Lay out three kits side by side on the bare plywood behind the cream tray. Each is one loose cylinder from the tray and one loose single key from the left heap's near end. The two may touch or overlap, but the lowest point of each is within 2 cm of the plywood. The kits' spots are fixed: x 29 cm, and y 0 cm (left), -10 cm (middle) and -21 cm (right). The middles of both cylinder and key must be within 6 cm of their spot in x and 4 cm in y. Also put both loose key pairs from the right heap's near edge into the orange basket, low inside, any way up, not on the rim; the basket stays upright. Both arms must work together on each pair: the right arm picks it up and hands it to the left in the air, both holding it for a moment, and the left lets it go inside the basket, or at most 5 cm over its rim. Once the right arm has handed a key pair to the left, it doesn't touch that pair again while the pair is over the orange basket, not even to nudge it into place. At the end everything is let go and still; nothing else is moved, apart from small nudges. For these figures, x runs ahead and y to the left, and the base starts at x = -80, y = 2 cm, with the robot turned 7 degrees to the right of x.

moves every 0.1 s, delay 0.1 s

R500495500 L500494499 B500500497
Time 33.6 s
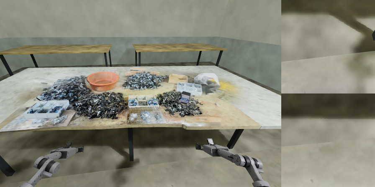C530 R610686392502566575600498499082e611636256 L389692391500569573600500500081e386635257 E500530

R500492498 L496492497
R500480497 L496479495
R501471497 L497469494e477495497
R501459498498500499500 L497457493e471493501
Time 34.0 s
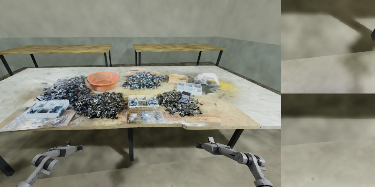C530 R610680391501567575600499500082e612636257 L390684390500569573600500501081e385635257 E500530

R501449498496500500500 L496446491
R501441500494499500500e518491539 L496441494495500500500
R501439501491499499500e521485555 L497439499491500500500
R497436501490499499500 L500432504492501500500
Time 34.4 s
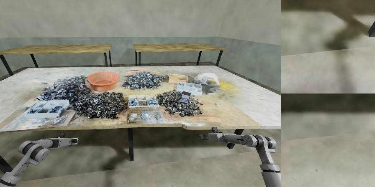C530 R610659389500573568600500500082e615633270 L389662385499574567600500501081e376632265 E500530

R492437500490500500500 L501433502492501500500
R476446495489500500500 L511436495488500500500
R462455491488499500500 L521439490484500500500
R451469486488499500500 L534447483481501499500
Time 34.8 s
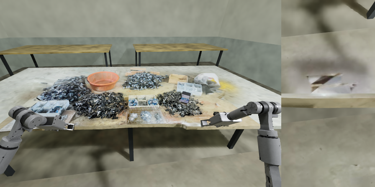C530 R602635386499585553600501500082e616622298 L392637382499586552600501501081e376621295 E500530

R446480484489499500500 L541455478478501499500
R443486482489499500500 L545461475478502499500
R443487482489499500500e464475529 L546464475479502498500
R443488481488499500500e464475524 L538472479483501498500
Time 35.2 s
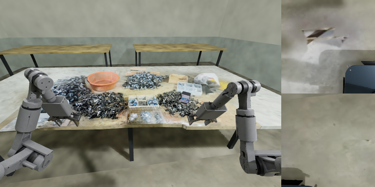C530 R576626378497593536600503500082e599610316 L411618368499599517600502500081e396602325 E500530

R444487481488500500500 L531478482486501499500
R444487481489500500500 L521487489490501499500
R444488480489499500500 L512492494494501499500e504489507
R443488480488499500500 L505497497497500499500e493494504
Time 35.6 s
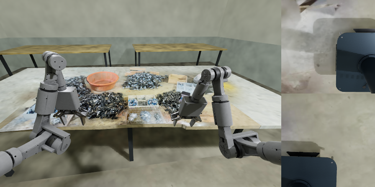C530 R551621370496598518600504500082e581599323 L421611362500600501600500499081e408593331 E500530

R443488480488499500500
R447489481489499500500e464473504
R450490482489500500500e469473503
R460492485492500500500
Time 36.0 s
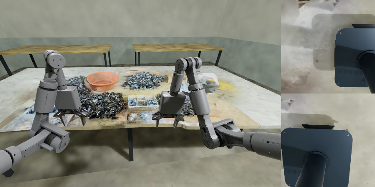C530 R527616362495600501600505499082e564588325 L420611362499600501600501499081e407592332 E500530

R466493487493500500500 Le487498501
R479496492495500499500 Le485498502
R489498496e501490505 L497500500
R497501499e507495506
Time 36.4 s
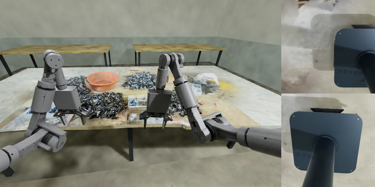C530 R516613357494600494600507500082e556582325 L420611362500600501600500500081e404592333 E500530

R504502501
R504502501
R503502501
R503502502
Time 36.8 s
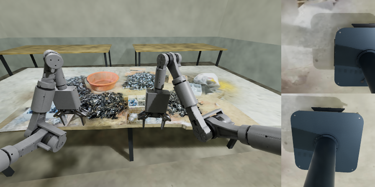C530 R515613357494600494600506500082e557581326 L420611362500600500600500499081e404592333 E500530

R503502501
R502501501
hold
hold
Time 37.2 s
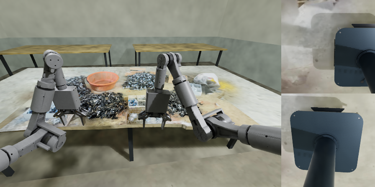C530 R515613357494600494600506500082e557581326 L420611362500600500600500499081e404591333 E501532

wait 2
E558594
E558594
E522550
E501510
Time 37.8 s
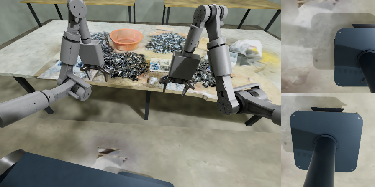C546 R537610351493600495598506482082e572578313 L444608373500600500598500481081e422589347 E511547

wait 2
B505498501
B509496502
B514495502
B516494502
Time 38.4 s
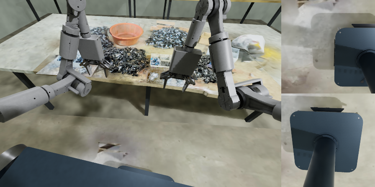C549 R538607351493600495598506481082e573575312 L446604373500600500598500480081e424585348 E511549

B517494502
B517494503
B517494503
B517493503
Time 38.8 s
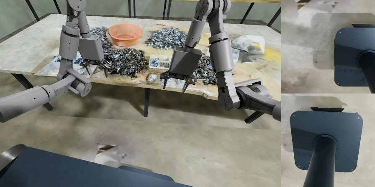C549 R539609350493600495598506481082e574577312 L446607373500600500598500481081e424587347 E511549

B517493503
B517493503
B517494503
B517494502
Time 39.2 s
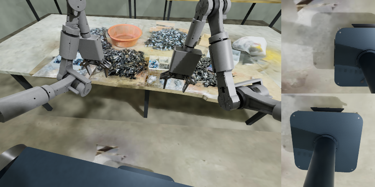C549 R540606350493600495598506481082e575574312 L448604373500600500598500480081e426584347 E511549

B517494502
B517494503
B517494503
B517494503
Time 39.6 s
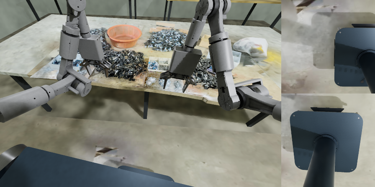C549 R541607350493600494598506483082e577575312 L448605370500600500599500483081e427586344 E511549

B517493503
B517493503
B517493503
B517494503
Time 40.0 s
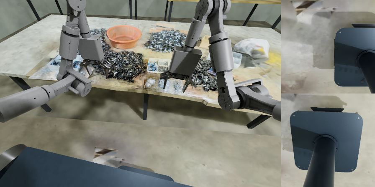C548 R539606354493600495598506481082e573574316 L446604377500600500598500480081e424584352 E511549

B517494503
B517494503
B517494503
B517494502
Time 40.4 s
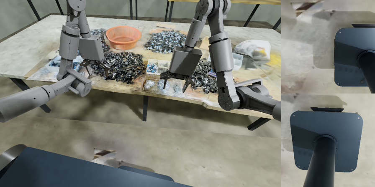C548 R540607351493600495598506481082e575575312 L448604374500600500598500480081e426585348 E511549

B517493502
B517493503
B517493503
B517494503
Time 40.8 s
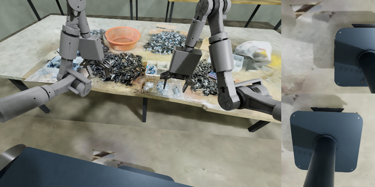C549 R542608349493600495598506481082e576576310 L449606371500600500598500480081e427586346 E511549

B517494503
B517494503
B517494503
B517494503
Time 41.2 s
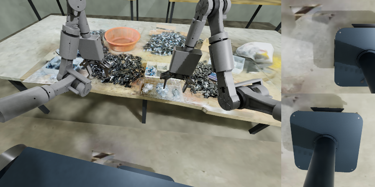C549 R543612352493600495598506481082e578580314 L451609374500600500598500481081e429590349 E511549

B517493502
B517493502
B517493503
B517494503
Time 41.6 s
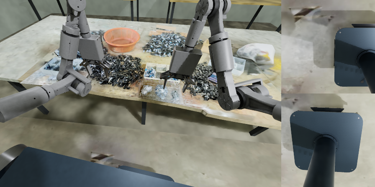C548 R541606351493600495598506481082e576574312 L448603373500600500598500481081e426584347 E511549

B517494503
B517494503
B517494503
B517494503
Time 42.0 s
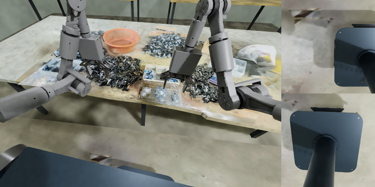C549 R540609349493600495598506481082e575577310 L448606371500600500598500481081e426587345 E511549

B517493503
B517493503
B517493502
B517494502
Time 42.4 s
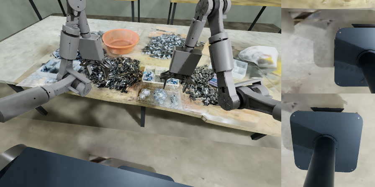C549 R539607351493600495598506481082e574575312 L447605373500600500598500481081e425586347 E511549

B517494503
B517494503
B517494503
B517494503
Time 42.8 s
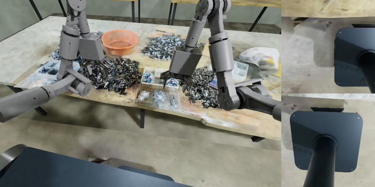C549 R537607349493600495598506482082e573575311 L444604370500600500598500482081e423585344 E511549

B517493503
B517493503
B517493503
B517494502
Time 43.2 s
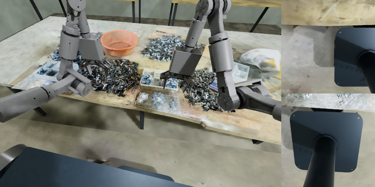C548 R540608351493600495598506480082e574576313 L447606375500600500598500480081e425587349 E511549

B517494502
B517494503
B517494503
B517494503
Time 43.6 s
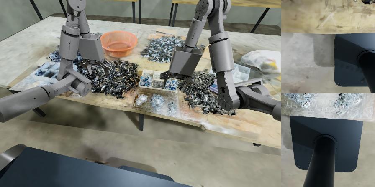C548 R540607351493600495598506479082e574574311 L448604375500600500598500478081e425585350 E511549

B516494503
B516493503
B517493503
B517493503
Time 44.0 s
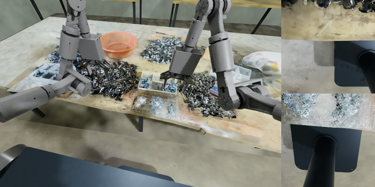C549 R541607349493600495598506481082e576575311 L448605372500600500598500481081e426586346 E511549

B517494503
B517494503
B517494503
B517494502
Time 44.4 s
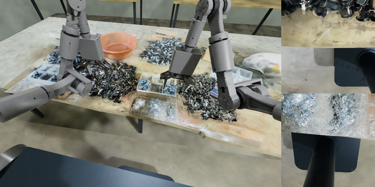C548 R536610351493600495598506481082e571577313 L443607374500600500598500481081e421588348 E511549

B517493502
B517493503
B517493503
B517494503
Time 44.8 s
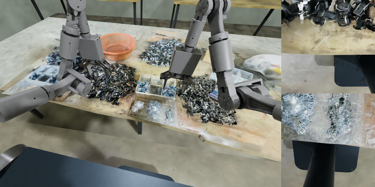C549 R537610350493600495598506482082e572578312 L444607371500600500598500481081e422588346 E511549

B517494503
B517494503
B517494503
B517493503
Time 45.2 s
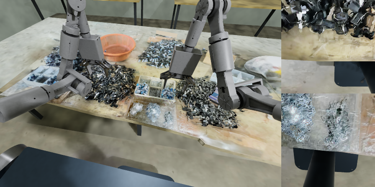C549 R544609348493600495598506479082e578577309 L451607372500600500598500479081e429587346 E511549

B517493503
B517493503
B517494503
B517494502
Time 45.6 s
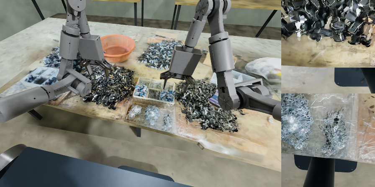C549 R541610348493600495598506481082e575578309 L448607371500600500598500480081e426588345 E511549

B517494502
B517494503
B517494503
B517494503
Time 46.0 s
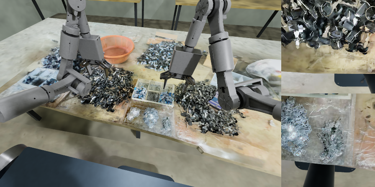C549 R541608351493600495598506481082e576575312 L448605373500600500598500481081e426586347 E511549

B517493503
B517493503
B517493503
B517494503
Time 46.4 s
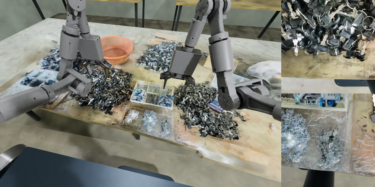C549 R539609349493600495598506481082e574576310 L446606371500600500598500481081e425587345 E511549

B517494503
B516494503
B516494503
B516493502
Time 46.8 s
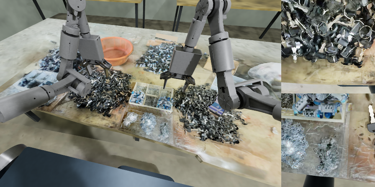C548 R538607352493600495598506481082e573575313 L445604374500600500598500481081e424585348 E511549

B517493502
B517493503
B517494503
B517494503
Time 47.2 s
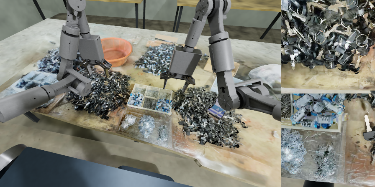C549 R538604346493600495598506481082e573572307 L445601368500600500598500481081e424582342 E511549

B512496502
B508497501
hold
hold
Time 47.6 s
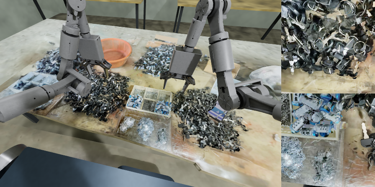C548 R539608350493600495598506479082e573575311 L447605374500600500598500479081e424586349 E511549

hold
hold
R499505497500500500495 L500503498500503500495
R497509494500500499495 L499506497500506500495
R494519488501500498495 L497512493500512500495
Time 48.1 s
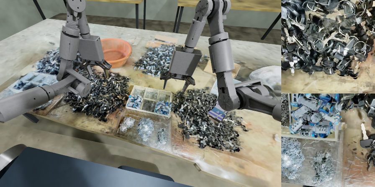C549 R539612349494600495598505481080e574580310 L446609372500600500597500478079e423590346 E511549

R492527484502500498491e506522490 L495517489500518500491
R490530481502500497491e508524489 L493525484500524500491e467516493
R492530482503500496491 L492530481500529501491e460518491
R494522487502500498491 L489531481500530502491
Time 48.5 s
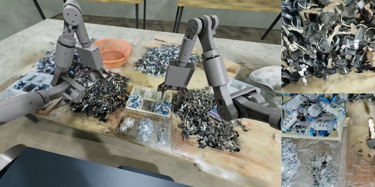C548 R536622344499600499598501480066e576586308 L445617367500600501582500443065e414594344 E511549

R496513491500500499491 L489531481500530501491
R498506496500500500495e510499503 L491527483500525500491
R499501499500500500491e514495507 L492522486500520501500e472509490
R502500501500500499491 L494514491500513501500e479503495
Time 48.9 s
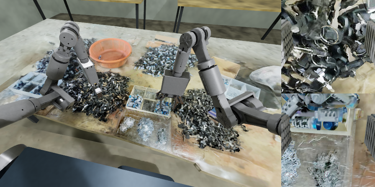C549 R533628339499600499598501480056e576592304 L441630359501600501553501415055e402603338 E511549

R501500501500500500495 L495509495500507501500
R500500500500500500492 L498504497500504500500
R500500500500500500495e505498503
R500500500500500500495e505498503
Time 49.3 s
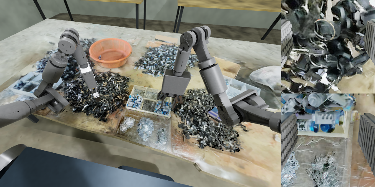C549 R533628339499600499598501480045e577591305 L440632357500600501547501412055e397604337 E511549

hold
hold
hold
hold
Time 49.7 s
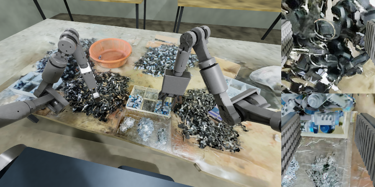C549 R533628340499600499598501480042e578591305 L440632357500600501547501412055e397604337 E511549

hold
hold
hold
R499503498 L499503500499500500495
R499507497 L497507499499500500495
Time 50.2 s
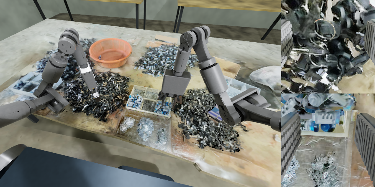C549 R533628339499600499598501480042e579591305 L440633357500600501547501412055e397604336 E511549

R499511496 L496510498500501500495
R499514496501500500500e512505499 L496513498500502501492
R500513497e514503501 L497513498500501501495
R503512500 L498512499500500500495
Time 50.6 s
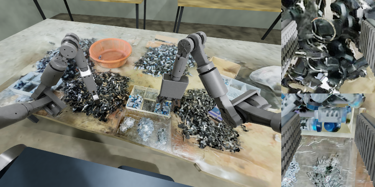C549 R532633338499600500598501480042e581593305 L439637356500600500545500411045e394606334 E511549

R501510500 L499510499
R500508499 L499508499
R500505499500500500495e507498502 L500504500500500500495
R500501500500500500495e506496504 L500501500500500500495
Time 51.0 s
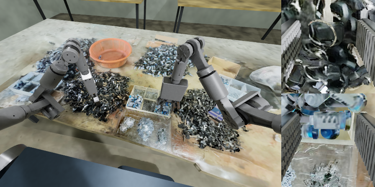C549 R532637337499600500598501480041e583594304 L439641356500600500545500411042e392607332 E511549

R502501500500500499491 L500501500500500500491
R500500500500500500491 L500500500500500500491
R500500500500500500491 L499500499499500500491
R500500500500500500491 L500501499499500500491
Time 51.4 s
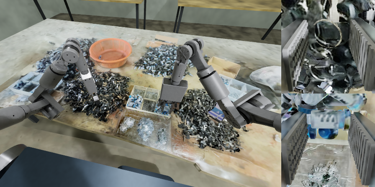C549 R533637337499600500598501480031e584594304 L438640358500600501546501411031e392607332 E511549

R500500500500500500495 L500501499500500500491
R500500500500500500495 L500500499500500500491
R500500500500500500495 L500500499500500500491
R500500500500500500506 L500501499500500501495
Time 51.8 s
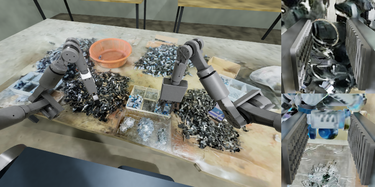C549 R533637337499600500598501480031e584594304 L438640358500600502546501411026e392607332 E511549

L500501499499500501495
L501500499499500500495
L501500499500500500506
L500501499
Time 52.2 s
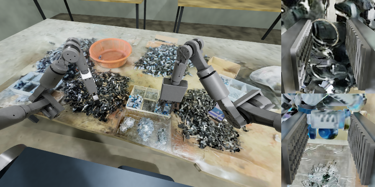C549 R533637337499600500598501480031e584594304 L438640358499600501547501412026e392607332 E511549

hold
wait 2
R500495500 L500495499
R500490500 L500490499
R500478501 L501478500
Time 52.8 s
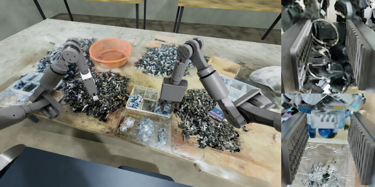C549 R533636337500600500598500480031e584593305 L438640357499600500546501411026e393606333 E511549

R500469501e500478514 L501467500
R501471511502498500500e505475516 L507464506
R505477522504496500500 L511465511
R508489537506493500500 L522479522502500498500
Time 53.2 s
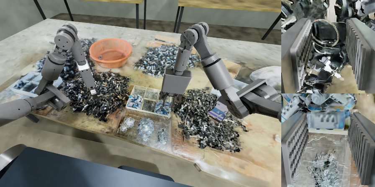C549 R533625340499600502598501482031e585585310 L439627358498600500546501411026e399601339 E511549

R510499549508490501500 L532493532504500497500e508481515
R513502555509489500500 L537499539504500497500e510480514
R514503560510489500500 L541501545505500498500
R514503561510489501500 L543502545505500498500
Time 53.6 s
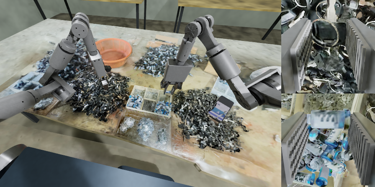C549 R537624362496599514600504499031e591579314 L453624372503600505546503411026e405593346 E511549

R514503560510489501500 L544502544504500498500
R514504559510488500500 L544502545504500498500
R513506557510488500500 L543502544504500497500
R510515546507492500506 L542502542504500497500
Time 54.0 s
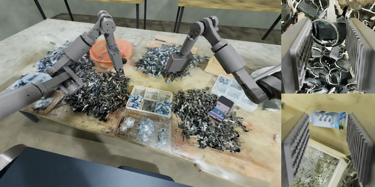C549 R542626391490595530598503521026e596574316 L475626394508599512546507411026e418583350 E511549

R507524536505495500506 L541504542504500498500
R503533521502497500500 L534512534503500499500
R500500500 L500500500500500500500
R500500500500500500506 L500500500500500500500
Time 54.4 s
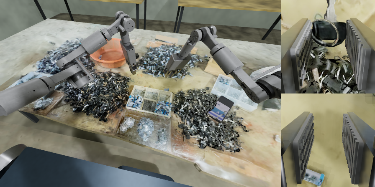C549 R546635399490594532597502525022e596574316 L487627404510598515545509411026e427577351 E511549

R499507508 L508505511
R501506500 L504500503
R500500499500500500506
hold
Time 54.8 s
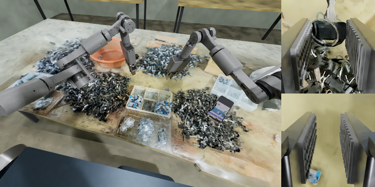C548 R546633403490593534597502525018e597572318 L488626408510598517546510412026e429574352 E511549

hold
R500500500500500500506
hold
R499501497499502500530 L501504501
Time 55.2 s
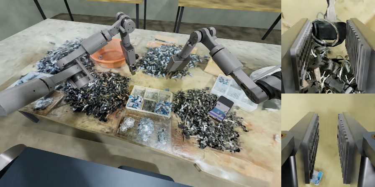C548 R546632403489593535597502525013e597572318 L488626408510598517546510412026e429574352 E511549

R498503493498505500532 L503508502
R496506484497510499525 L505517505
R495509477496514499507 L508524508501500500500
R493510475495515499500 L508528508
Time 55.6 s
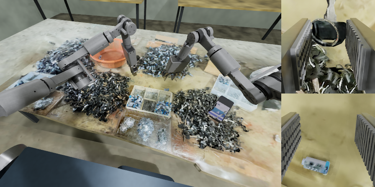C548 R545633399494594532599502513042e595573317 L490631410511598517546510412026e430575352 E511549

R494510476495515499500 L508527507501501500500
R495506483497511499500 L505521504
R496504489498506499500 L502517502
R498502495 L500513501
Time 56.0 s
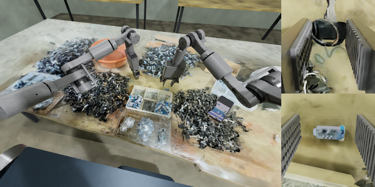C548 R543637390501596527600501494042e590575316 L493641413511598518546511412026e433578350 E511549

L500511499
L500506499
hold
hold
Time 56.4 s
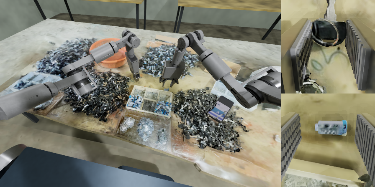C548 R543637389501597526600501493042e590575316 L493644413511598518546511412026e433579349 E511549

hold
R502505499500501500500 L500500501500500500514
R503510497500502500500 L500500500500500500513
R502514497 L500499500500500500511
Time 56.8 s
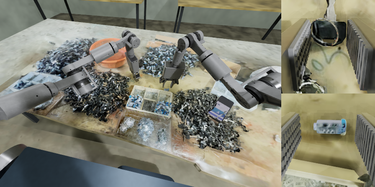C548 R543639389502597526600500492042e590576315 L493645413511598518546511412032e433579349 E511549

R501515499499501500500
R500513499 L500495500
R500511499 L499489500
R500506499500500500495 L499476499
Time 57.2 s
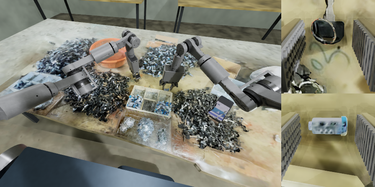C548 R543644389502597526600501491042e590578314 L493643413511598518545511411037e433578350 E511549

R500502499500500500495 L499464499
R500501500500500500495 L498459496
R501500500500500500491e505496502 L495460493
R500500500500500500491e505495503 L492470487500505500517
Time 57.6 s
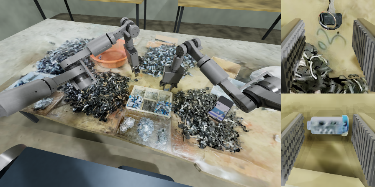C548 R542646387501597525600501491035e590579314 L491627410510598518545512411037e431574352 E511549

R501501500500500500491 L489482483499510501517
R500499501500500500491 L481491471498516503513
R500500500500500500495 L473497460498521504500
R500501500500500500495 L468502452498523504500
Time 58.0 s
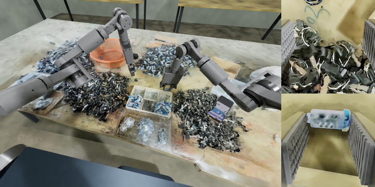C548 R543646388502597525600500491031e590578314 L484622398510599513523511403052e423576353 E511549

R500500500500500500495 L465503448497525505500
R500500500500500500506 L464504447497525505500
L465504449497524505500
L471504457498521504500
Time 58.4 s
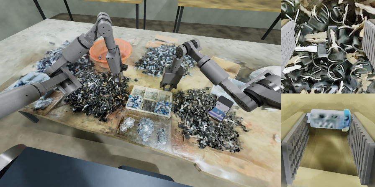C548 R543646388502597525600501491031e591578314 L471623378506600507489507401052e413583351 E511549

L477505465498518503500
L482506472498514503500
Re504496502 L485507478499509502500
Re504495502 L485513478499509502500
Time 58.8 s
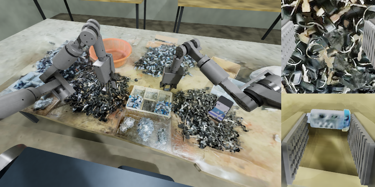C548 R543646388502597525600501491031e591578314 L461625363503600502465503406052e406589348 E511549

L483519476499511502500
L488515481499508502500
L492510488499505501500e497512491
L496505495e500508494
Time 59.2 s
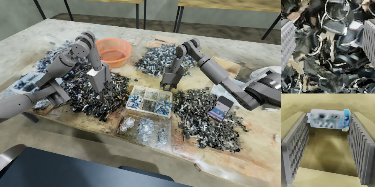C548 R543646388502597525600500491031e591577315 L455631355500600501453501412052e401594344 E511549

L500502498
hold
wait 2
R500495501 L499503501500500500495
R500490501 L499507501500500500495
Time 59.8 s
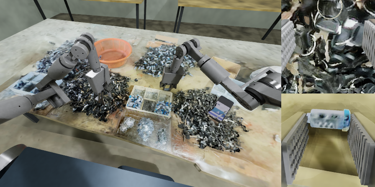C548 R543645388502597525600500491031e591576315 L455632354500600501452501412052e401596342 E511549

R501484506 L499512500500501501495
R501480510 L499514500500501501495
R501486518504494503500 L499513500
R501493526507488506500 L499512500
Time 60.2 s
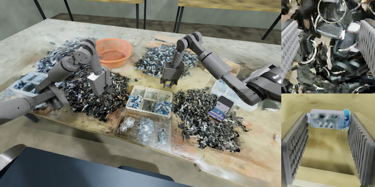C548 R543639392500596527600502493031e591573317 L455637355500600501451500413045e399597341 E511549

R505500526506489505500 L499510499
R504502524505490504500 L499508499
R503509517503494503500 L500505500
R504516510
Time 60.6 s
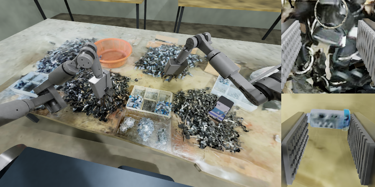C549 R543641402488593535599509509031e596576315 L454643353500600501451500413043e397601338 E511549

R502515504
R500512500
R500506499 L499500500500500500495
L500500500500500500495
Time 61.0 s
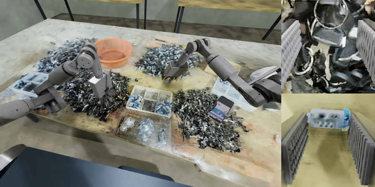C549 R544646403488593535599509509031e595577315 L454643353500600501451500413043e397602338 E511549

L500500500500500500491e503503498
L500500500500500500491
L500501499499500500491
L499500499500500500491
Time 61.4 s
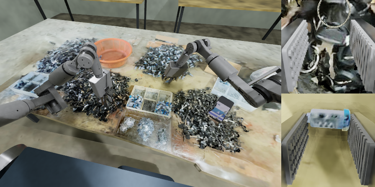C549 R544646403488593535599509509031e595577314 L454643355501600502451502413031e397602338 E511549

L499500499500500500491
L500501499499500500491
L500500500500500500491
L499500499500500500491
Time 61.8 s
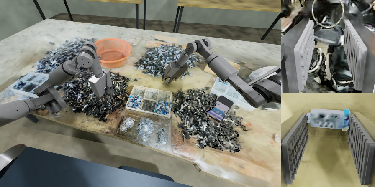C548 R545644404488593535599509509031e597575316 L455640356501600502451502413020e398600339 E511549

L499501499500500500491
L500501499500500500495
L500500499500500500495
L499500499500500500495
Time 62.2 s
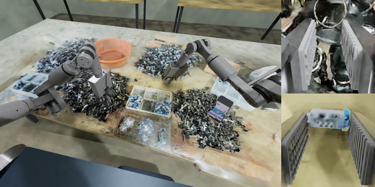C548 R545644404488593535599509509031e597575316 L455640356501600502451502413020e398600339 E511549

L499501499499500500506
hold
hold
hold
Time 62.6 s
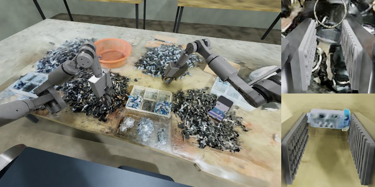C548 R545644404488593535599509509031e597575316 L455640356501600501451502413020e398600339 E511549

hold
R499500501500500500514 L500500500500500501522
R500500500500500500513 L500500500500500501522
R500499500500500500511 L500500500500500500518
L500501500501500500507
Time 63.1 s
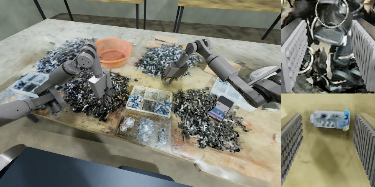C548 R544644405488593534599509510041e596575316 L454640354500600500451500413038e398600339 E511549

hold
hold
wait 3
R501495499 L501498501500498500500
R501491499 L501496501500496500500
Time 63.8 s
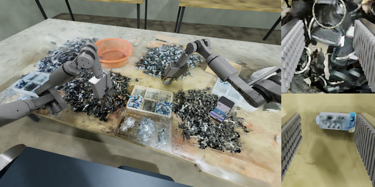C549 R544647402488593534599509509041e596577315 L454643353500600500451500413038e398602338 E511549

R501479499 L503492502500493500500
R501469498 L505489503500491500500
R500459494 L505490502500494499500
R498456489 L504494501500496499500
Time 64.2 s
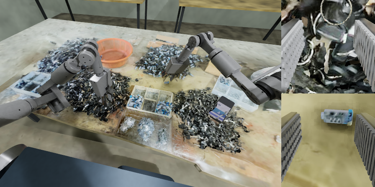C549 R544635400488594533599509509041e597574316 L455640354499600500461500408039e400602339 E511549

R492467475497495497500 L502497501
R486479462493490495500 L501498501
R481491453492488495500
R478499447492487495500
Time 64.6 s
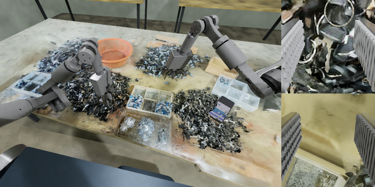C549 R540625388490596526598506517041e597570317 L455639354499600500463500407039e401601339 E511549

R476503444491487495500
R476503444491487494500e478508496
R477503447491487494500e476507495
R476504448491486495500
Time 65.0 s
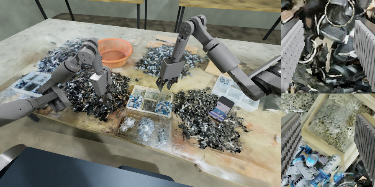C549 R531625364495599511593501536041e590571316 L455639354499600500463500407039e401601339 E511549

R482506457493490496500
R486507466495493497500
R491505478497495498500 Le504503498
R494504488498497499500 Le504503498
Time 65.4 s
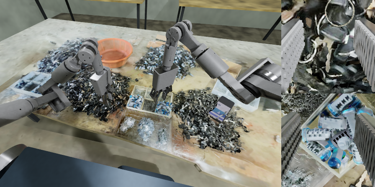C549 R524628347500600501587500549041e583573315 L455639354499600500463500407039e401601339 E511549

R497502494
hold
Re504497501
Re504497502
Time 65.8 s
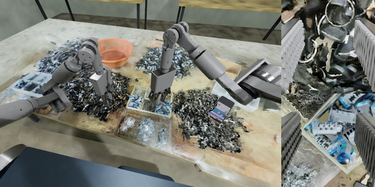C549 R522629345500600500586500551041e582573314 L455639354500600501463500407039e402602339 E511549

hold
hold
hold
hold
R503505500501500501496 L500503499
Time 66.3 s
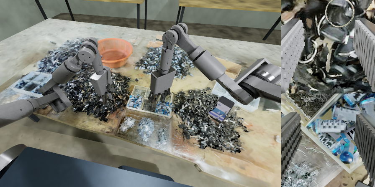C549 R522629344500600500586500551041e582574314 L455639354500600500463500407039e402602338 E511549

R505511498 L499506497
R504514498 L499509497
R502514499 L499510497501499500500
R501513499 L499509498
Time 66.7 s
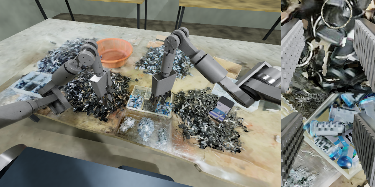C549 R523634344499600500586500551038e584576314 L455642353500600501464501407039e401603337 E511549

R501511499 L500508499
R501507500500500500495e505498501 L500504500500500500495
R500502500500500500495e504496502 L500502500500500501495
R502500500500500500491 L500501500500500501495
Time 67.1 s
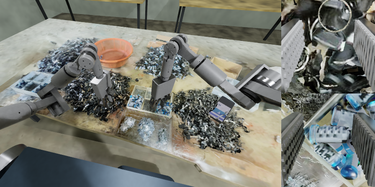C549 R523637343500600500586500552033e586578313 L455643353500600502464502407035e400604336 E511549

R500500500500500500491 L500501500499500501491
R501500500500500500491 L499499498499500500491
R500500499500500500491 L500498499500500500491
R500500500500500500495 L500500500500500500491
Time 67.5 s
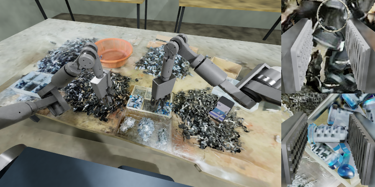C549 R524637344499600500586500551031e586577313 L455643353500600501464501407025e400604336 E511549

R501500500500500500495 L501500500500500500491
R500500500500500500495 L500499500500500500491
R500500500500500500506 L500500500500500500491
L501500500500500500495
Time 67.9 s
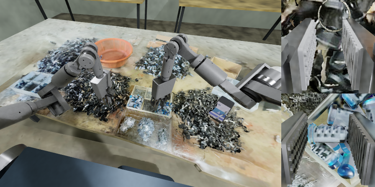C549 R524637344499600500586500551031e586577313 L455642353500600501464501407020e400604336 E511549

L500500500500500500495
L500500500500500500495
L501500500500500500506
hold
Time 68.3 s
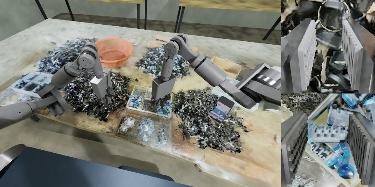C549 R524637344499600500586500551031e586577313 L455642353500600501464501407020e400604336 E511549

hold
R501495500 L500500500500500500520
R500490500 L500500500500500500520
R500479501 L500500500500500500516
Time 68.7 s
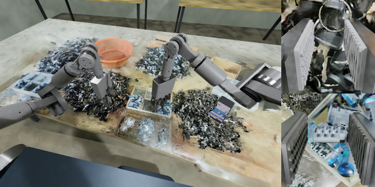C549 R524636343500600500586500551031e586576314 L455643353500600502464501407029e400604336 E511549

R500468501 L500500500500500500505
R498471511502500501500 L500495501500500500512
R497477521505500502500 L501491502500500500512
R496489536509500504500 L502483505500500500509
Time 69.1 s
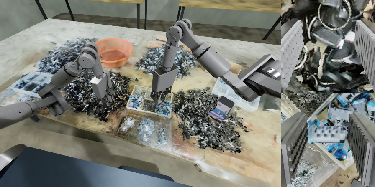C549 R523624348498600503586500551031e585570316 L455641353499600501464501407046e401603337 E511549

R493499550512500505500 L501477506
R494503557512501505500 L502482510501495499506
R493504560513501506500 L502489513501490499506
R493505560514500507500 L501494520500484500505
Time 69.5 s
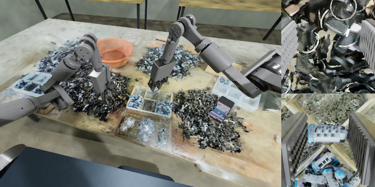C549 R519624372489597523586498551031e586568317 L455635356499600501470501404051e404600341 E511549

R493506558514500507500 L501496527500479500500
R495516551512501505500 L501497526500481500500
R495524542509500504500 L501498523500483500500
R497533524503500502500 L501498515500489500500
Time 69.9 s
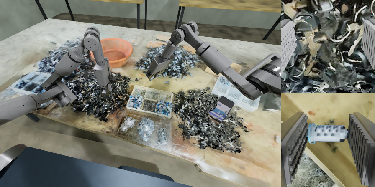C549 R516629396481589541586495550031e587571316 L455634367499600500499500400051e406597343 E511549

R497538511 L501499509499494500500
R498533504 L501499505500497499500
R499526501
R499518501
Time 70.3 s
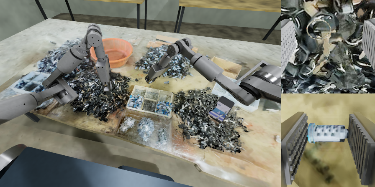C549 R516642399481589541587496550031e584575314 L455633369499600500505500400051e407596343 E511549

R500512500
R500506499
R500502499
hold
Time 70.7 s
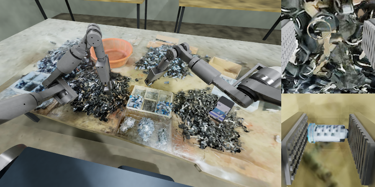C549 R515646399481589541587496550031e583576314 L456633369499600500505500400051e406596343 E511549

hold
hold
R501500500500500500514 L500501500500500498495
R501500500500500500513 L501503500500500496495
R500500500500500500511 L501506501500499490495
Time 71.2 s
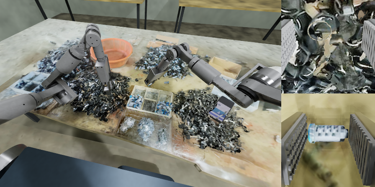C549 R515646399481589541587496550036e583576313 L456633369501600500505500400049e405597343 E511549

L501509501501499485493
R501495500 L499510501501499487495
R501490499 L499509500500499489500
R501479498 L499510500500500494500
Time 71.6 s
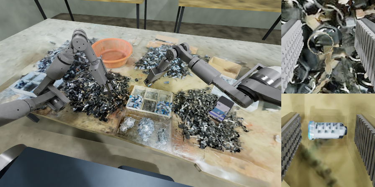C549 R515645398481590540586496550042e584575314 L457637370522598502507500400041e396603337 E511549

R502469497 L498513500
R504459494e514483508 L500511500
R507455489e517483508 L500510499
R515466476497506499521 L500505500500500500495
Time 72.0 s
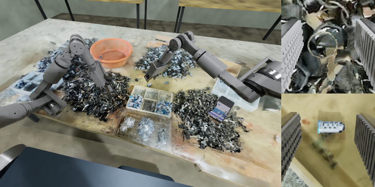C549 R516632395480590540587497550042e587572316 L456641370523597502507500400041e393606334 E511549

R521479463493511499521 L500501500500500499495
R524491455492512499516 L500500500500500499495
R528499450491513499505 L500501499500500500491
R529503447491514499500 L500501499500500500495
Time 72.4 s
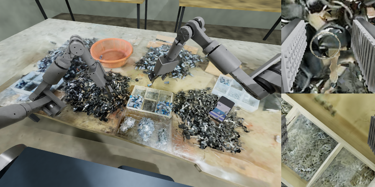C549 R527624375489594531594500533061e595572316 L456641371524597503507501400034e392606334 E511549

R528503449491514499500 L500500500500500500491
R528503447490513499500 L501500498499500500491
R528502447491513499500 L500498499500500500495
R528504447491513499500e510524489 L500499500500500500491
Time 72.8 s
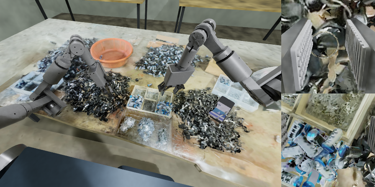C549 R539625352496598519599502512061e602579314 L456641370524597502507501400023e393606334 E511549

R528505447490514499500e507526487 L501499500500500499491
R525512450491513500500 L501500500500500499495
R523517456492511500500 L500500500500501500495
R518521466493508499500 L500499500500501500495
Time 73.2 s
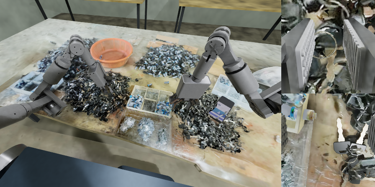C549 R549628333499600507600501494061e606587309 L456641370524597502507500400022e393606334 E511549

R513522474495506499500 L501499500500500500506
R509516483497504500500
R506510490498503500500
R503504495
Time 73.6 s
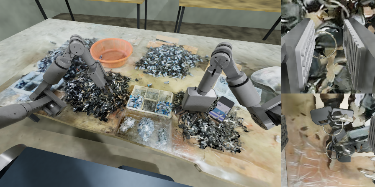C549 R555636323500600500599500486061e609595304 L456641370524597502507500400022e393606334 E511549

hold
hold
hold
L500496500
L500491501
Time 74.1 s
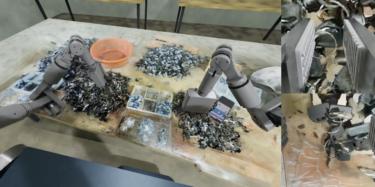C549 R555636322500600500599500486061e609596303 L456640370523597502507500400022e393606334 E511549

L501484504
L502480507
L503483507
L502487505
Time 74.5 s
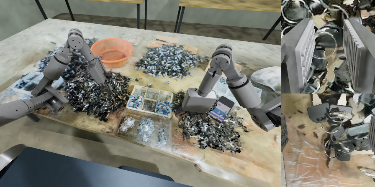C549 R555636322500600500599500485061e609596303 L456635371523597502506500400022e395603337 E511549

L501494503
L501498502
hold
hold
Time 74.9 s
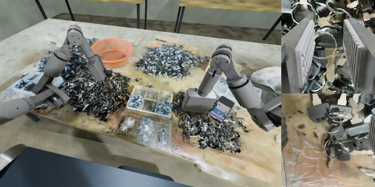C549 R555636322500600500599500485061e609596303 L457632372523597502507500400022e396601339 E511549

hold
L504499504501499499500
L508499508
L518499517502497499500
L526498525504495499500
L534497532505493498494
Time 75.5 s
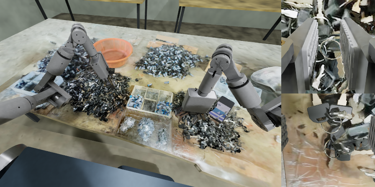C549 R555636322500600500599500485061e610596303 L462632378524597505511503401017e399600341 E511549

L540496538506492498495
L500500500500500500494
L500500500500500500495
L507501511501497500495
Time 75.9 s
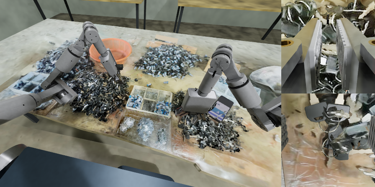C548 R556634324501600500599499486061e611594305 L471629388526596511517507402010e406595344 E511549

L505499503500499500495
hold
hold
hold
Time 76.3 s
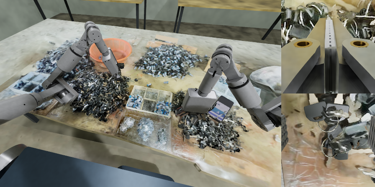C548 R556634324501600499599499486061e611594305 L473628390526596513519508402000e407594344 E511549

hold
L496500497499500502540
L493500493498501503540
L488499487496501505540
L484499482494500508540
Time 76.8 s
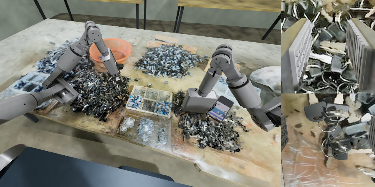C548 R556634324501600499599499486061e611594305 L470629386521597508518505402040e408594345 E511549

L488499486495500507535
L492499491497501504524
L496499496499500502510
hold
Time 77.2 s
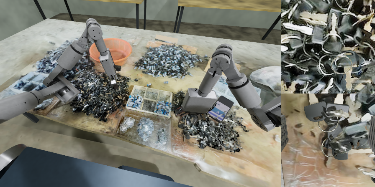C548 R556634324501600499599499486061e611594305 L465628382514599503518501402073e409592346 E511549

hold
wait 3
L498502497499499501495
L495503494499498503495
L491506490498497507495
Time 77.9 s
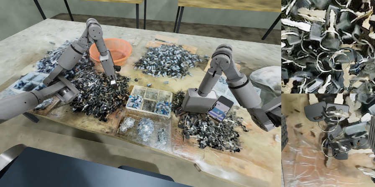C548 R556634324501600499599499486061e611594305 L465629381512599503519501402071e409592346 E511549

L488509486497495509491
L491506489498496507491
L494504492499498505491
L498502496500499502495
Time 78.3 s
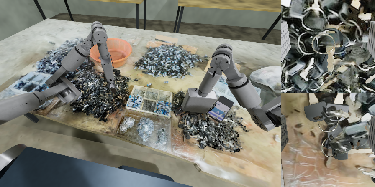C548 R556634324501600499599499486061e611594305 L460631376502600500525500403058e411593345 E511549

hold
hold
hold
hold
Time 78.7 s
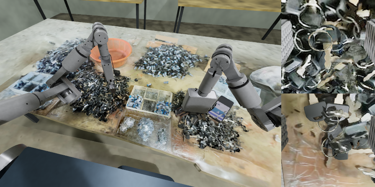C548 R556634324501600500599499486061e611594305 L460631376500600500525500403055e411593345 E511549

L499501500500500498495
L499501500501500495495
L498501500503500490491
L497501500504500486493
L495502499504500482494
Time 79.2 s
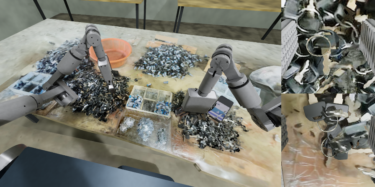C548 R556634324501600500599499486061e611594305 L460632375513599504525501403044e404599340 E511549

L495502499505500478500
L493502499506499477500
L492502498506499477500
L492502498505499477500
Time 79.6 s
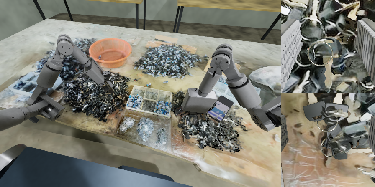C548 R556634324501600500599499486061e611594305 L460632375542590511524501403043e390608328 E511549

L493502498505499477500
L493502498504498481500
L493502498503498484500
L495502499503500489500
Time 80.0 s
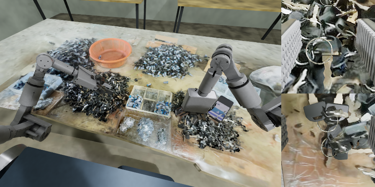C548 R556634324501600500599499486061e611594305 L458633375568572518525500403043e380618309 E511549

L496502499501499493500
L498500500500499497500
L498499500
L499498501
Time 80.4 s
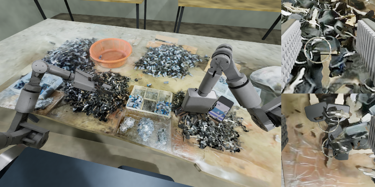C548 R556634324501600500599499486061e611594305 L457633374574565519525499403043e379621302 E511549

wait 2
L501504501501500500495
L502510503502500500495
L502511501
L501511500
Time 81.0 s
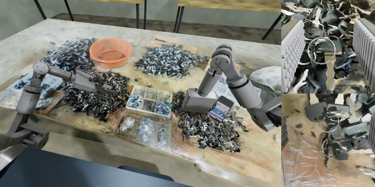C548 R556634324501600500599499486061e611594305 L458635375574564520525501403038e379622301 E511549

L500506500500500500495
L499502500499500500495
L499500500499499500495
L499500499499499500491
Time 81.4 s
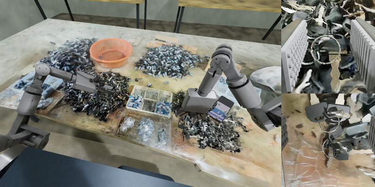C548 R556634324501600500599499486061e611594305 L458636376574563521525502403033e380622300 E511549

L500501499500500500495
L500501500500500500491
L500500500500500500491
L499500500500500500495
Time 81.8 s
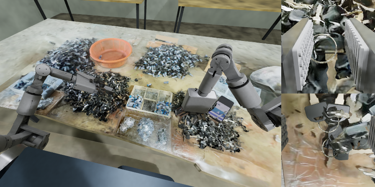C548 R556634324501600500599499486061e611594305 L458636376574564520526501403020e380623300 E511549

L500500500500500500491
L500500500500500500495
L500499500500500500495
L500500500500500500495
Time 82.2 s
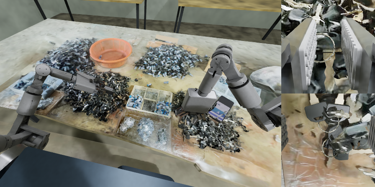C548 R556634324501600500599499486061e611594305 L458636376574564520526501403020e380623300 E511549

L500500500500500500506
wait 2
L500500500500500500514
L500500500500500500514
L500500500500500500511
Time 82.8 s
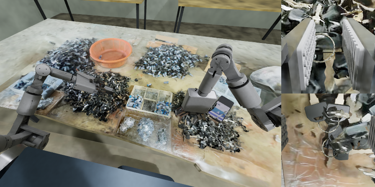C548 R556634324501600500599499486061e611594305 L458636376574564520525501403025e380623300 E511549

hold
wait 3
L500501500
L500503500
hold
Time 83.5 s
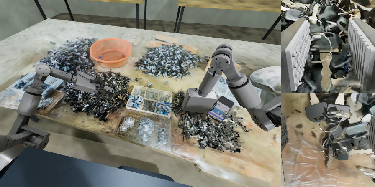C548 R556634324501600500599499486061e611594305 L458637375575564520525501403030e380623300 E511549

hold
hold
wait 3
L500500500499500500495
L500500500499500500495
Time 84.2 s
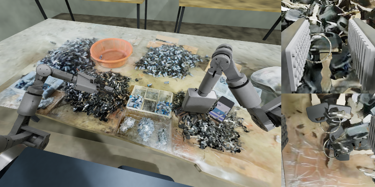C549 R555636322501600500599499485061e610596303 L458639374575563520525501403030e379625298 E511549

L499500500500500500495
L500501499500500500491
L500501499500500500495
L500500500500500500491
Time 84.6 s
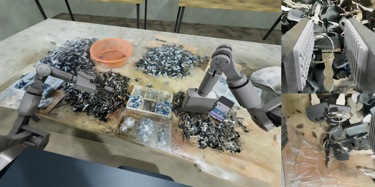C549 R555636322501600500599499485061e609596303 L458639374575563520525501403023e379625299 E511549

L500500500500500500491
L500500500500500500495
L499500500500500500495
L499500499500500500495
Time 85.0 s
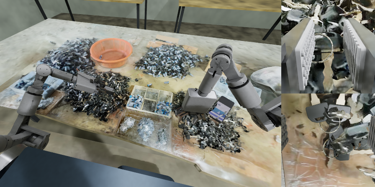C549 R555636322501600500599499485061e609596303 L458639374575563520525501403022e379625299 E511549

L500500499500500500506
hold
hold
L500501500499500500490
hold
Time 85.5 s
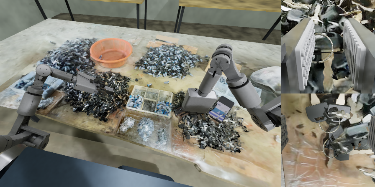C549 R555636322501600500599499485061e609596303 L457639374575563520525501403022e379625298 E511549

hold
hold
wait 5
L500495500
L500490500501500501490
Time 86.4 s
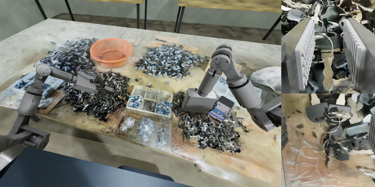C549 R555636322501600500599499485061e610596303 L457639374575563519525500403022e379625300 E511549

L503484503
L506479506
L516481516501499501490
L524488523500498502490
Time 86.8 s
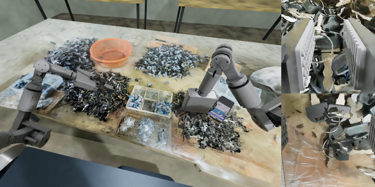C549 R555636322501600500599499486061e609596303 L459633377573565521527501404022e381623306 E511549

L530493527499498503490
L534496529499497504490
L537497530499497504490
L538498530499497504490
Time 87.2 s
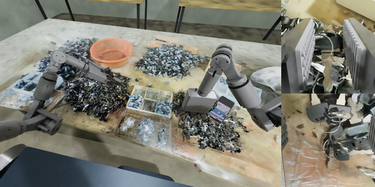C549 R555636322501600500599499485061e609596303 L470632388568570522531500405022e390619317 E511549

L538499527499497504490
L539498525499497504490
L542499522499497504490
L543499520499498503490
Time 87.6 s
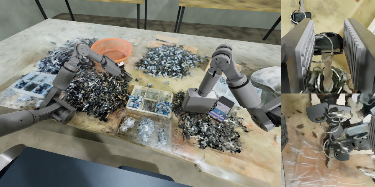C549 R555636322501600500599499485061e609596303 L488633401561575524537500407022e406612329 E511549

L544500516499499502490
L546501513500499502490
L547503511500499502490
L547503510499499502490
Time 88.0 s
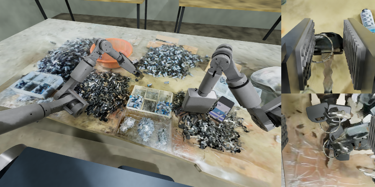C549 R555636322501600500599499485061e610596303 L507635407558578525539501408022e420605335 E511549

L541505508e525481510
L537507507500499501490e520483508
L524516505
L515519502500500500484
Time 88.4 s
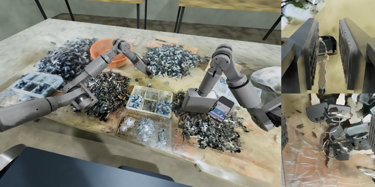C549 R555636322501600500599499485061e610596303 L521638411556579525541500409011e429599338 E511549

L508516501500501500493
L503511500
L500500500
L500500500
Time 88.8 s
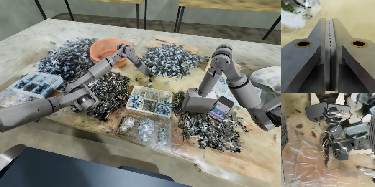C549 R555636322501600500599499485061e609596303 L523644411556579525541501409000e432599337 E511549

hold
hold
hold
hold
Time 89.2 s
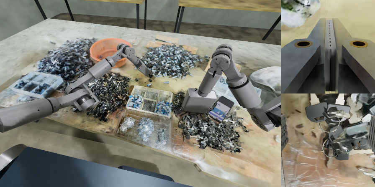C549 R555636322501600500599499485061e609596303 L523644411556579525541501409000e432599337 E511549

L500498499499501503540
L498497499498501505540
L498494499497502506540
L497493498496502508523
L497493499497502507509
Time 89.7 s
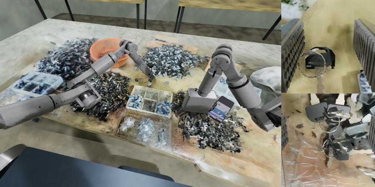C549 R555636322501600500599499485061e609596303 L522644410549585521539500408041e435594340 E511549

L499493500498502506500e505479511
L500496500499501503500e501487507
L499498502
hold
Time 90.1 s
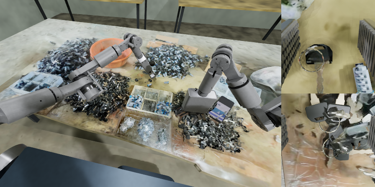C549 R555636322501600500599499485061e610596303 L522642410544588517536500407045e437587343 E511549

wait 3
L496503501500499500495
L493506503500498500495
L493509503500498500495
L493511502500498501500
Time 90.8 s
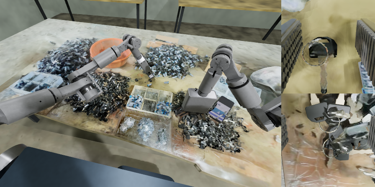C549 R555636322501600500599499485061e609596303 L520644410543588518537500407041e437588343 E511549

L496511501
L499509500
L500505499500500500495e494501501
L500502499500500500495e494499502
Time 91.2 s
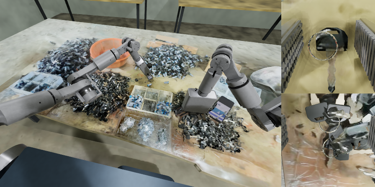C549 R555636322501600500599499485061e610596303 L518648411543589519539500408040e435589342 E511549

L499500501501500500491
L500500501500500500491
L500500500500500500491
L500499500500500500491
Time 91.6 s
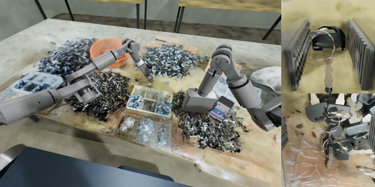C549 R555636322501600500599499485061e610596303 L518648411543588519539500408027e434589343 E511549

L500501500500500500491
L500500500500500500495
L500500499500500500495
L500500500500500500495
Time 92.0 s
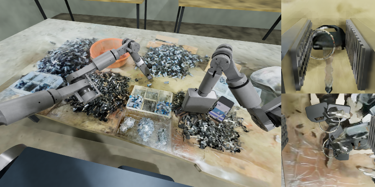C549 R555636322501600500599499485061e610596303 L518648411543588519539501408026e434589343 E511549

L500500500500500500506
hold
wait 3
L501496500
L501493500
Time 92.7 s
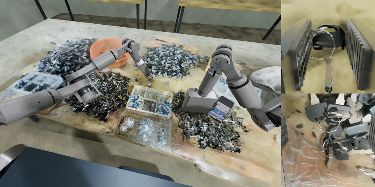C549 R555636322501600500599499485061e610596303 L518648411543588519539501408026e434589343 E511549

L506492499
L511490499
L512496499
L511504499
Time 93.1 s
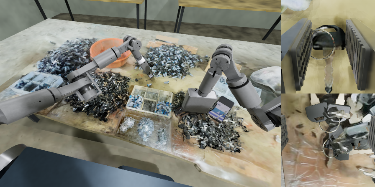C549 R555636322501600500599499485061e610596303 L521645411543588519540501408026e436587343 E511549

L508507498
L504506499e499497502
L501504500e496497503
L499501501
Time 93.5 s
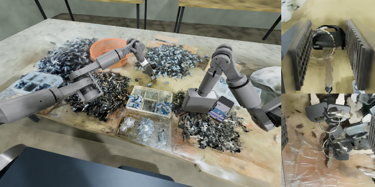C549 R555636322501600500599499485061e610596303 L524648410542589519539501408026e438586343 E511549

hold
hold
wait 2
L500500500500500500514
L500500500500500500513
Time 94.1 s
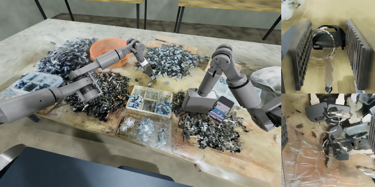C549 R555636322501600500599499485061e610596303 L524648410542589519539501408028e438586343 E511549

L500500500500500500511
hold
hold
hold
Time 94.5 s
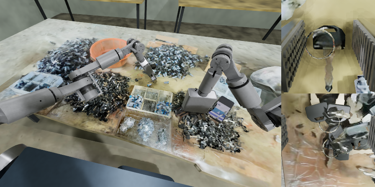C549 R555636322501600500599499485061e610596303 L524648410542589519539501408037e438586343 E511549

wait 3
L499495500
L499489499
L498475499
L496464499
L491455495
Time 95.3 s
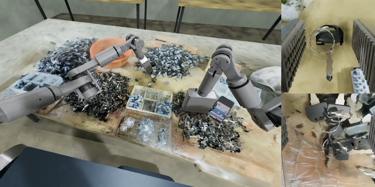C549 R555636322501600500599499485061e610596303 L522641410542589519539501408037e436585345 E511549

L486452489
L474468476497493503515
L464484464494486506515
L460495456493485506512
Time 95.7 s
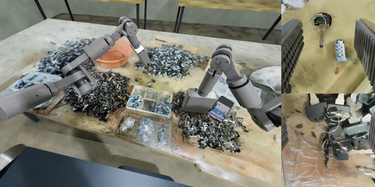C548 R556634324501600500599499486061e611594305 L515622403538590519547499412044e431581349 E511549

L457501454493485506500
L454504453493486507500
L456503452493486507500
L456503453493485507500
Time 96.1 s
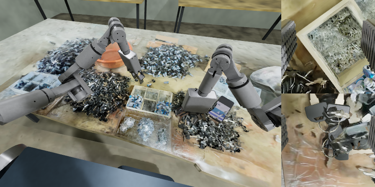C548 R556634324501600500599499486061e611594305 L495622383523596516567496426050e426589346 E511549

L457503453493486506500e491517490
L457504452493486506500e493518488
L456504452493485507500
L459512454493486506500
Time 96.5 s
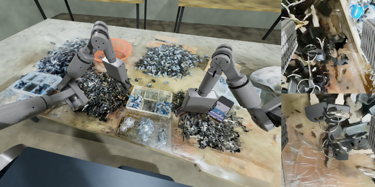C548 R556634324501600500599499486061e611594305 L475623363510599510583498444050e423597340 E511549

L462519458494488505500
L470523466495490504500
L478525474496493503500e476517486
L486518483497496502500e476507495
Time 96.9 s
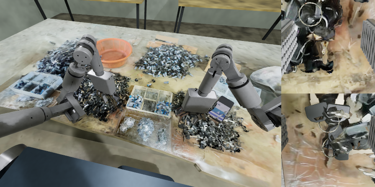C548 R556634324501600500599499486061e611594305 L461631346502600503591499459050e420607332 E511549

L490511491498497502500
L495506496
L499502499
hold
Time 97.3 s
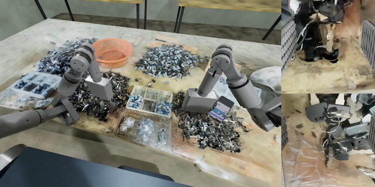C548 R556634324501600500599499486061e611594305 L457635342500600500593500463050e415609330 E511549

hold
L499503497500501500495
L498506494500501500495
L497509492500501500495
L497510491500501500491e487503497
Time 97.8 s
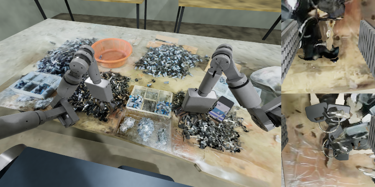C548 R556634324501600500599499486061e611594305 L457637341500600500593500462046e413610329 E511549

L497511490500501500491e486503497
L496512491500502501491
L498511494500501501491
L499511497500500500491
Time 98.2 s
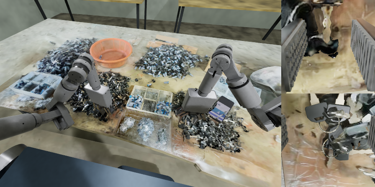C548 R556634324501600500599499486061e611594305 L456642337500600500592500460032e409612326 E511549

L499510499500500500491
L499508500500500500492
L500504500500500500491
L499501500500500500491
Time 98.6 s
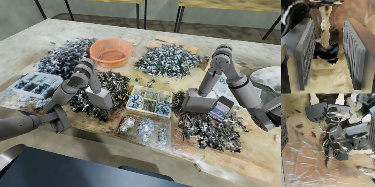C548 R556634324501600500599499486061e611594305 L456645337500600501592500460019e407613325 E511549

L500500500500500500493
L500500500500500500493
L500500500500500500495
L500500500500500500495
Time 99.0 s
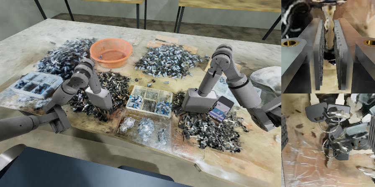C548 R556634324501600500599499486061e611594305 L456645337500600501592500460008e406613325 E511549

L500500500500500500495
L500500500500500500495
L500500500500500500506
hold
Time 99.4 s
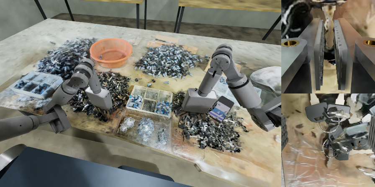C548 R556634324501600500599499486061e611594305 L456645337500600501592500460008e406613325 E511549

hold
hold
R500506501500498500500 L498497495
R500512501501497500500 L496494491
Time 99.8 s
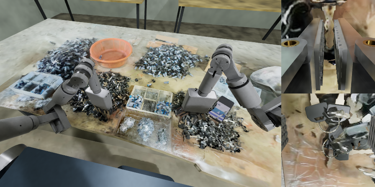C548 R556634324500600500599500486061e611594304 L456645337500600501592500461008e407613325 E511549

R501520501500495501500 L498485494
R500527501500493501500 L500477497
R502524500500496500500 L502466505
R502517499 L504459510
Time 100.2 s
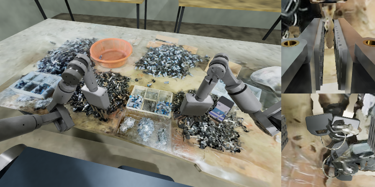C549 R554645323499600501600501494061e613599300 L453640333499600501592501460008e410614326 E511549

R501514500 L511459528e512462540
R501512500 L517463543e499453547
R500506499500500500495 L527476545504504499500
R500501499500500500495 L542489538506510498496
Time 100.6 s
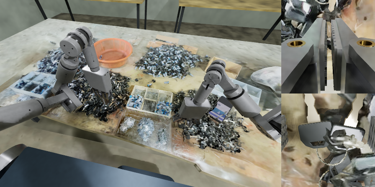C549 R555650323499600501600501494061e615601298 L459625346500600501591500459003e416601339 E511549

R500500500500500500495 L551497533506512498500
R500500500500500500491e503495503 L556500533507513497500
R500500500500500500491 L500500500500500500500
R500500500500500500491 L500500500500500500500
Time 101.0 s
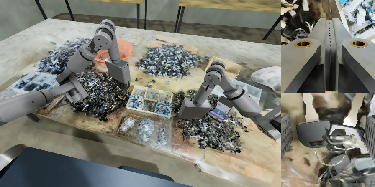C549 R555651323499600501600501494053e615601298 L477624357505600508584500445000e422592345 E511549

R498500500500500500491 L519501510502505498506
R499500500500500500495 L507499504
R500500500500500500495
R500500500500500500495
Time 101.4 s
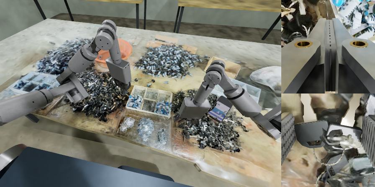C548 R556648325499600501600501494050e617598300 L480622360506599509583500444000e424589346 E511549

R499500499500500500506
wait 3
L498501500500498500540
L497502499499497500540
L495503499498495501540
L493504499498494502540
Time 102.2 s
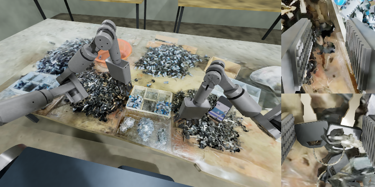C548 R556648325499600501600501494050e617598300 L479622360505600508585500447033e423589346 E511549

L494503499498495502535
L496502500498496501525
L498501500499498500511
hold
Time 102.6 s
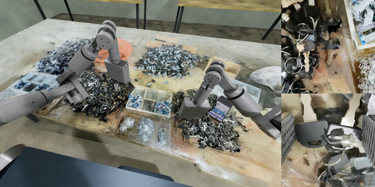C548 R556648325499600501600501494050e617598300 L477623360502600506588501453072e423590346 E511549

hold
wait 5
L497503499500500500495
L494506498500500501495
L488513495498501501495
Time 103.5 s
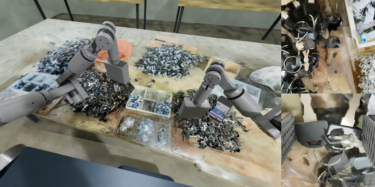C548 R556648325499600501600501494050e617598300 L476624359502600505588500453070e421592345 E511549

L482518493498501501491
L479521493498501502491
L480521493497501502491
L486515495
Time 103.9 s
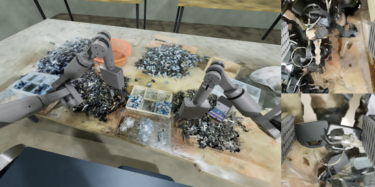C548 R556648325499600501600501494050e617598300 L468632356500600501588501452058e416596342 E511549

L491510497
L495505498
L498501499
hold
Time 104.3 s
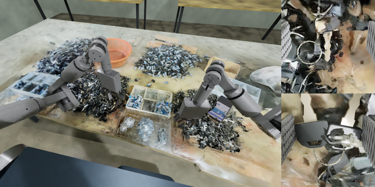C548 R556648325499600501600501494050e617598300 L466635355500600501588501452058e412598341 E511549

hold
L501501500501501502495
L501501500503501504495
L502501499507501508491
L503502499510502511491
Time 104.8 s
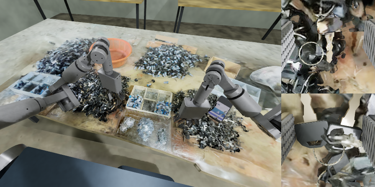C548 R556648325499600501600501494050e617598300 L465635355495600504587506452052e414598341 E511549

L504502499511502512491
L503502499511502512495
L502503498510502512500
L502503499510502512500
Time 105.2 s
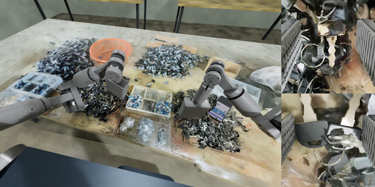C548 R556648325499600501600501494050e617598300 L466636355479596520583528453042e423597340 E511549

L502504500508502509500
L501506501505501505500
L499509502502500502500
L497511503
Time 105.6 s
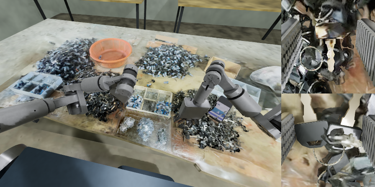C548 R556648325499600501600501494050e617598300 L467639355469590530579542455042e428596339 E511549

L496510503e492497505
L496509503e492496505
L497503503501500501495
L499500501501500501495
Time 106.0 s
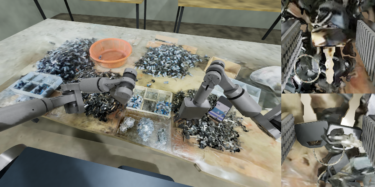C548 R556648325499600501600501494050e617598300 L466642356469590529579542455042e426596340 E511549

L500500500500500501491
L500500500500500500491
L500500500500500500491
L499500501500500501491
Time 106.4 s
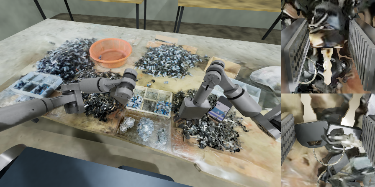C548 R556648325499600501600501494050e617598300 L467643356470591529579541454028e426596340 E511549

L499499501501500500491
L500499501501500500495
L500500501500500501491
L499500501500500501491
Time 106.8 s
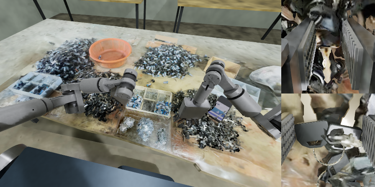C548 R556648325499600502600501494050e617598300 L467643356470591529579541455020e426596340 E511549

L499499501500501500495
L499499501500500500492
L498499501501500501494
L499500501501500501495
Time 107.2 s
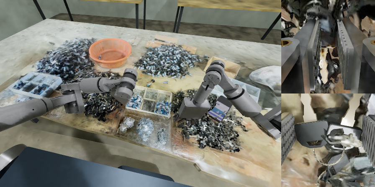C548 R555648325499600502600501494050e617598300 L467642356470591529579541454012e426596340 E511549

L499500501500500500495
L499499501500500500495
L499499501500500501495
L499500501500500501506
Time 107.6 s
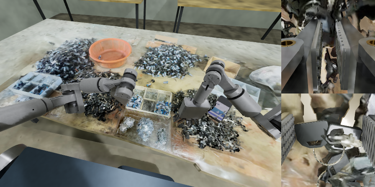C548 R555648325499600502600501494050e617598300 L467642356470591529579541455010e426596340 E511549

hold
hold
hold
L499499501500500500526
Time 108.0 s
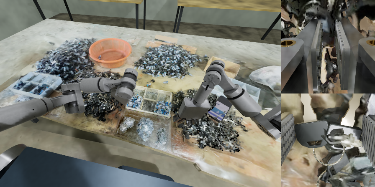C548 R555648325499600502600501494050e617598300 L467642356470591529579541455010e426596340 E511549

L499499501500500500526
L499500501501500501521
L500500500501501500506
hold
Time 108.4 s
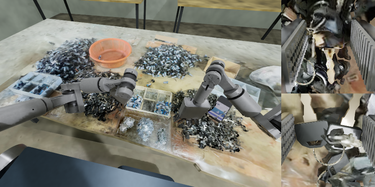C548 R556648325499600502600501494050e617598300 L466642356469590530579542455034e426596340 E511549

hold
hold
L502495498500500500512
L503490497500500500512
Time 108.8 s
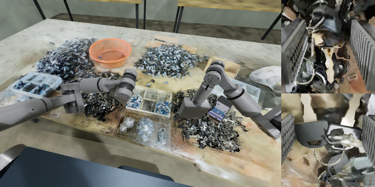C548 R556648325499600502600501494050e617598300 L465642356468590530578543455035e426596340 E511549

L505489498502501496509
L505489499505502493500
L503490500507504490510
L503491500508505487510
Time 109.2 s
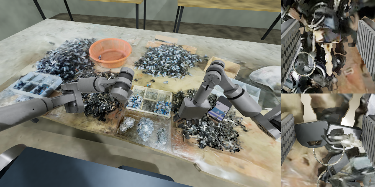C548 R556648325499600502600501494050e617598300 L468637356476590535580539455045e425596340 E511549

L501492501508505486508
L501492500508505487500
L500494500506503491500
L500496500504502494500
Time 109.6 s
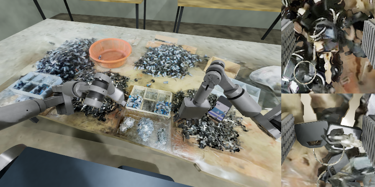C548 R556648325499600502600501494050e617598300 L469633356496588547584528453052e415599339 E511549

L499498500502501497500e496508493
Le500507493
hold
hold
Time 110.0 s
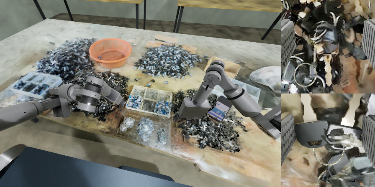C548 R556648325499600502600501494050e617598300 L469633356500587549584526453052e412601338 E511549

hold
L499503500500500500495
L497506500500500500495
L494511499500500500495
L493516500500499501491e489514487
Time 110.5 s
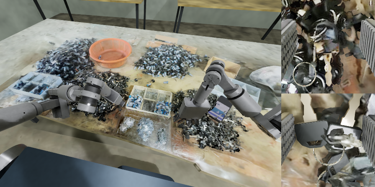C548 R556648325499600502600501494050e617598300 L468635356500587549585526453047e411602337 E511549

L494514500499499501491e492514486
L496511500499500500492
L497509501
L497507501
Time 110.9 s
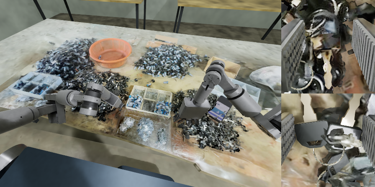C548 R556648325499600502600501494050e617598300 L466640356500587549585526453037e407606333 E511549

L498504501e499507493
Le501506494
hold
hold
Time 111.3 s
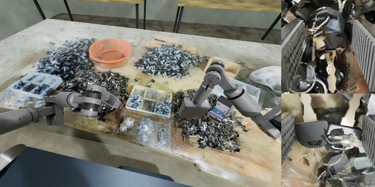C548 R556648325499600502600501494050e617598300 L465641357500587549584527453037e406607332 E511549

hold
L499501500
L499503501
L499503501
Le500504495
Le501504495
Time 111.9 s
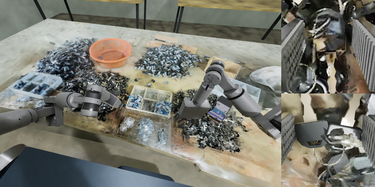C548 R556648325499600501600501494050e617598300 L466642357500587549585526453037e406608331 E511549

hold
hold
hold
L499500500500499500495
L499500500500499500495
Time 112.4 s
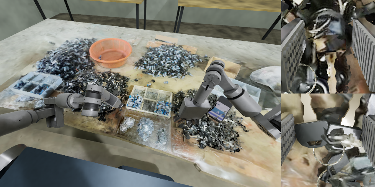C548 R556648325499600501600501494050e617598300 L466641357500587549585526454036e406608330 E511549

L500500499500500500495
L500501499500500500491
L500501500500500500495
L500501500500500500491
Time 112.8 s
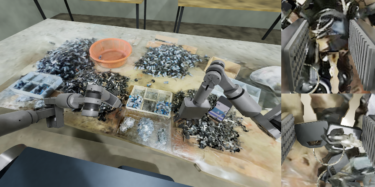C548 R556648325499600501600501494050e617598300 L465641357500587550585526454031e406608330 E511549

L500501499500500500491
L500500499500500500495
L500501498499500500491
L498499499499500500491
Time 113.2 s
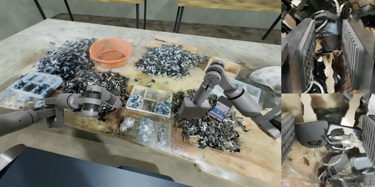C548 R556648325499600501600501494050e617598300 L466641357501587550585525454021e406609330 E511549

L499500500500500500495
L499500500500500500493
L498500500500500501494
L498500501500500501495
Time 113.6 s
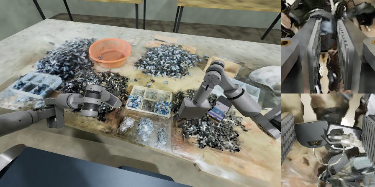C548 R555648325499600502600501494050e617598300 L467641356502587548585524453011e406609330 E511549

L499500500500500500495
L498500500500500500495
L498500501500500501495
L498500501500500501495
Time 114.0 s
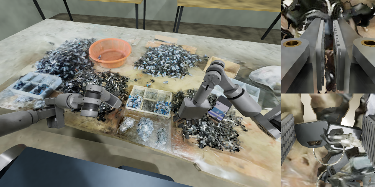C548 R555648325499600502600501494050e617598300 L467641356502587548585524453006e406609330 E511549

L498500501500500500495
L498501500500500500495
L497501500500500501506
L498500501
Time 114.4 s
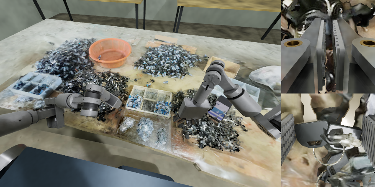C548 R555648325499600502600501494050e617598300 L467641356502588548585524452006e406609330 E511549

L498500501
L498500500
L498500500
L497501501
L498501501
L498500500
L498500500
L498500501
L497500501
L498500500
L498501500
L498501501501499501517
L498500501501499501517
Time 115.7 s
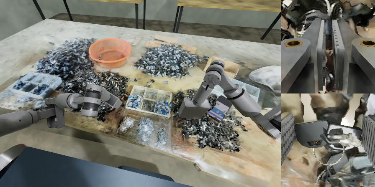C548 R555648325499600502600501494050e616598300 L467641356501587549585525453008e406609330 E511549

L498500501500500500514
hold
hold
hold
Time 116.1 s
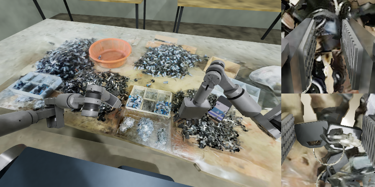C548 R556648325499600502600501494050e617598300 L466641357500587549585526454020e406609330 E511549

hold
L500495498500500500506
L501491497500500500506
L500490495503500496505
L499491494507500493500e516550425
L496496489507499491500
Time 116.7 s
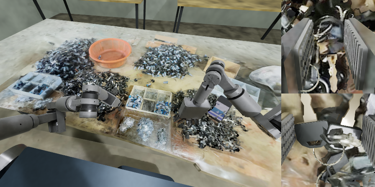C548 R556648325499600502600501494050e617598300 L465637357503584554585526454024e409614320 E511549

L495500484506498489500
L491503484504496491500e500502389
L492501486501498494500
L495499494
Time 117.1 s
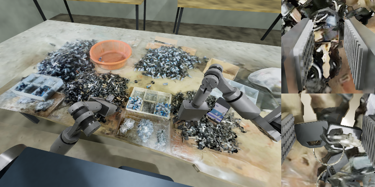C548 R555652323499600501600501494050e617599296 L464639350514577562589518458024e415629272 E511549

L496500497
hold
R500503501
R500503501
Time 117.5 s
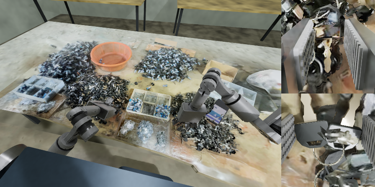C549 R558656323499600501600501494050e620601295 L467644350514577562589517458024e415631268 E511549

hold
hold
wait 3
L500500499499499498500
L501499499498498496500
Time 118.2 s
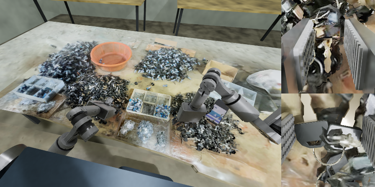C549 R558656324499600501600501494050e620601295 L467644350515577562589517458024e414631267 E511549

L500498500496497493500
L501497500495496490500
L499497499494495489500
L500497499493495489500
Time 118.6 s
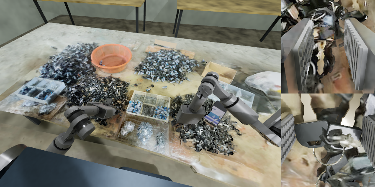C549 R557662323499600501600501492050e619603292 L466648350523579557592502461024e410631264 E511549

L500497500493495488500
L500496501494495488500
L499497500494495489500
L500497500494495489500e482488499
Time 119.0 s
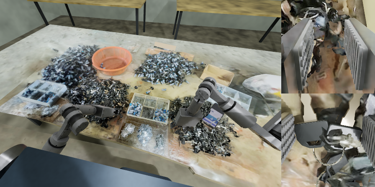C548 R553663323499600501600501494050e616600290 L463648349532580551593482469024e404626257 E511549

L500497500494495489500e478490502
L498497500494496489500
L498498501496497492500
L498499501497497495500e508499493
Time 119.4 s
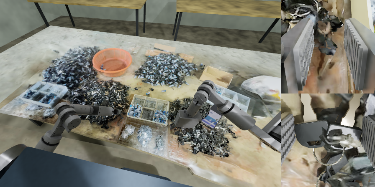C548 R556670323499600501600501494050e620605290 L467654349541578547591467475024e403630258 E511549

L500499500498498497500
hold
hold
hold
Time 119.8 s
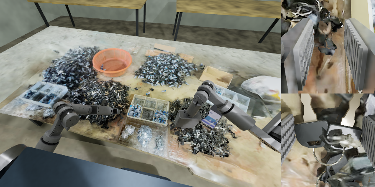C548 R556670323499600501600501494050e620605290 L466655349543578546591464478024e405630256 E511549

hold
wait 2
L497503501
L493506501
L492509501500500499500e471497502
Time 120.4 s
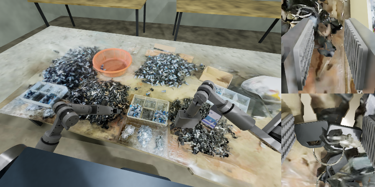C548 R556670323499600501600501494050e620605290 L466655350543577546590463478024e402629256 E511549

L493511501e464496505
L494512500
L498510499
L503506498e482497507
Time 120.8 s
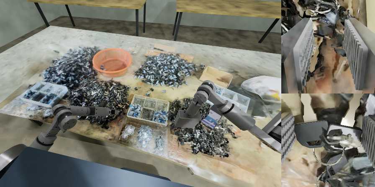C548 R556670323499600501600501494050e620605290 L463659351543577547590463479024e394629256 E511549

L505503498e478497513
L505502499
L506501499
L506500498e487497512
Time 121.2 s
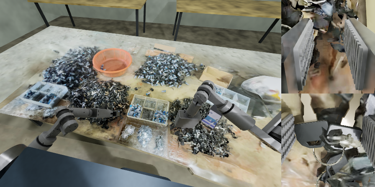C548 R556670323499600501600501494050e620605290 L465661349543578546590462479024e389628259 E511549

L506500498e482496516
L500498500500501501518
L498494500500500500518
L494489501501500500513
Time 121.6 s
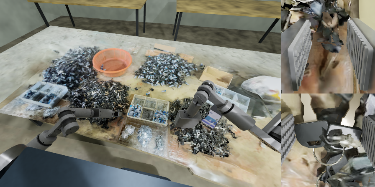C548 R556670323499600501600501494050e620605290 L467661349544577546590462478033e385627263 E511549

L492486501e483495515
L493488502e505501499
L495492502
L500496499e499495498
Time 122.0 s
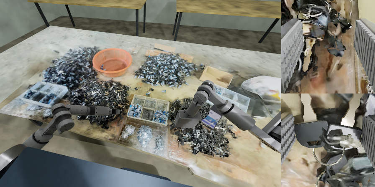C548 R556670323499600501600501494050e620605290 L464656350543577547590463477040e385627264 E511549

L499498499e490495505
Le490496506
hold
hold
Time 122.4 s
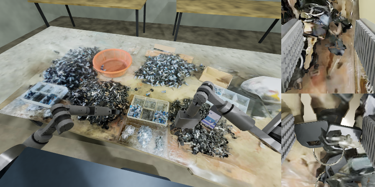C548 R554670322499600501600501494050e617604288 L461655349543577546590463478040e382626263 E511549

hold
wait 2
L502504501
L505509501
L504510500499500500500e491497507
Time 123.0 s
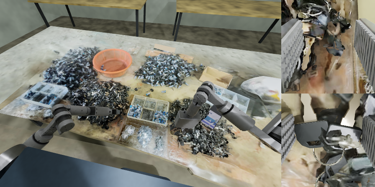C548 R554670322499600501600501494050e617604288 L462657349544577546590462478040e381626263 E511549

L503510499e487496509
L501509500
L500508500
L500504500
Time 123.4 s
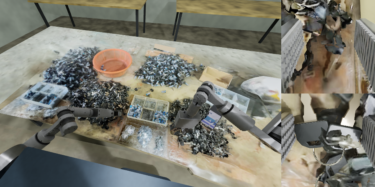C548 R554670322499600501600501494050e617604288 L464660349544578545590462478040e379625264 E511549

Le496498503
Le496498504
hold
hold
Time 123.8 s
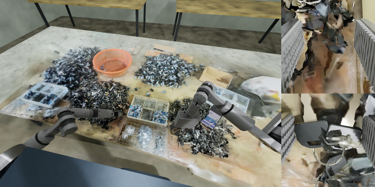C548 R554670322499600501600501494050e617604288 L464661348544577545590462478040e378625264 E511549

hold
L499495500500500500495
L499491500500500500495
L499494501503502504495
L498498501505503508491
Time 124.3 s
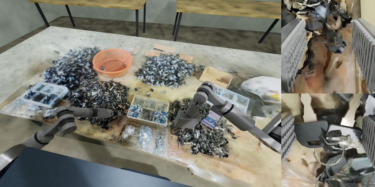C548 R554670322499600501600501494050e617604288 L463659348543578546590463477035e378625266 E511549

L498500500506504509491e498499512
L498500500506505509491e496498512
L496501499506504510491
L497501500506504509492
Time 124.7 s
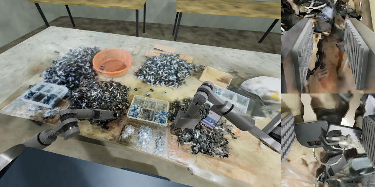C548 R554670322499600501600501494050e617604288 L461659349533579551593481469022e378625269 E511549

L497501500505504509495
L497502500505504509500
L498500501505503507500
L498500500504503506500
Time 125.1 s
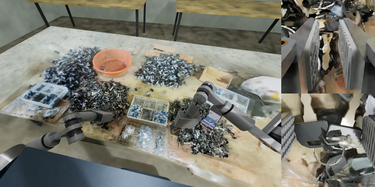C548 R554670322499600501600501494050e617604288 L460660349527579555593493464015e379625271 E511549

L500500499502502503500
hold
hold
hold
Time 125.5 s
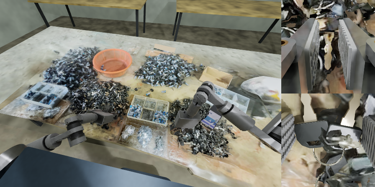C548 R554670322499600501600501494050e617604288 L460660349525578557592498461015e379625271 E511549

L500502500
L500504500
L499506500
L499507500
L499506499
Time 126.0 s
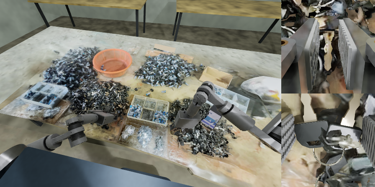C548 R554670322499600501600501494050e617604288 L460662349525578557592498461015e379625271 E511549

L499505499499499500500
L499503500
hold
hold
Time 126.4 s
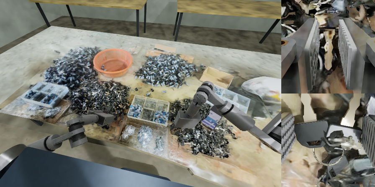C548 R554670322499600501600501494050e617604288 L460663349526578557592498461015e379625270 E511549

hold
hold
L500501499500500500495
L500501499500500500495
L499501499500500500495
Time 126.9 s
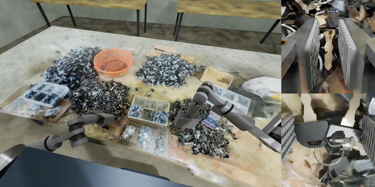C548 R554670322499600501600501494050e617604288 L461663349526578557592498461013e379625270 E511549

L499500499500500500495
L499500500499500500495
L500501500499500500495
hold
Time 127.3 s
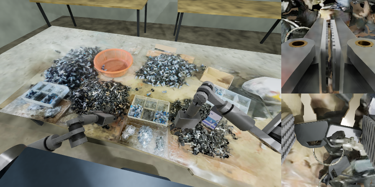C548 R554670322499600501600501494050e617604288 L460663349526578557592498462002e378625270 E511549

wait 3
L500500500500500500506
hold
hold
L499497498
L499494496
L500494493
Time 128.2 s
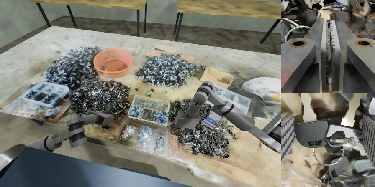C548 R554670322499600501600501494050e617604287 L460663348525579556592498462002e379625270 E511549

L501494490
L503497484499500501500
L505499480
L506499479498500501500
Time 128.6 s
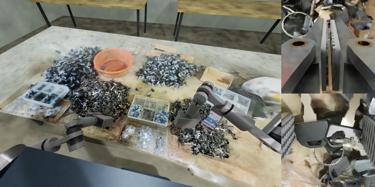C548 R554670322499600501600501494050e617604287 L460661344524579556592499462002e380625267 E511549

L505500478
L506500480498500501500
L504503481e503500499
L503505486e496498500
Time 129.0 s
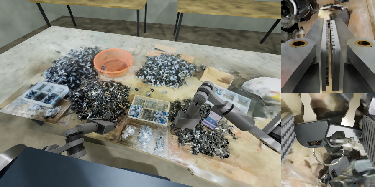C548 R554670322499600501600501494050e617604287 L462662335523581554593499462002e383626263 E511549

L500507490
L498508492
L498508493
L499504497
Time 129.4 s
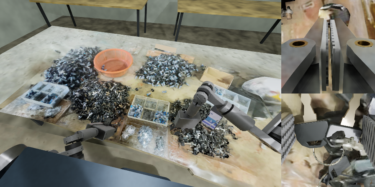C548 R554670322499600501600501494050e617604287 L462665330523581554592499462002e381625261 E511549

hold
hold
hold
L499501500
L500502500
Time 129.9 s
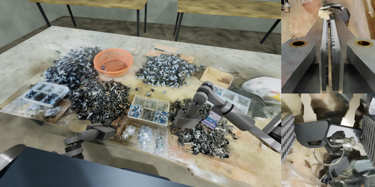C548 R554670322499600501600501494050e617604287 L462665330523581553592499462002e380625261 E511549

L500501500500500501514
L500500500500500501514
L500500500500500500512
hold
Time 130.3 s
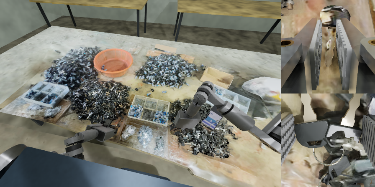C548 R554670322499600501600501494050e617604287 L462666330522582553593500462012e380625261 E511549

hold
hold
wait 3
L500496500500500500526
L500492500500500500526
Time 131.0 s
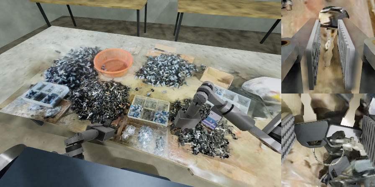C548 R554670322499600501600501494050e617604287 L462666330522582553593500462017e381625261 E511549

L502490502498502501519
L504488505497503501505
L507490511495505502500e513504534
L509495512493507503500e515503543
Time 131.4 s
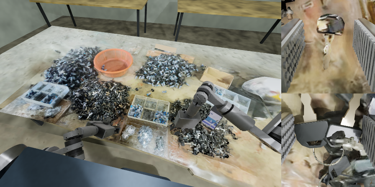C548 R554670322499600501600501494050e617604287 L463662330522584549591500458038e384626266 E511549

L509495513496506502500
L505496510497504502500
L502498504
L502498503
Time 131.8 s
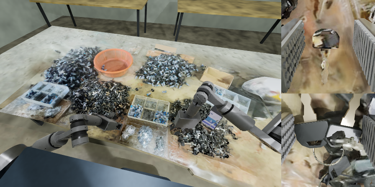C548 R554670322499600501600501494050e617604287 L465661335523588541587500452038e389626278 E511549

hold
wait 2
L499504499500501499500
L499509499500502499500
L498512499500502500500
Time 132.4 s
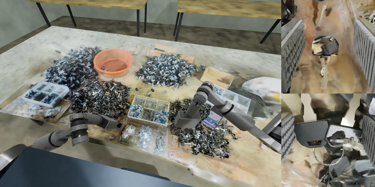C548 R554670322499600501600501494050e617604287 L466662335524588541587499451038e388626278 E511549

L498513499501502500500
L498512499
L499510499
L500505500499500500495
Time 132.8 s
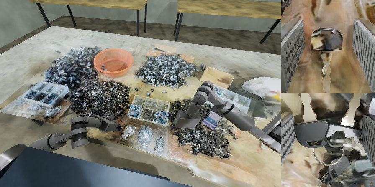C548 R554670322499600501600501494050e617604287 L465667334525588541586500449038e384626276 E511549

L500501500499500500495
L499499500500500500495
L500499500500500500491
L500500500500500500491
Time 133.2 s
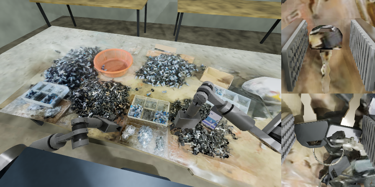C548 R554670322499600501600501494050e617604287 L465668334525588540586499448031e383625276 E511549

L500500500500500500491
L500500500500500500491
L500499500500500500495
L500500500500500500495
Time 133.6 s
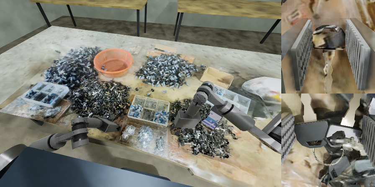C548 R554670322499600501600501494050e617604287 L465668334525588540586499448026e383625276 E511549

L500500500500500500495
L500500500500500500506
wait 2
L500494500
L500489500
L502477503
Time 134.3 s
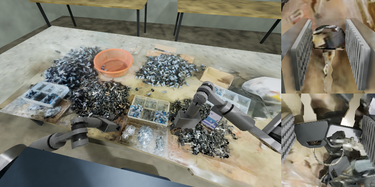C548 R554670322499600501600501494050e617604287 L465666334524588541586500449026e388626274 E511549

L502468507
L507459512
L512453514
L528468517498500497500e538488530
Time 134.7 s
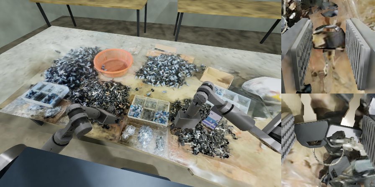C549 R556672323499600501600501495050e619606289 L469652337524589540586500449026e409630271 E511549

L539477530502505499500
L547489534503507500500
L554495536503507500500e516487553
L554498536502507500500e512483555
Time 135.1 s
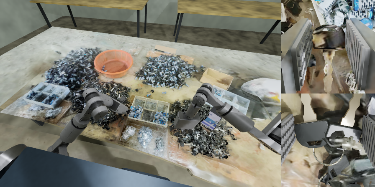C549 R554678323499600501600501494050e617610288 L487653352528587539581500442026e421630288 E511549

L553498537502508500500
L553497537503507500500
L554497537503507500500e519474546
L555498536502507500500e518469549
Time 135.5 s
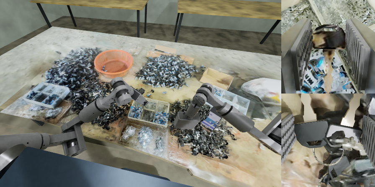C549 R554678324499600501600501494050e617610288 L507653365532586539575502434026e428623305 E511549

L553497538502507500500
L552499536502507500500
L553499535503507500500
L545506530502506500500e524463528
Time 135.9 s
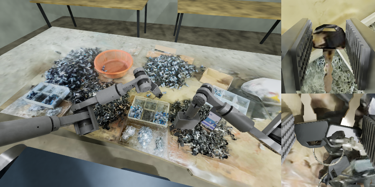C549 R554678324499600501600501494050e617610288 L532654383536585538566505425026e439609321 E511549

L538513526501504500500e520466523
L522526523
L513537513
L508534505
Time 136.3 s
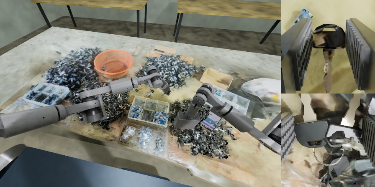C549 R554678324499600501600501494050e617610288 L544662391538584537564505423026e447599327 E511549

L504525503e506494501
L502517502e501494505
L499511502
L499506501
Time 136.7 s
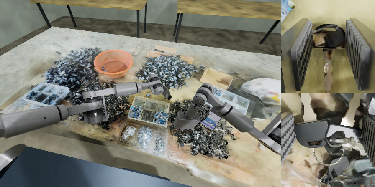C549 R554678324499600501600501494050e617610288 L546673392538585537563505423026e451598326 E511549

hold
hold
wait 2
R500494500 L500499500500500500514
R500489500 L500499500500500500513
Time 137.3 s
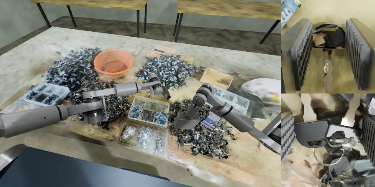C549 R555677323499600501600501494050e617610289 L546673393538585537563505423027e451598326 E511549

R499476501 L500500500500500500511
R499465501
R499456502 L500494500e493493511
R499450502 L499489499e491491514
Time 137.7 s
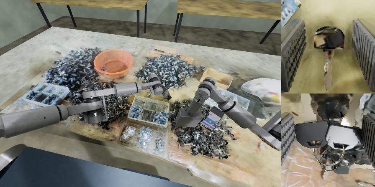C549 R555664322500600499600500494050e616606293 L546673391538585536563504423036e450597327 E511549

R497460505 L497478499
R494469508501499501500 L496468498
R492480510504493503500 L495460497
R489487513507487505500 L491457496e482486521
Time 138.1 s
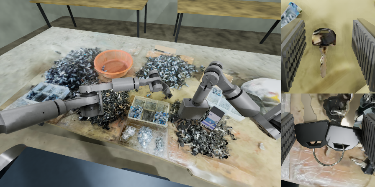C549 R552651325497600503600503499050e616601298 L544661390538585536563505422036e445594333 E511549

R484491520510481508500 L489465495498499498500e480486521
R478492528512477510500 L486474495496498498500
R476493531513475509500 L479476490488494494495
R474492533514473510500 L472474486482491491495
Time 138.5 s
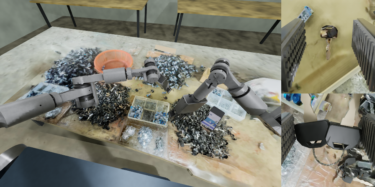C549 R542647336480597517593514534050e620598299 L539648386541586530566495425036e435591340 E511549

R474492533513473511500 L461471483478489489500
R474493534513473511500 L454469481475487487500
R475494533514473511500 L450469480474487487500
R474493533514473511500 L450469478474487487500
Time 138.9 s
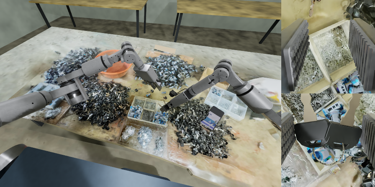C549 R531643348458588522570516570050e625597298 L523637378551586510573463443031e419594342 E511549

R474493532513474510500 L453471481475487488500
R475494532512475510500 L457474482477488489500
R479495526510480509500 L470483488482490491500
R482494521508484507500 L482491492486492493500
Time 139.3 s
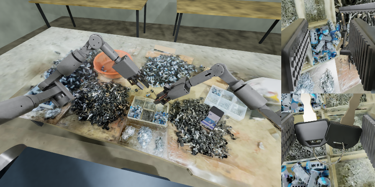C549 R520641363436575517532506594050e623597299 L503624369566574490571433479031e400600339 E511549

R487496513505489505500 L494501492492496496500
R492497509503494503500 L503509493
R496498504501497501500 L508511495
R499498501 L508509497
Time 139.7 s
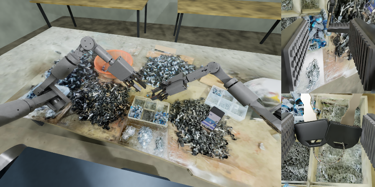C549 R516640367431571513521502598050e619596301 L502626366569571487569429486031e396603336 E511549

L504504498
hold
hold
hold
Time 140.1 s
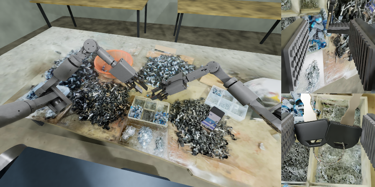C549 R516640367431571513520502598050e619596301 L504628366569571487569429486031e398604336 E511549

L504504500500500500495
L508508499500500500495
L513514497500500500491
L517518496500500500493
L515514495500500500495
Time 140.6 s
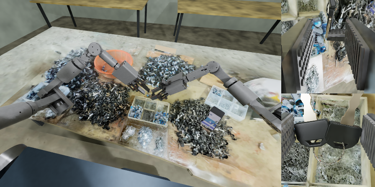C549 R516640367431571513520502598050e619596301 L508632365570571487569429486023e400605335 E511549

L510510496
L505505499499500501491
L501502500500500500495
L500499500500500500492
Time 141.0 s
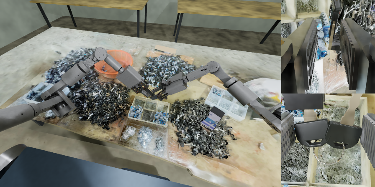C549 R516640367431571513520502598050e619596301 L512636364569571487570430486015e403607333 E511549

L500500500500500500495
L501499500500500500495
L500500500500500500495
hold
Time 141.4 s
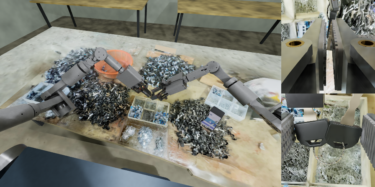C549 R516640367430571513520502598050e619596301 L512636364569571487569429486004e403607333 E511549

hold
hold
L500499500500500500506
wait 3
R499500500500500500514
R499500500500500500513
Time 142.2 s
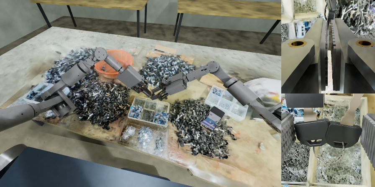C549 R516640367430571513520502598051e619596301 L512636364570571487569429486003e403607333 E511549

R500500500500500500511
hold
hold
hold
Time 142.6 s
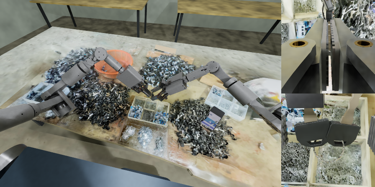C549 R516640367430571513520502598061e619596301 L512636364570571487569429486002e403607333 E511549

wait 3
R504496499 L496496501
R508492498 L492493501
R516483497 L484484504
R523476496 L477476506
R524481492 L468476520503498501500
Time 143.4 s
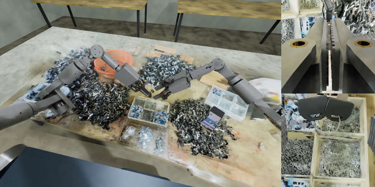C549 R520635366430571512520503598061e623595301 L507632365569571486570430486002e399605335 E511549

R523488488 L461477532506496502500
R516495490496507499500 L460487545509494504500
R510499493492513498500 L462496553512493505500
R509502489488519497500 L463499555512493505500
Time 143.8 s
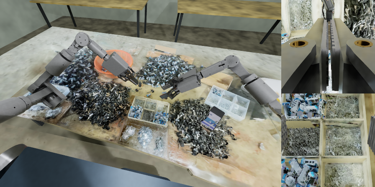C549 R528630362432572514528507596061e631593299 L492625379566575498574434483002e391599338 E511549

R510504486484523497500 L465500553512493505500
R511506483483524497500 L464501554512493505500e490494502
R511508481482527496500 L463501554512493505500e492495501
R510509479483526496500 L465500553511492505500
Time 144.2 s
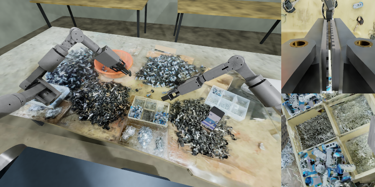C549 R534633355444580519565529570061e633594298 L474625406559578521581445479002e384595340 E511549

R510509478483526496500 L464501553511493505500
R511511478482527496500 L464500554512493505500
R510510478482526497500 L465500553512493505500
R510511478482526497500 L465502552512493506500
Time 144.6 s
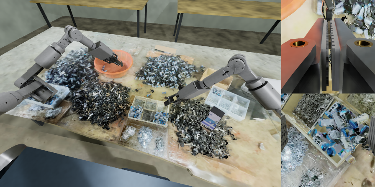C549 R539637347455588517586538534061e631595297 L461625427551577539586453480002e381593340 E511549

R510513478482527496500e486512497 L464502553512493506500
R509514479486528496500e487515494 L470511547511493505500
R509514478489530496500 L475520542510493504500
R510516476491530495500 L485533531505497502500
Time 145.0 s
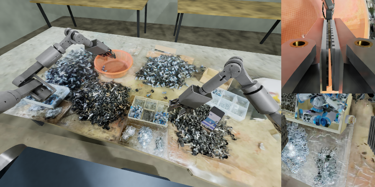C549 R544643337467594512592535484061e626600295 L447627450540571558591464482002e381592341 E511549

R510516477492530495500 L491543523
R510517477492531495500 L497546518e522508501
R510518477493531494500 L502547513e525509500
R509518476492531494500 L505544509
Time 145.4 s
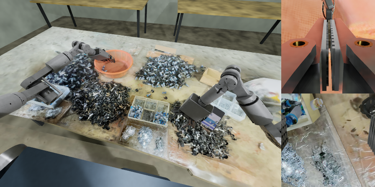C549 R549651328481597512575522438061e621607290 L443646459537570561592467482002e387595341 E511549

R509518476492531495500 L504537507
R509519477493530495500 L503525506
R509519477493529495500 L502515503
R507515480493524496500 L501506502
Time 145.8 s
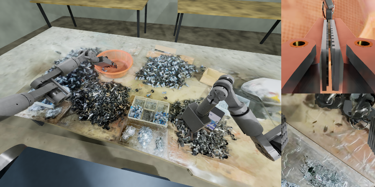C549 R554659318494600507539508408061e614615284 L444660462537570560592467482002e395597341 E511549

R505512484494520497500 L501501500
R503508491497513498500e498503496
R502504494498507499500e502499500
R502501497499503499500
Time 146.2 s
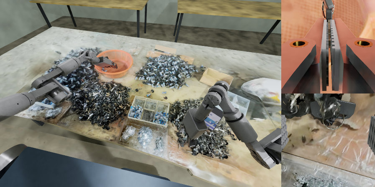C549 R556664311499600500514500401061e610619280 L444661463538570560592466482002e396597342 E511549

hold
hold
hold
R500506500 L500499500500500500532
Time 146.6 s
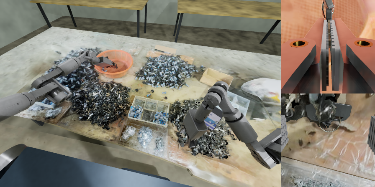C549 R556664311500600500513500401061e610619279 L444661463538570560592466482002e396597342 E511549

R500511500 L500500500500500500532
R501518499 L500500500500500500525
R502525499500499500500 L500499500500500500508
R501522498 L499495498
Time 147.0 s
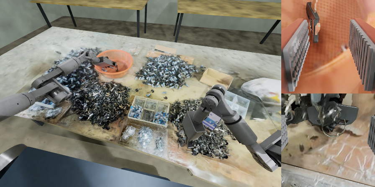C549 R556670312499600501513501401061e611620278 L444660463538570560592466482032e395597341 E511549

R501517498 L499491496
R501512499 L498481492
R501511499e507499498 L496472488
R500506500500500500495e506498501 L495461482
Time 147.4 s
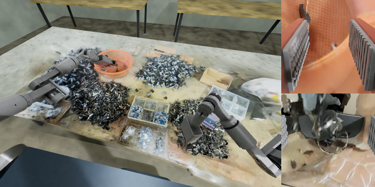C549 R556677312499600500513500401061e613621274 L445654460539570560592465482032e391597340 E511549

R501501500500500500495 L495454476
R500499500500500500495 L505457467499502503500
R500500500500500500491 L511466457496504506500
R500500500500500500491 L521481452494506507533
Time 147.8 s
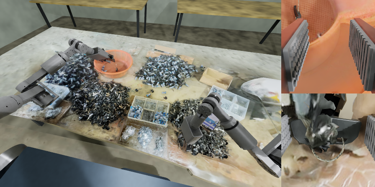C549 R557678311499600500513500401056e614621274 L445636448537573558593468482032e382597338 E511549

R500499500500500500491 L529493449492508509533
R500500501500500500491 L532498449492508509524
R500500500500500500495e506496504 L533500449492508509507e524500507
R500500500500500500495e506495505 L534501448491508509500e530500507
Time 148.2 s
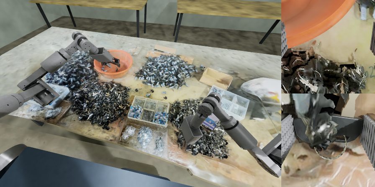C549 R556678311499600500513500401050e614621275 L456634425531584545594478475063e385596340 E511549

R501500501500500500495 L535500448491508509500
R501500500500500500506 L534501448491508509500
L533502449491508509500
L534504448491509510500
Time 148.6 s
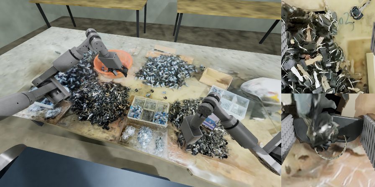C549 R556678311499600500513500401050e615620276 L469636403523593529594487467063e399595343 E511549

L534505448491509510500
L534508448492508509500
L534511449493507507500
Re505495505 L531516450493506507500
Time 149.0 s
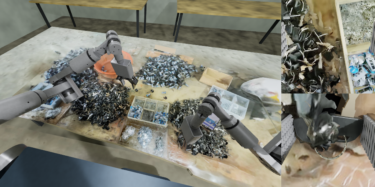C549 R556678311499600500513500401050e616620276 L483639380512598514590495458063e415594343 E511549

Re505495506 L528518454493506508500e539505487
L523515463494506506500
L520513469495505505500
L512508480497503504500
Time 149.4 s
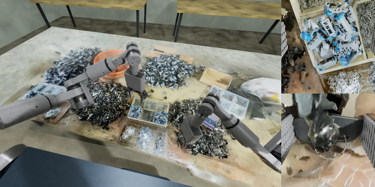C549 R557678312499600500513500401050e617619277 L495647361501600503586500450063e430595339 E511549

L507504488498502502500
L504502494e501495503
Le498495504
L499499502
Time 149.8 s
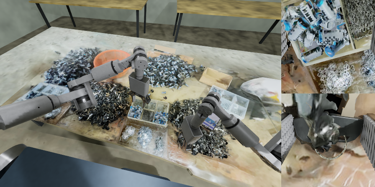C549 R557678312499600500513500401050e617619277 L497649357500600500585500448063e433595338 E511549

hold
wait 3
R500495500 L499504498500499500495
R499491501 L498508496500499500495
R499480501 L495516490500499500495
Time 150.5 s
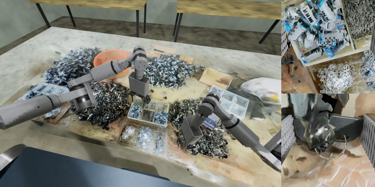C549 R557677311500600499513499401050e616618278 L496650357500600501586501449059e432596338 E511549

R500471501 L493523486500499500491
R499461502 L494524487499499500491e487510496
R499454502 L495520490499499500491e488505499
R499459502 L496516495500500501493
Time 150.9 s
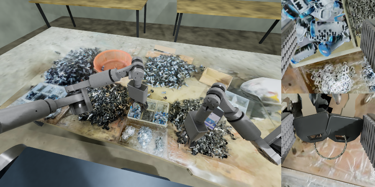C549 R558664310500600498513498401050e615615283 L495658352500600500586500450049e429600336 E511549

R498466503 L498514497500500501494
R498476502 L499512499500500500495
R499485502 L499510499
R500493500e503494506 L499505499500500500495e496497503
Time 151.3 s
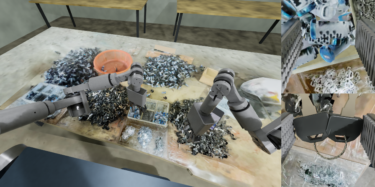C549 R558651311500600499513499401050e612611290 L494663351500600500587500450041e427601335 E511549

R499498500e504495504 L500501499500500500495e497495504
L499500501500500500491
L500500501500500500491
L500500500500500500491
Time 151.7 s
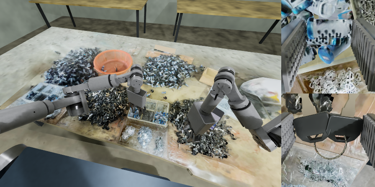C549 R557650311499600499513499401050e612610291 L494665350500600500586500450033e426601335 E511549

L500500500500500500491
L500499500500500500495
L499499500500500500495
L500500500500500500495
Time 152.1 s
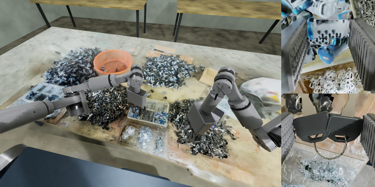C549 R557650311499600499513500401050e612610291 L494665351500600500586500450031e426601335 E511549

L500500500500500500506
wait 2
R499500502501497500500 L500495500
R497499505502495500500 L500490500
R495498509505490500500 L500479501
R492498512507485500500 L500469501
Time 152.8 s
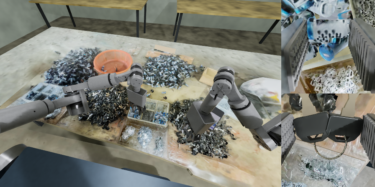C549 R556650312499600502519502402050e613608292 L494662351500600501586501449031e426600336 E511549

R489497517509479500500 L501471510
R486496521511474500500e511481515 L500476519502500499500
R486496522512472499500e514479515 L497488534503499498500e493482514
R486495524513470499500 L496498547504499498500e490483514
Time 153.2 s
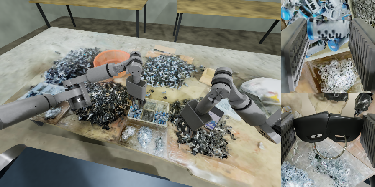C549 R550649320495599516551516415050e616603296 L494651356501600501587500450031e427594340 E511549

R485496524513471499500 L493502556504499498500
R485496524513471499500 L493503560504499498500
R486496523512471499500 L492505561505499498500
R485496523512472500500 L492507559505499498500
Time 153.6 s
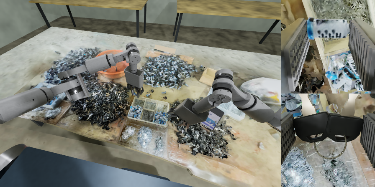C549 R543647330485594531583529452050e623596300 L492653380504600507587500450031e424588345 E511549

R485496524513471500500 L494516547503499498500
R487496523512471499500e524481502 L496524536502499499500
R487496523512472499500e523480502 L498533520
R486496523513472500500 L499538506
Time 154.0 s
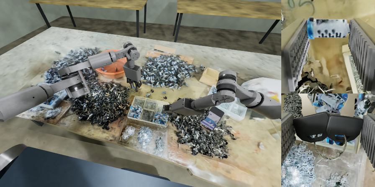C549 R535644340468587538594535500050e632590300 L489660399507599513587500451031e425586346 E511549

R487497523512471499500 L501532500
R487498523512472499500 L499524499
R485497524512472500500 L499516499
R486496523512472500500 L500511500
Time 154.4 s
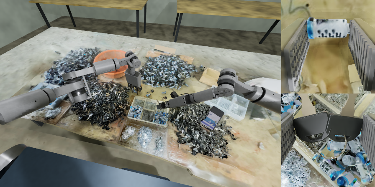C549 R526643351449578535580528553050e638583301 L490673400507599512587500451031e428589343 E511549

R487496524512472500500 L499506500
R486497524512472500500
R486497524512473500500
R486497522511474500500
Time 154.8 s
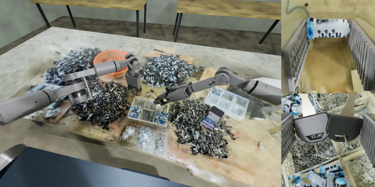C549 R522641360437573526553516583050e638580303 L490675400507599512587500452031e429590343 E511549

R487497518509478500500
R488497514506484500500
R493498510504490500500
R496498506503494500500
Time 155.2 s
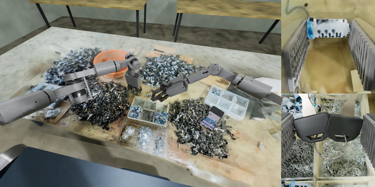C549 R517641366431571515525504597050e630581306 L490675400507599512587500452031e429590343 E511549

R498499503501497500500
Re496504499
hold
hold
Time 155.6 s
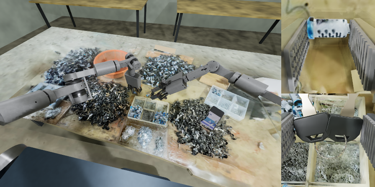C549 R516639368430570514522502598050e627581307 L490675400507599512587500452031e429590343 E511549

hold
hold
hold
hold
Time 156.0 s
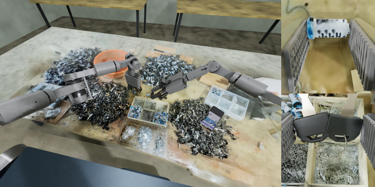C549 R516639368430570514522502598050e627582307 L490675400507599512587500452031e429590343 E511549

L500500500500501500514
L500500500500501500513
L500500500500500500511
hold
hold
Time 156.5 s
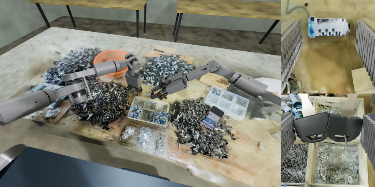C549 R516639368430570514522502598050e627582307 L490675400507599512587500451042e429590343 E511549

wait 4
L500494500
L500489499
L500476499
L499465500
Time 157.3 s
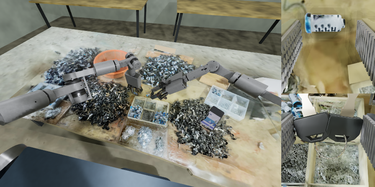C549 R516639368430570514522503598050e627582307 L490672399506599512587500450042e428589344 E511549

L501457498
L501456495
L503463493499499497500
L502474491497498494500
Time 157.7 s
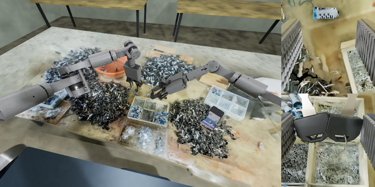C549 R516639368430570514522503598050e627582307 L491653397508599512587499451042e423584347 E511549

L504473483493496487495
L506469475490493482495
L508464465487491477495
L509461457485491473494
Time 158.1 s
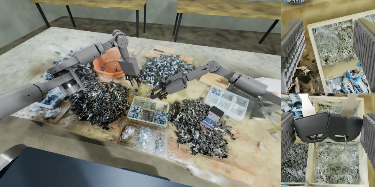C549 R516639368430570514522503598050e627582307 L494640386533594499587469461037e412588347 E511549

L508462458485491474495e465535479
L507467462486491476500e474536474
L507477471489493480500
L505489482491495486500
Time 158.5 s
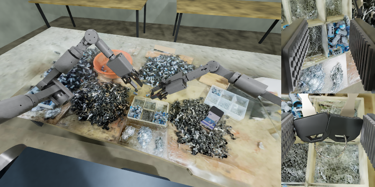C549 R516639368430570514522503598050e627582307 L497626371562578489575437479032e400599340 E511549

L510500486495497493500
L515508488
L514509492
L509509497
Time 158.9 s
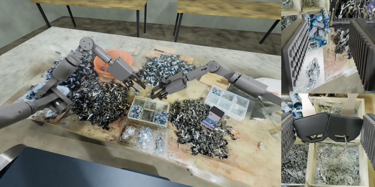C549 R516639368430570514522503598050e627582307 L502626365569571487569429486032e398605335 E511549

L505505498
L501501499
hold
hold
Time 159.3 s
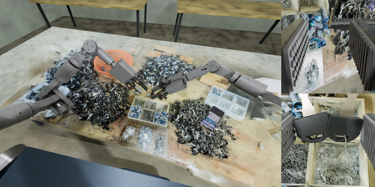C549 R516639368430570514522503598050e627582307 L504628365569571486569429486032e400606334 E511549

L504503500500500500495
L508507499500500501495
L514512498500500501491
L519516498500500500493
L516514497500500500495
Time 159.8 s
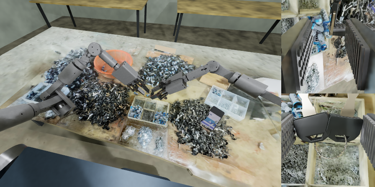C549 R516639368430570514522503598050e627582307 L509633364569571487570430486022e403607333 E511549

L511510498
L505504499500500500491
L501501499500501500495
L500500500500500500492
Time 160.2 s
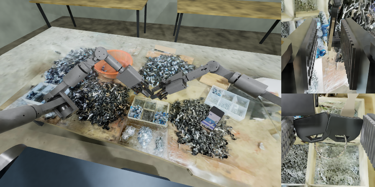C549 R516639368430570514522503598050e627582307 L512636364569571487570430486015e406608332 E511549

L500500501500500500495
L500499500500500500495
L500499500500500500495
hold
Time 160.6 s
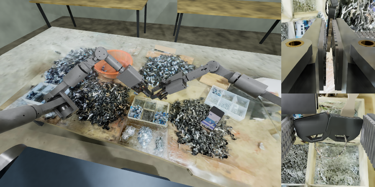C549 R516639368430570514521502598051e627582307 L512635364569571487569430486004e406608332 E511549

hold
hold
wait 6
R500500500500500500514
R500500500500500500513
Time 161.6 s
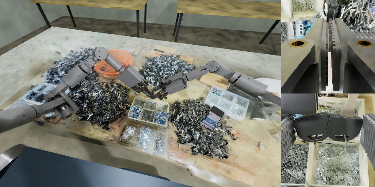C549 R516639368430570514521502598051e627582307 L513635364569571486569429486002e406608332 E511549

R500500500500500500511
hold
hold
hold
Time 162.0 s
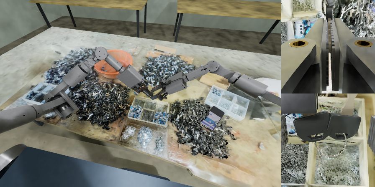C549 R516639368430570514521502598061e627582307 L513635364569571486570429486002e405608332 E511549

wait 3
R503496499 L496496501
R506493499 L492493501
R513486498 L485485503
R520480497 L478477505
R528472495 L470476518502498501500
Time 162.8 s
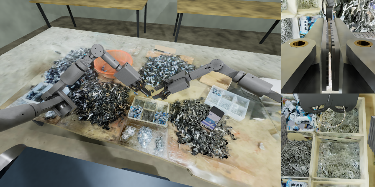C549 R521635366430570513521503598061e633579306 L506630365569571486570430486002e402606334 E511549

R534466494 L464478530505497502500
R538463495 L463486543509495504500
R538463496 L464495552512493505500
R531469496e523486490 L466499555512493505500
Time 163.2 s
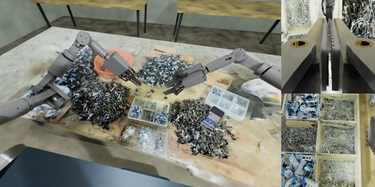C549 R536620363430570512521503598061e644572303 L491624381565576499574435483002e394600338 E511549

R525476497e517491491 L466501554511493505500
R516484498 L467501554511493505500
R511491499 L466501555512493506500
R504496500 L467500553512493506500
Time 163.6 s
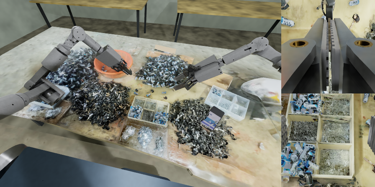C549 R542612362430570513521503598061e650567301 L479625402560579517580443480002e389596340 E511549

R501498500 L467501554511493505500e496495503
L467501552511494505500e499496502
L468501552511493505500
L468502553511493505500
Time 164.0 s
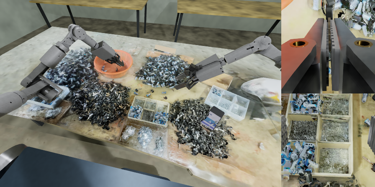C549 R543612362430570513521502598061e651567300 L463625428549578539587455480002e386594342 E511549

L468504552511493506500
L473513546510493505500
L480522539509495504500
L490532530505497503500
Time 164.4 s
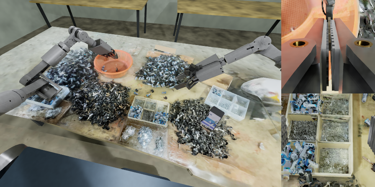C549 R543612362430570513521502598061e651567300 L452628448540574554591464482002e387593342 E511549

L496543521
L501545516
L505547511
L506541508
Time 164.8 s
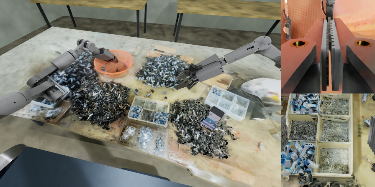C549 R543612362430570513521502598061e651567300 L450646457537573557593467483002e393595342 E511549

L504536506
L504523504
L503514502
L501506502
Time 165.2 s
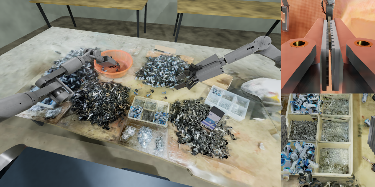C549 R543612362430570513521502598061e651567300 L452660459537574557593467483002e399596342 E511549

hold
hold
hold
L501499500500500500532
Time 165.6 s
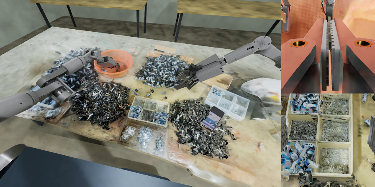C549 R543612362430570513521502598061e651567300 L452661460537574557593467483002e400596343 E511549

L501499500500500500532
L500500500500500500526
L500500500500500500508
hold
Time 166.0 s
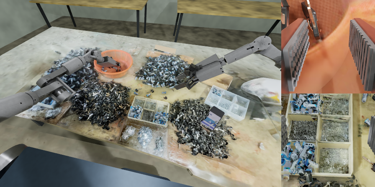C549 R543612362430570513521502598061e651567300 L452661460537574557593467483032e400596343 E511549

hold
hold
hold
hold
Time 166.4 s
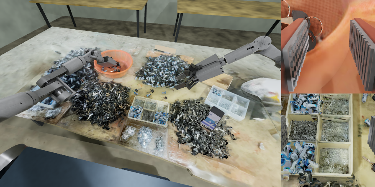C549 R543612362430570513521502598061e651567300 L452661460537574557593467483032e400596343 E511549

L499495498
L498491496
L498482491
L496473488
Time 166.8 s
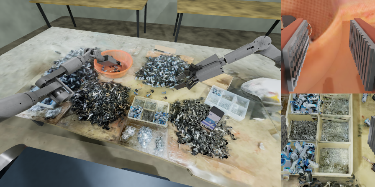C549 R543612362430570513521503598061e651567300 L454657458538573556592466482032e398596342 E511549

L496463484
L495456481
L494460484
L495467487
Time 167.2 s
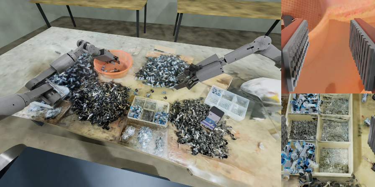C549 R543612362430570513521503598061e651567300 L452639450538573556592466482032e389597340 E511549

L497478491
L498486495
L499494497
hold
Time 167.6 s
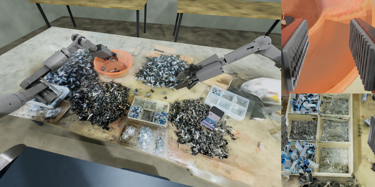C549 R543612362430570513521503598061e651567300 L451633447538573557592466482032e386596340 E511549

hold
hold
hold
hold
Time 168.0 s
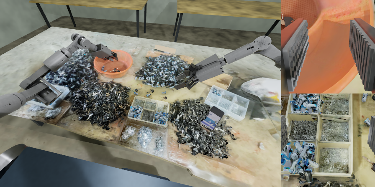C549 R543612362430570513521503598061e651567300 L451633447538573557592466482032e385596340 E511549

hold
hold
hold
hold
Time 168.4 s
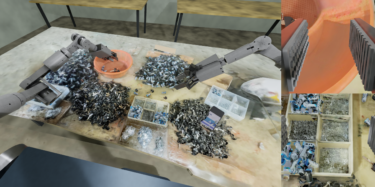C549 R543612362430570513521503598061e651567300 L451633447538573557592466482032e385596340 E511549

hold
hold
hold
hold
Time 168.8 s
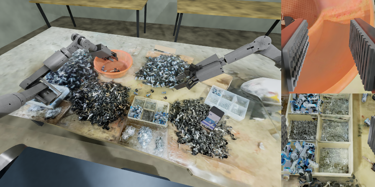C549 R543612362430570513521503598061e651567300 L451633447538573557592466482032e385596340 E511549

done
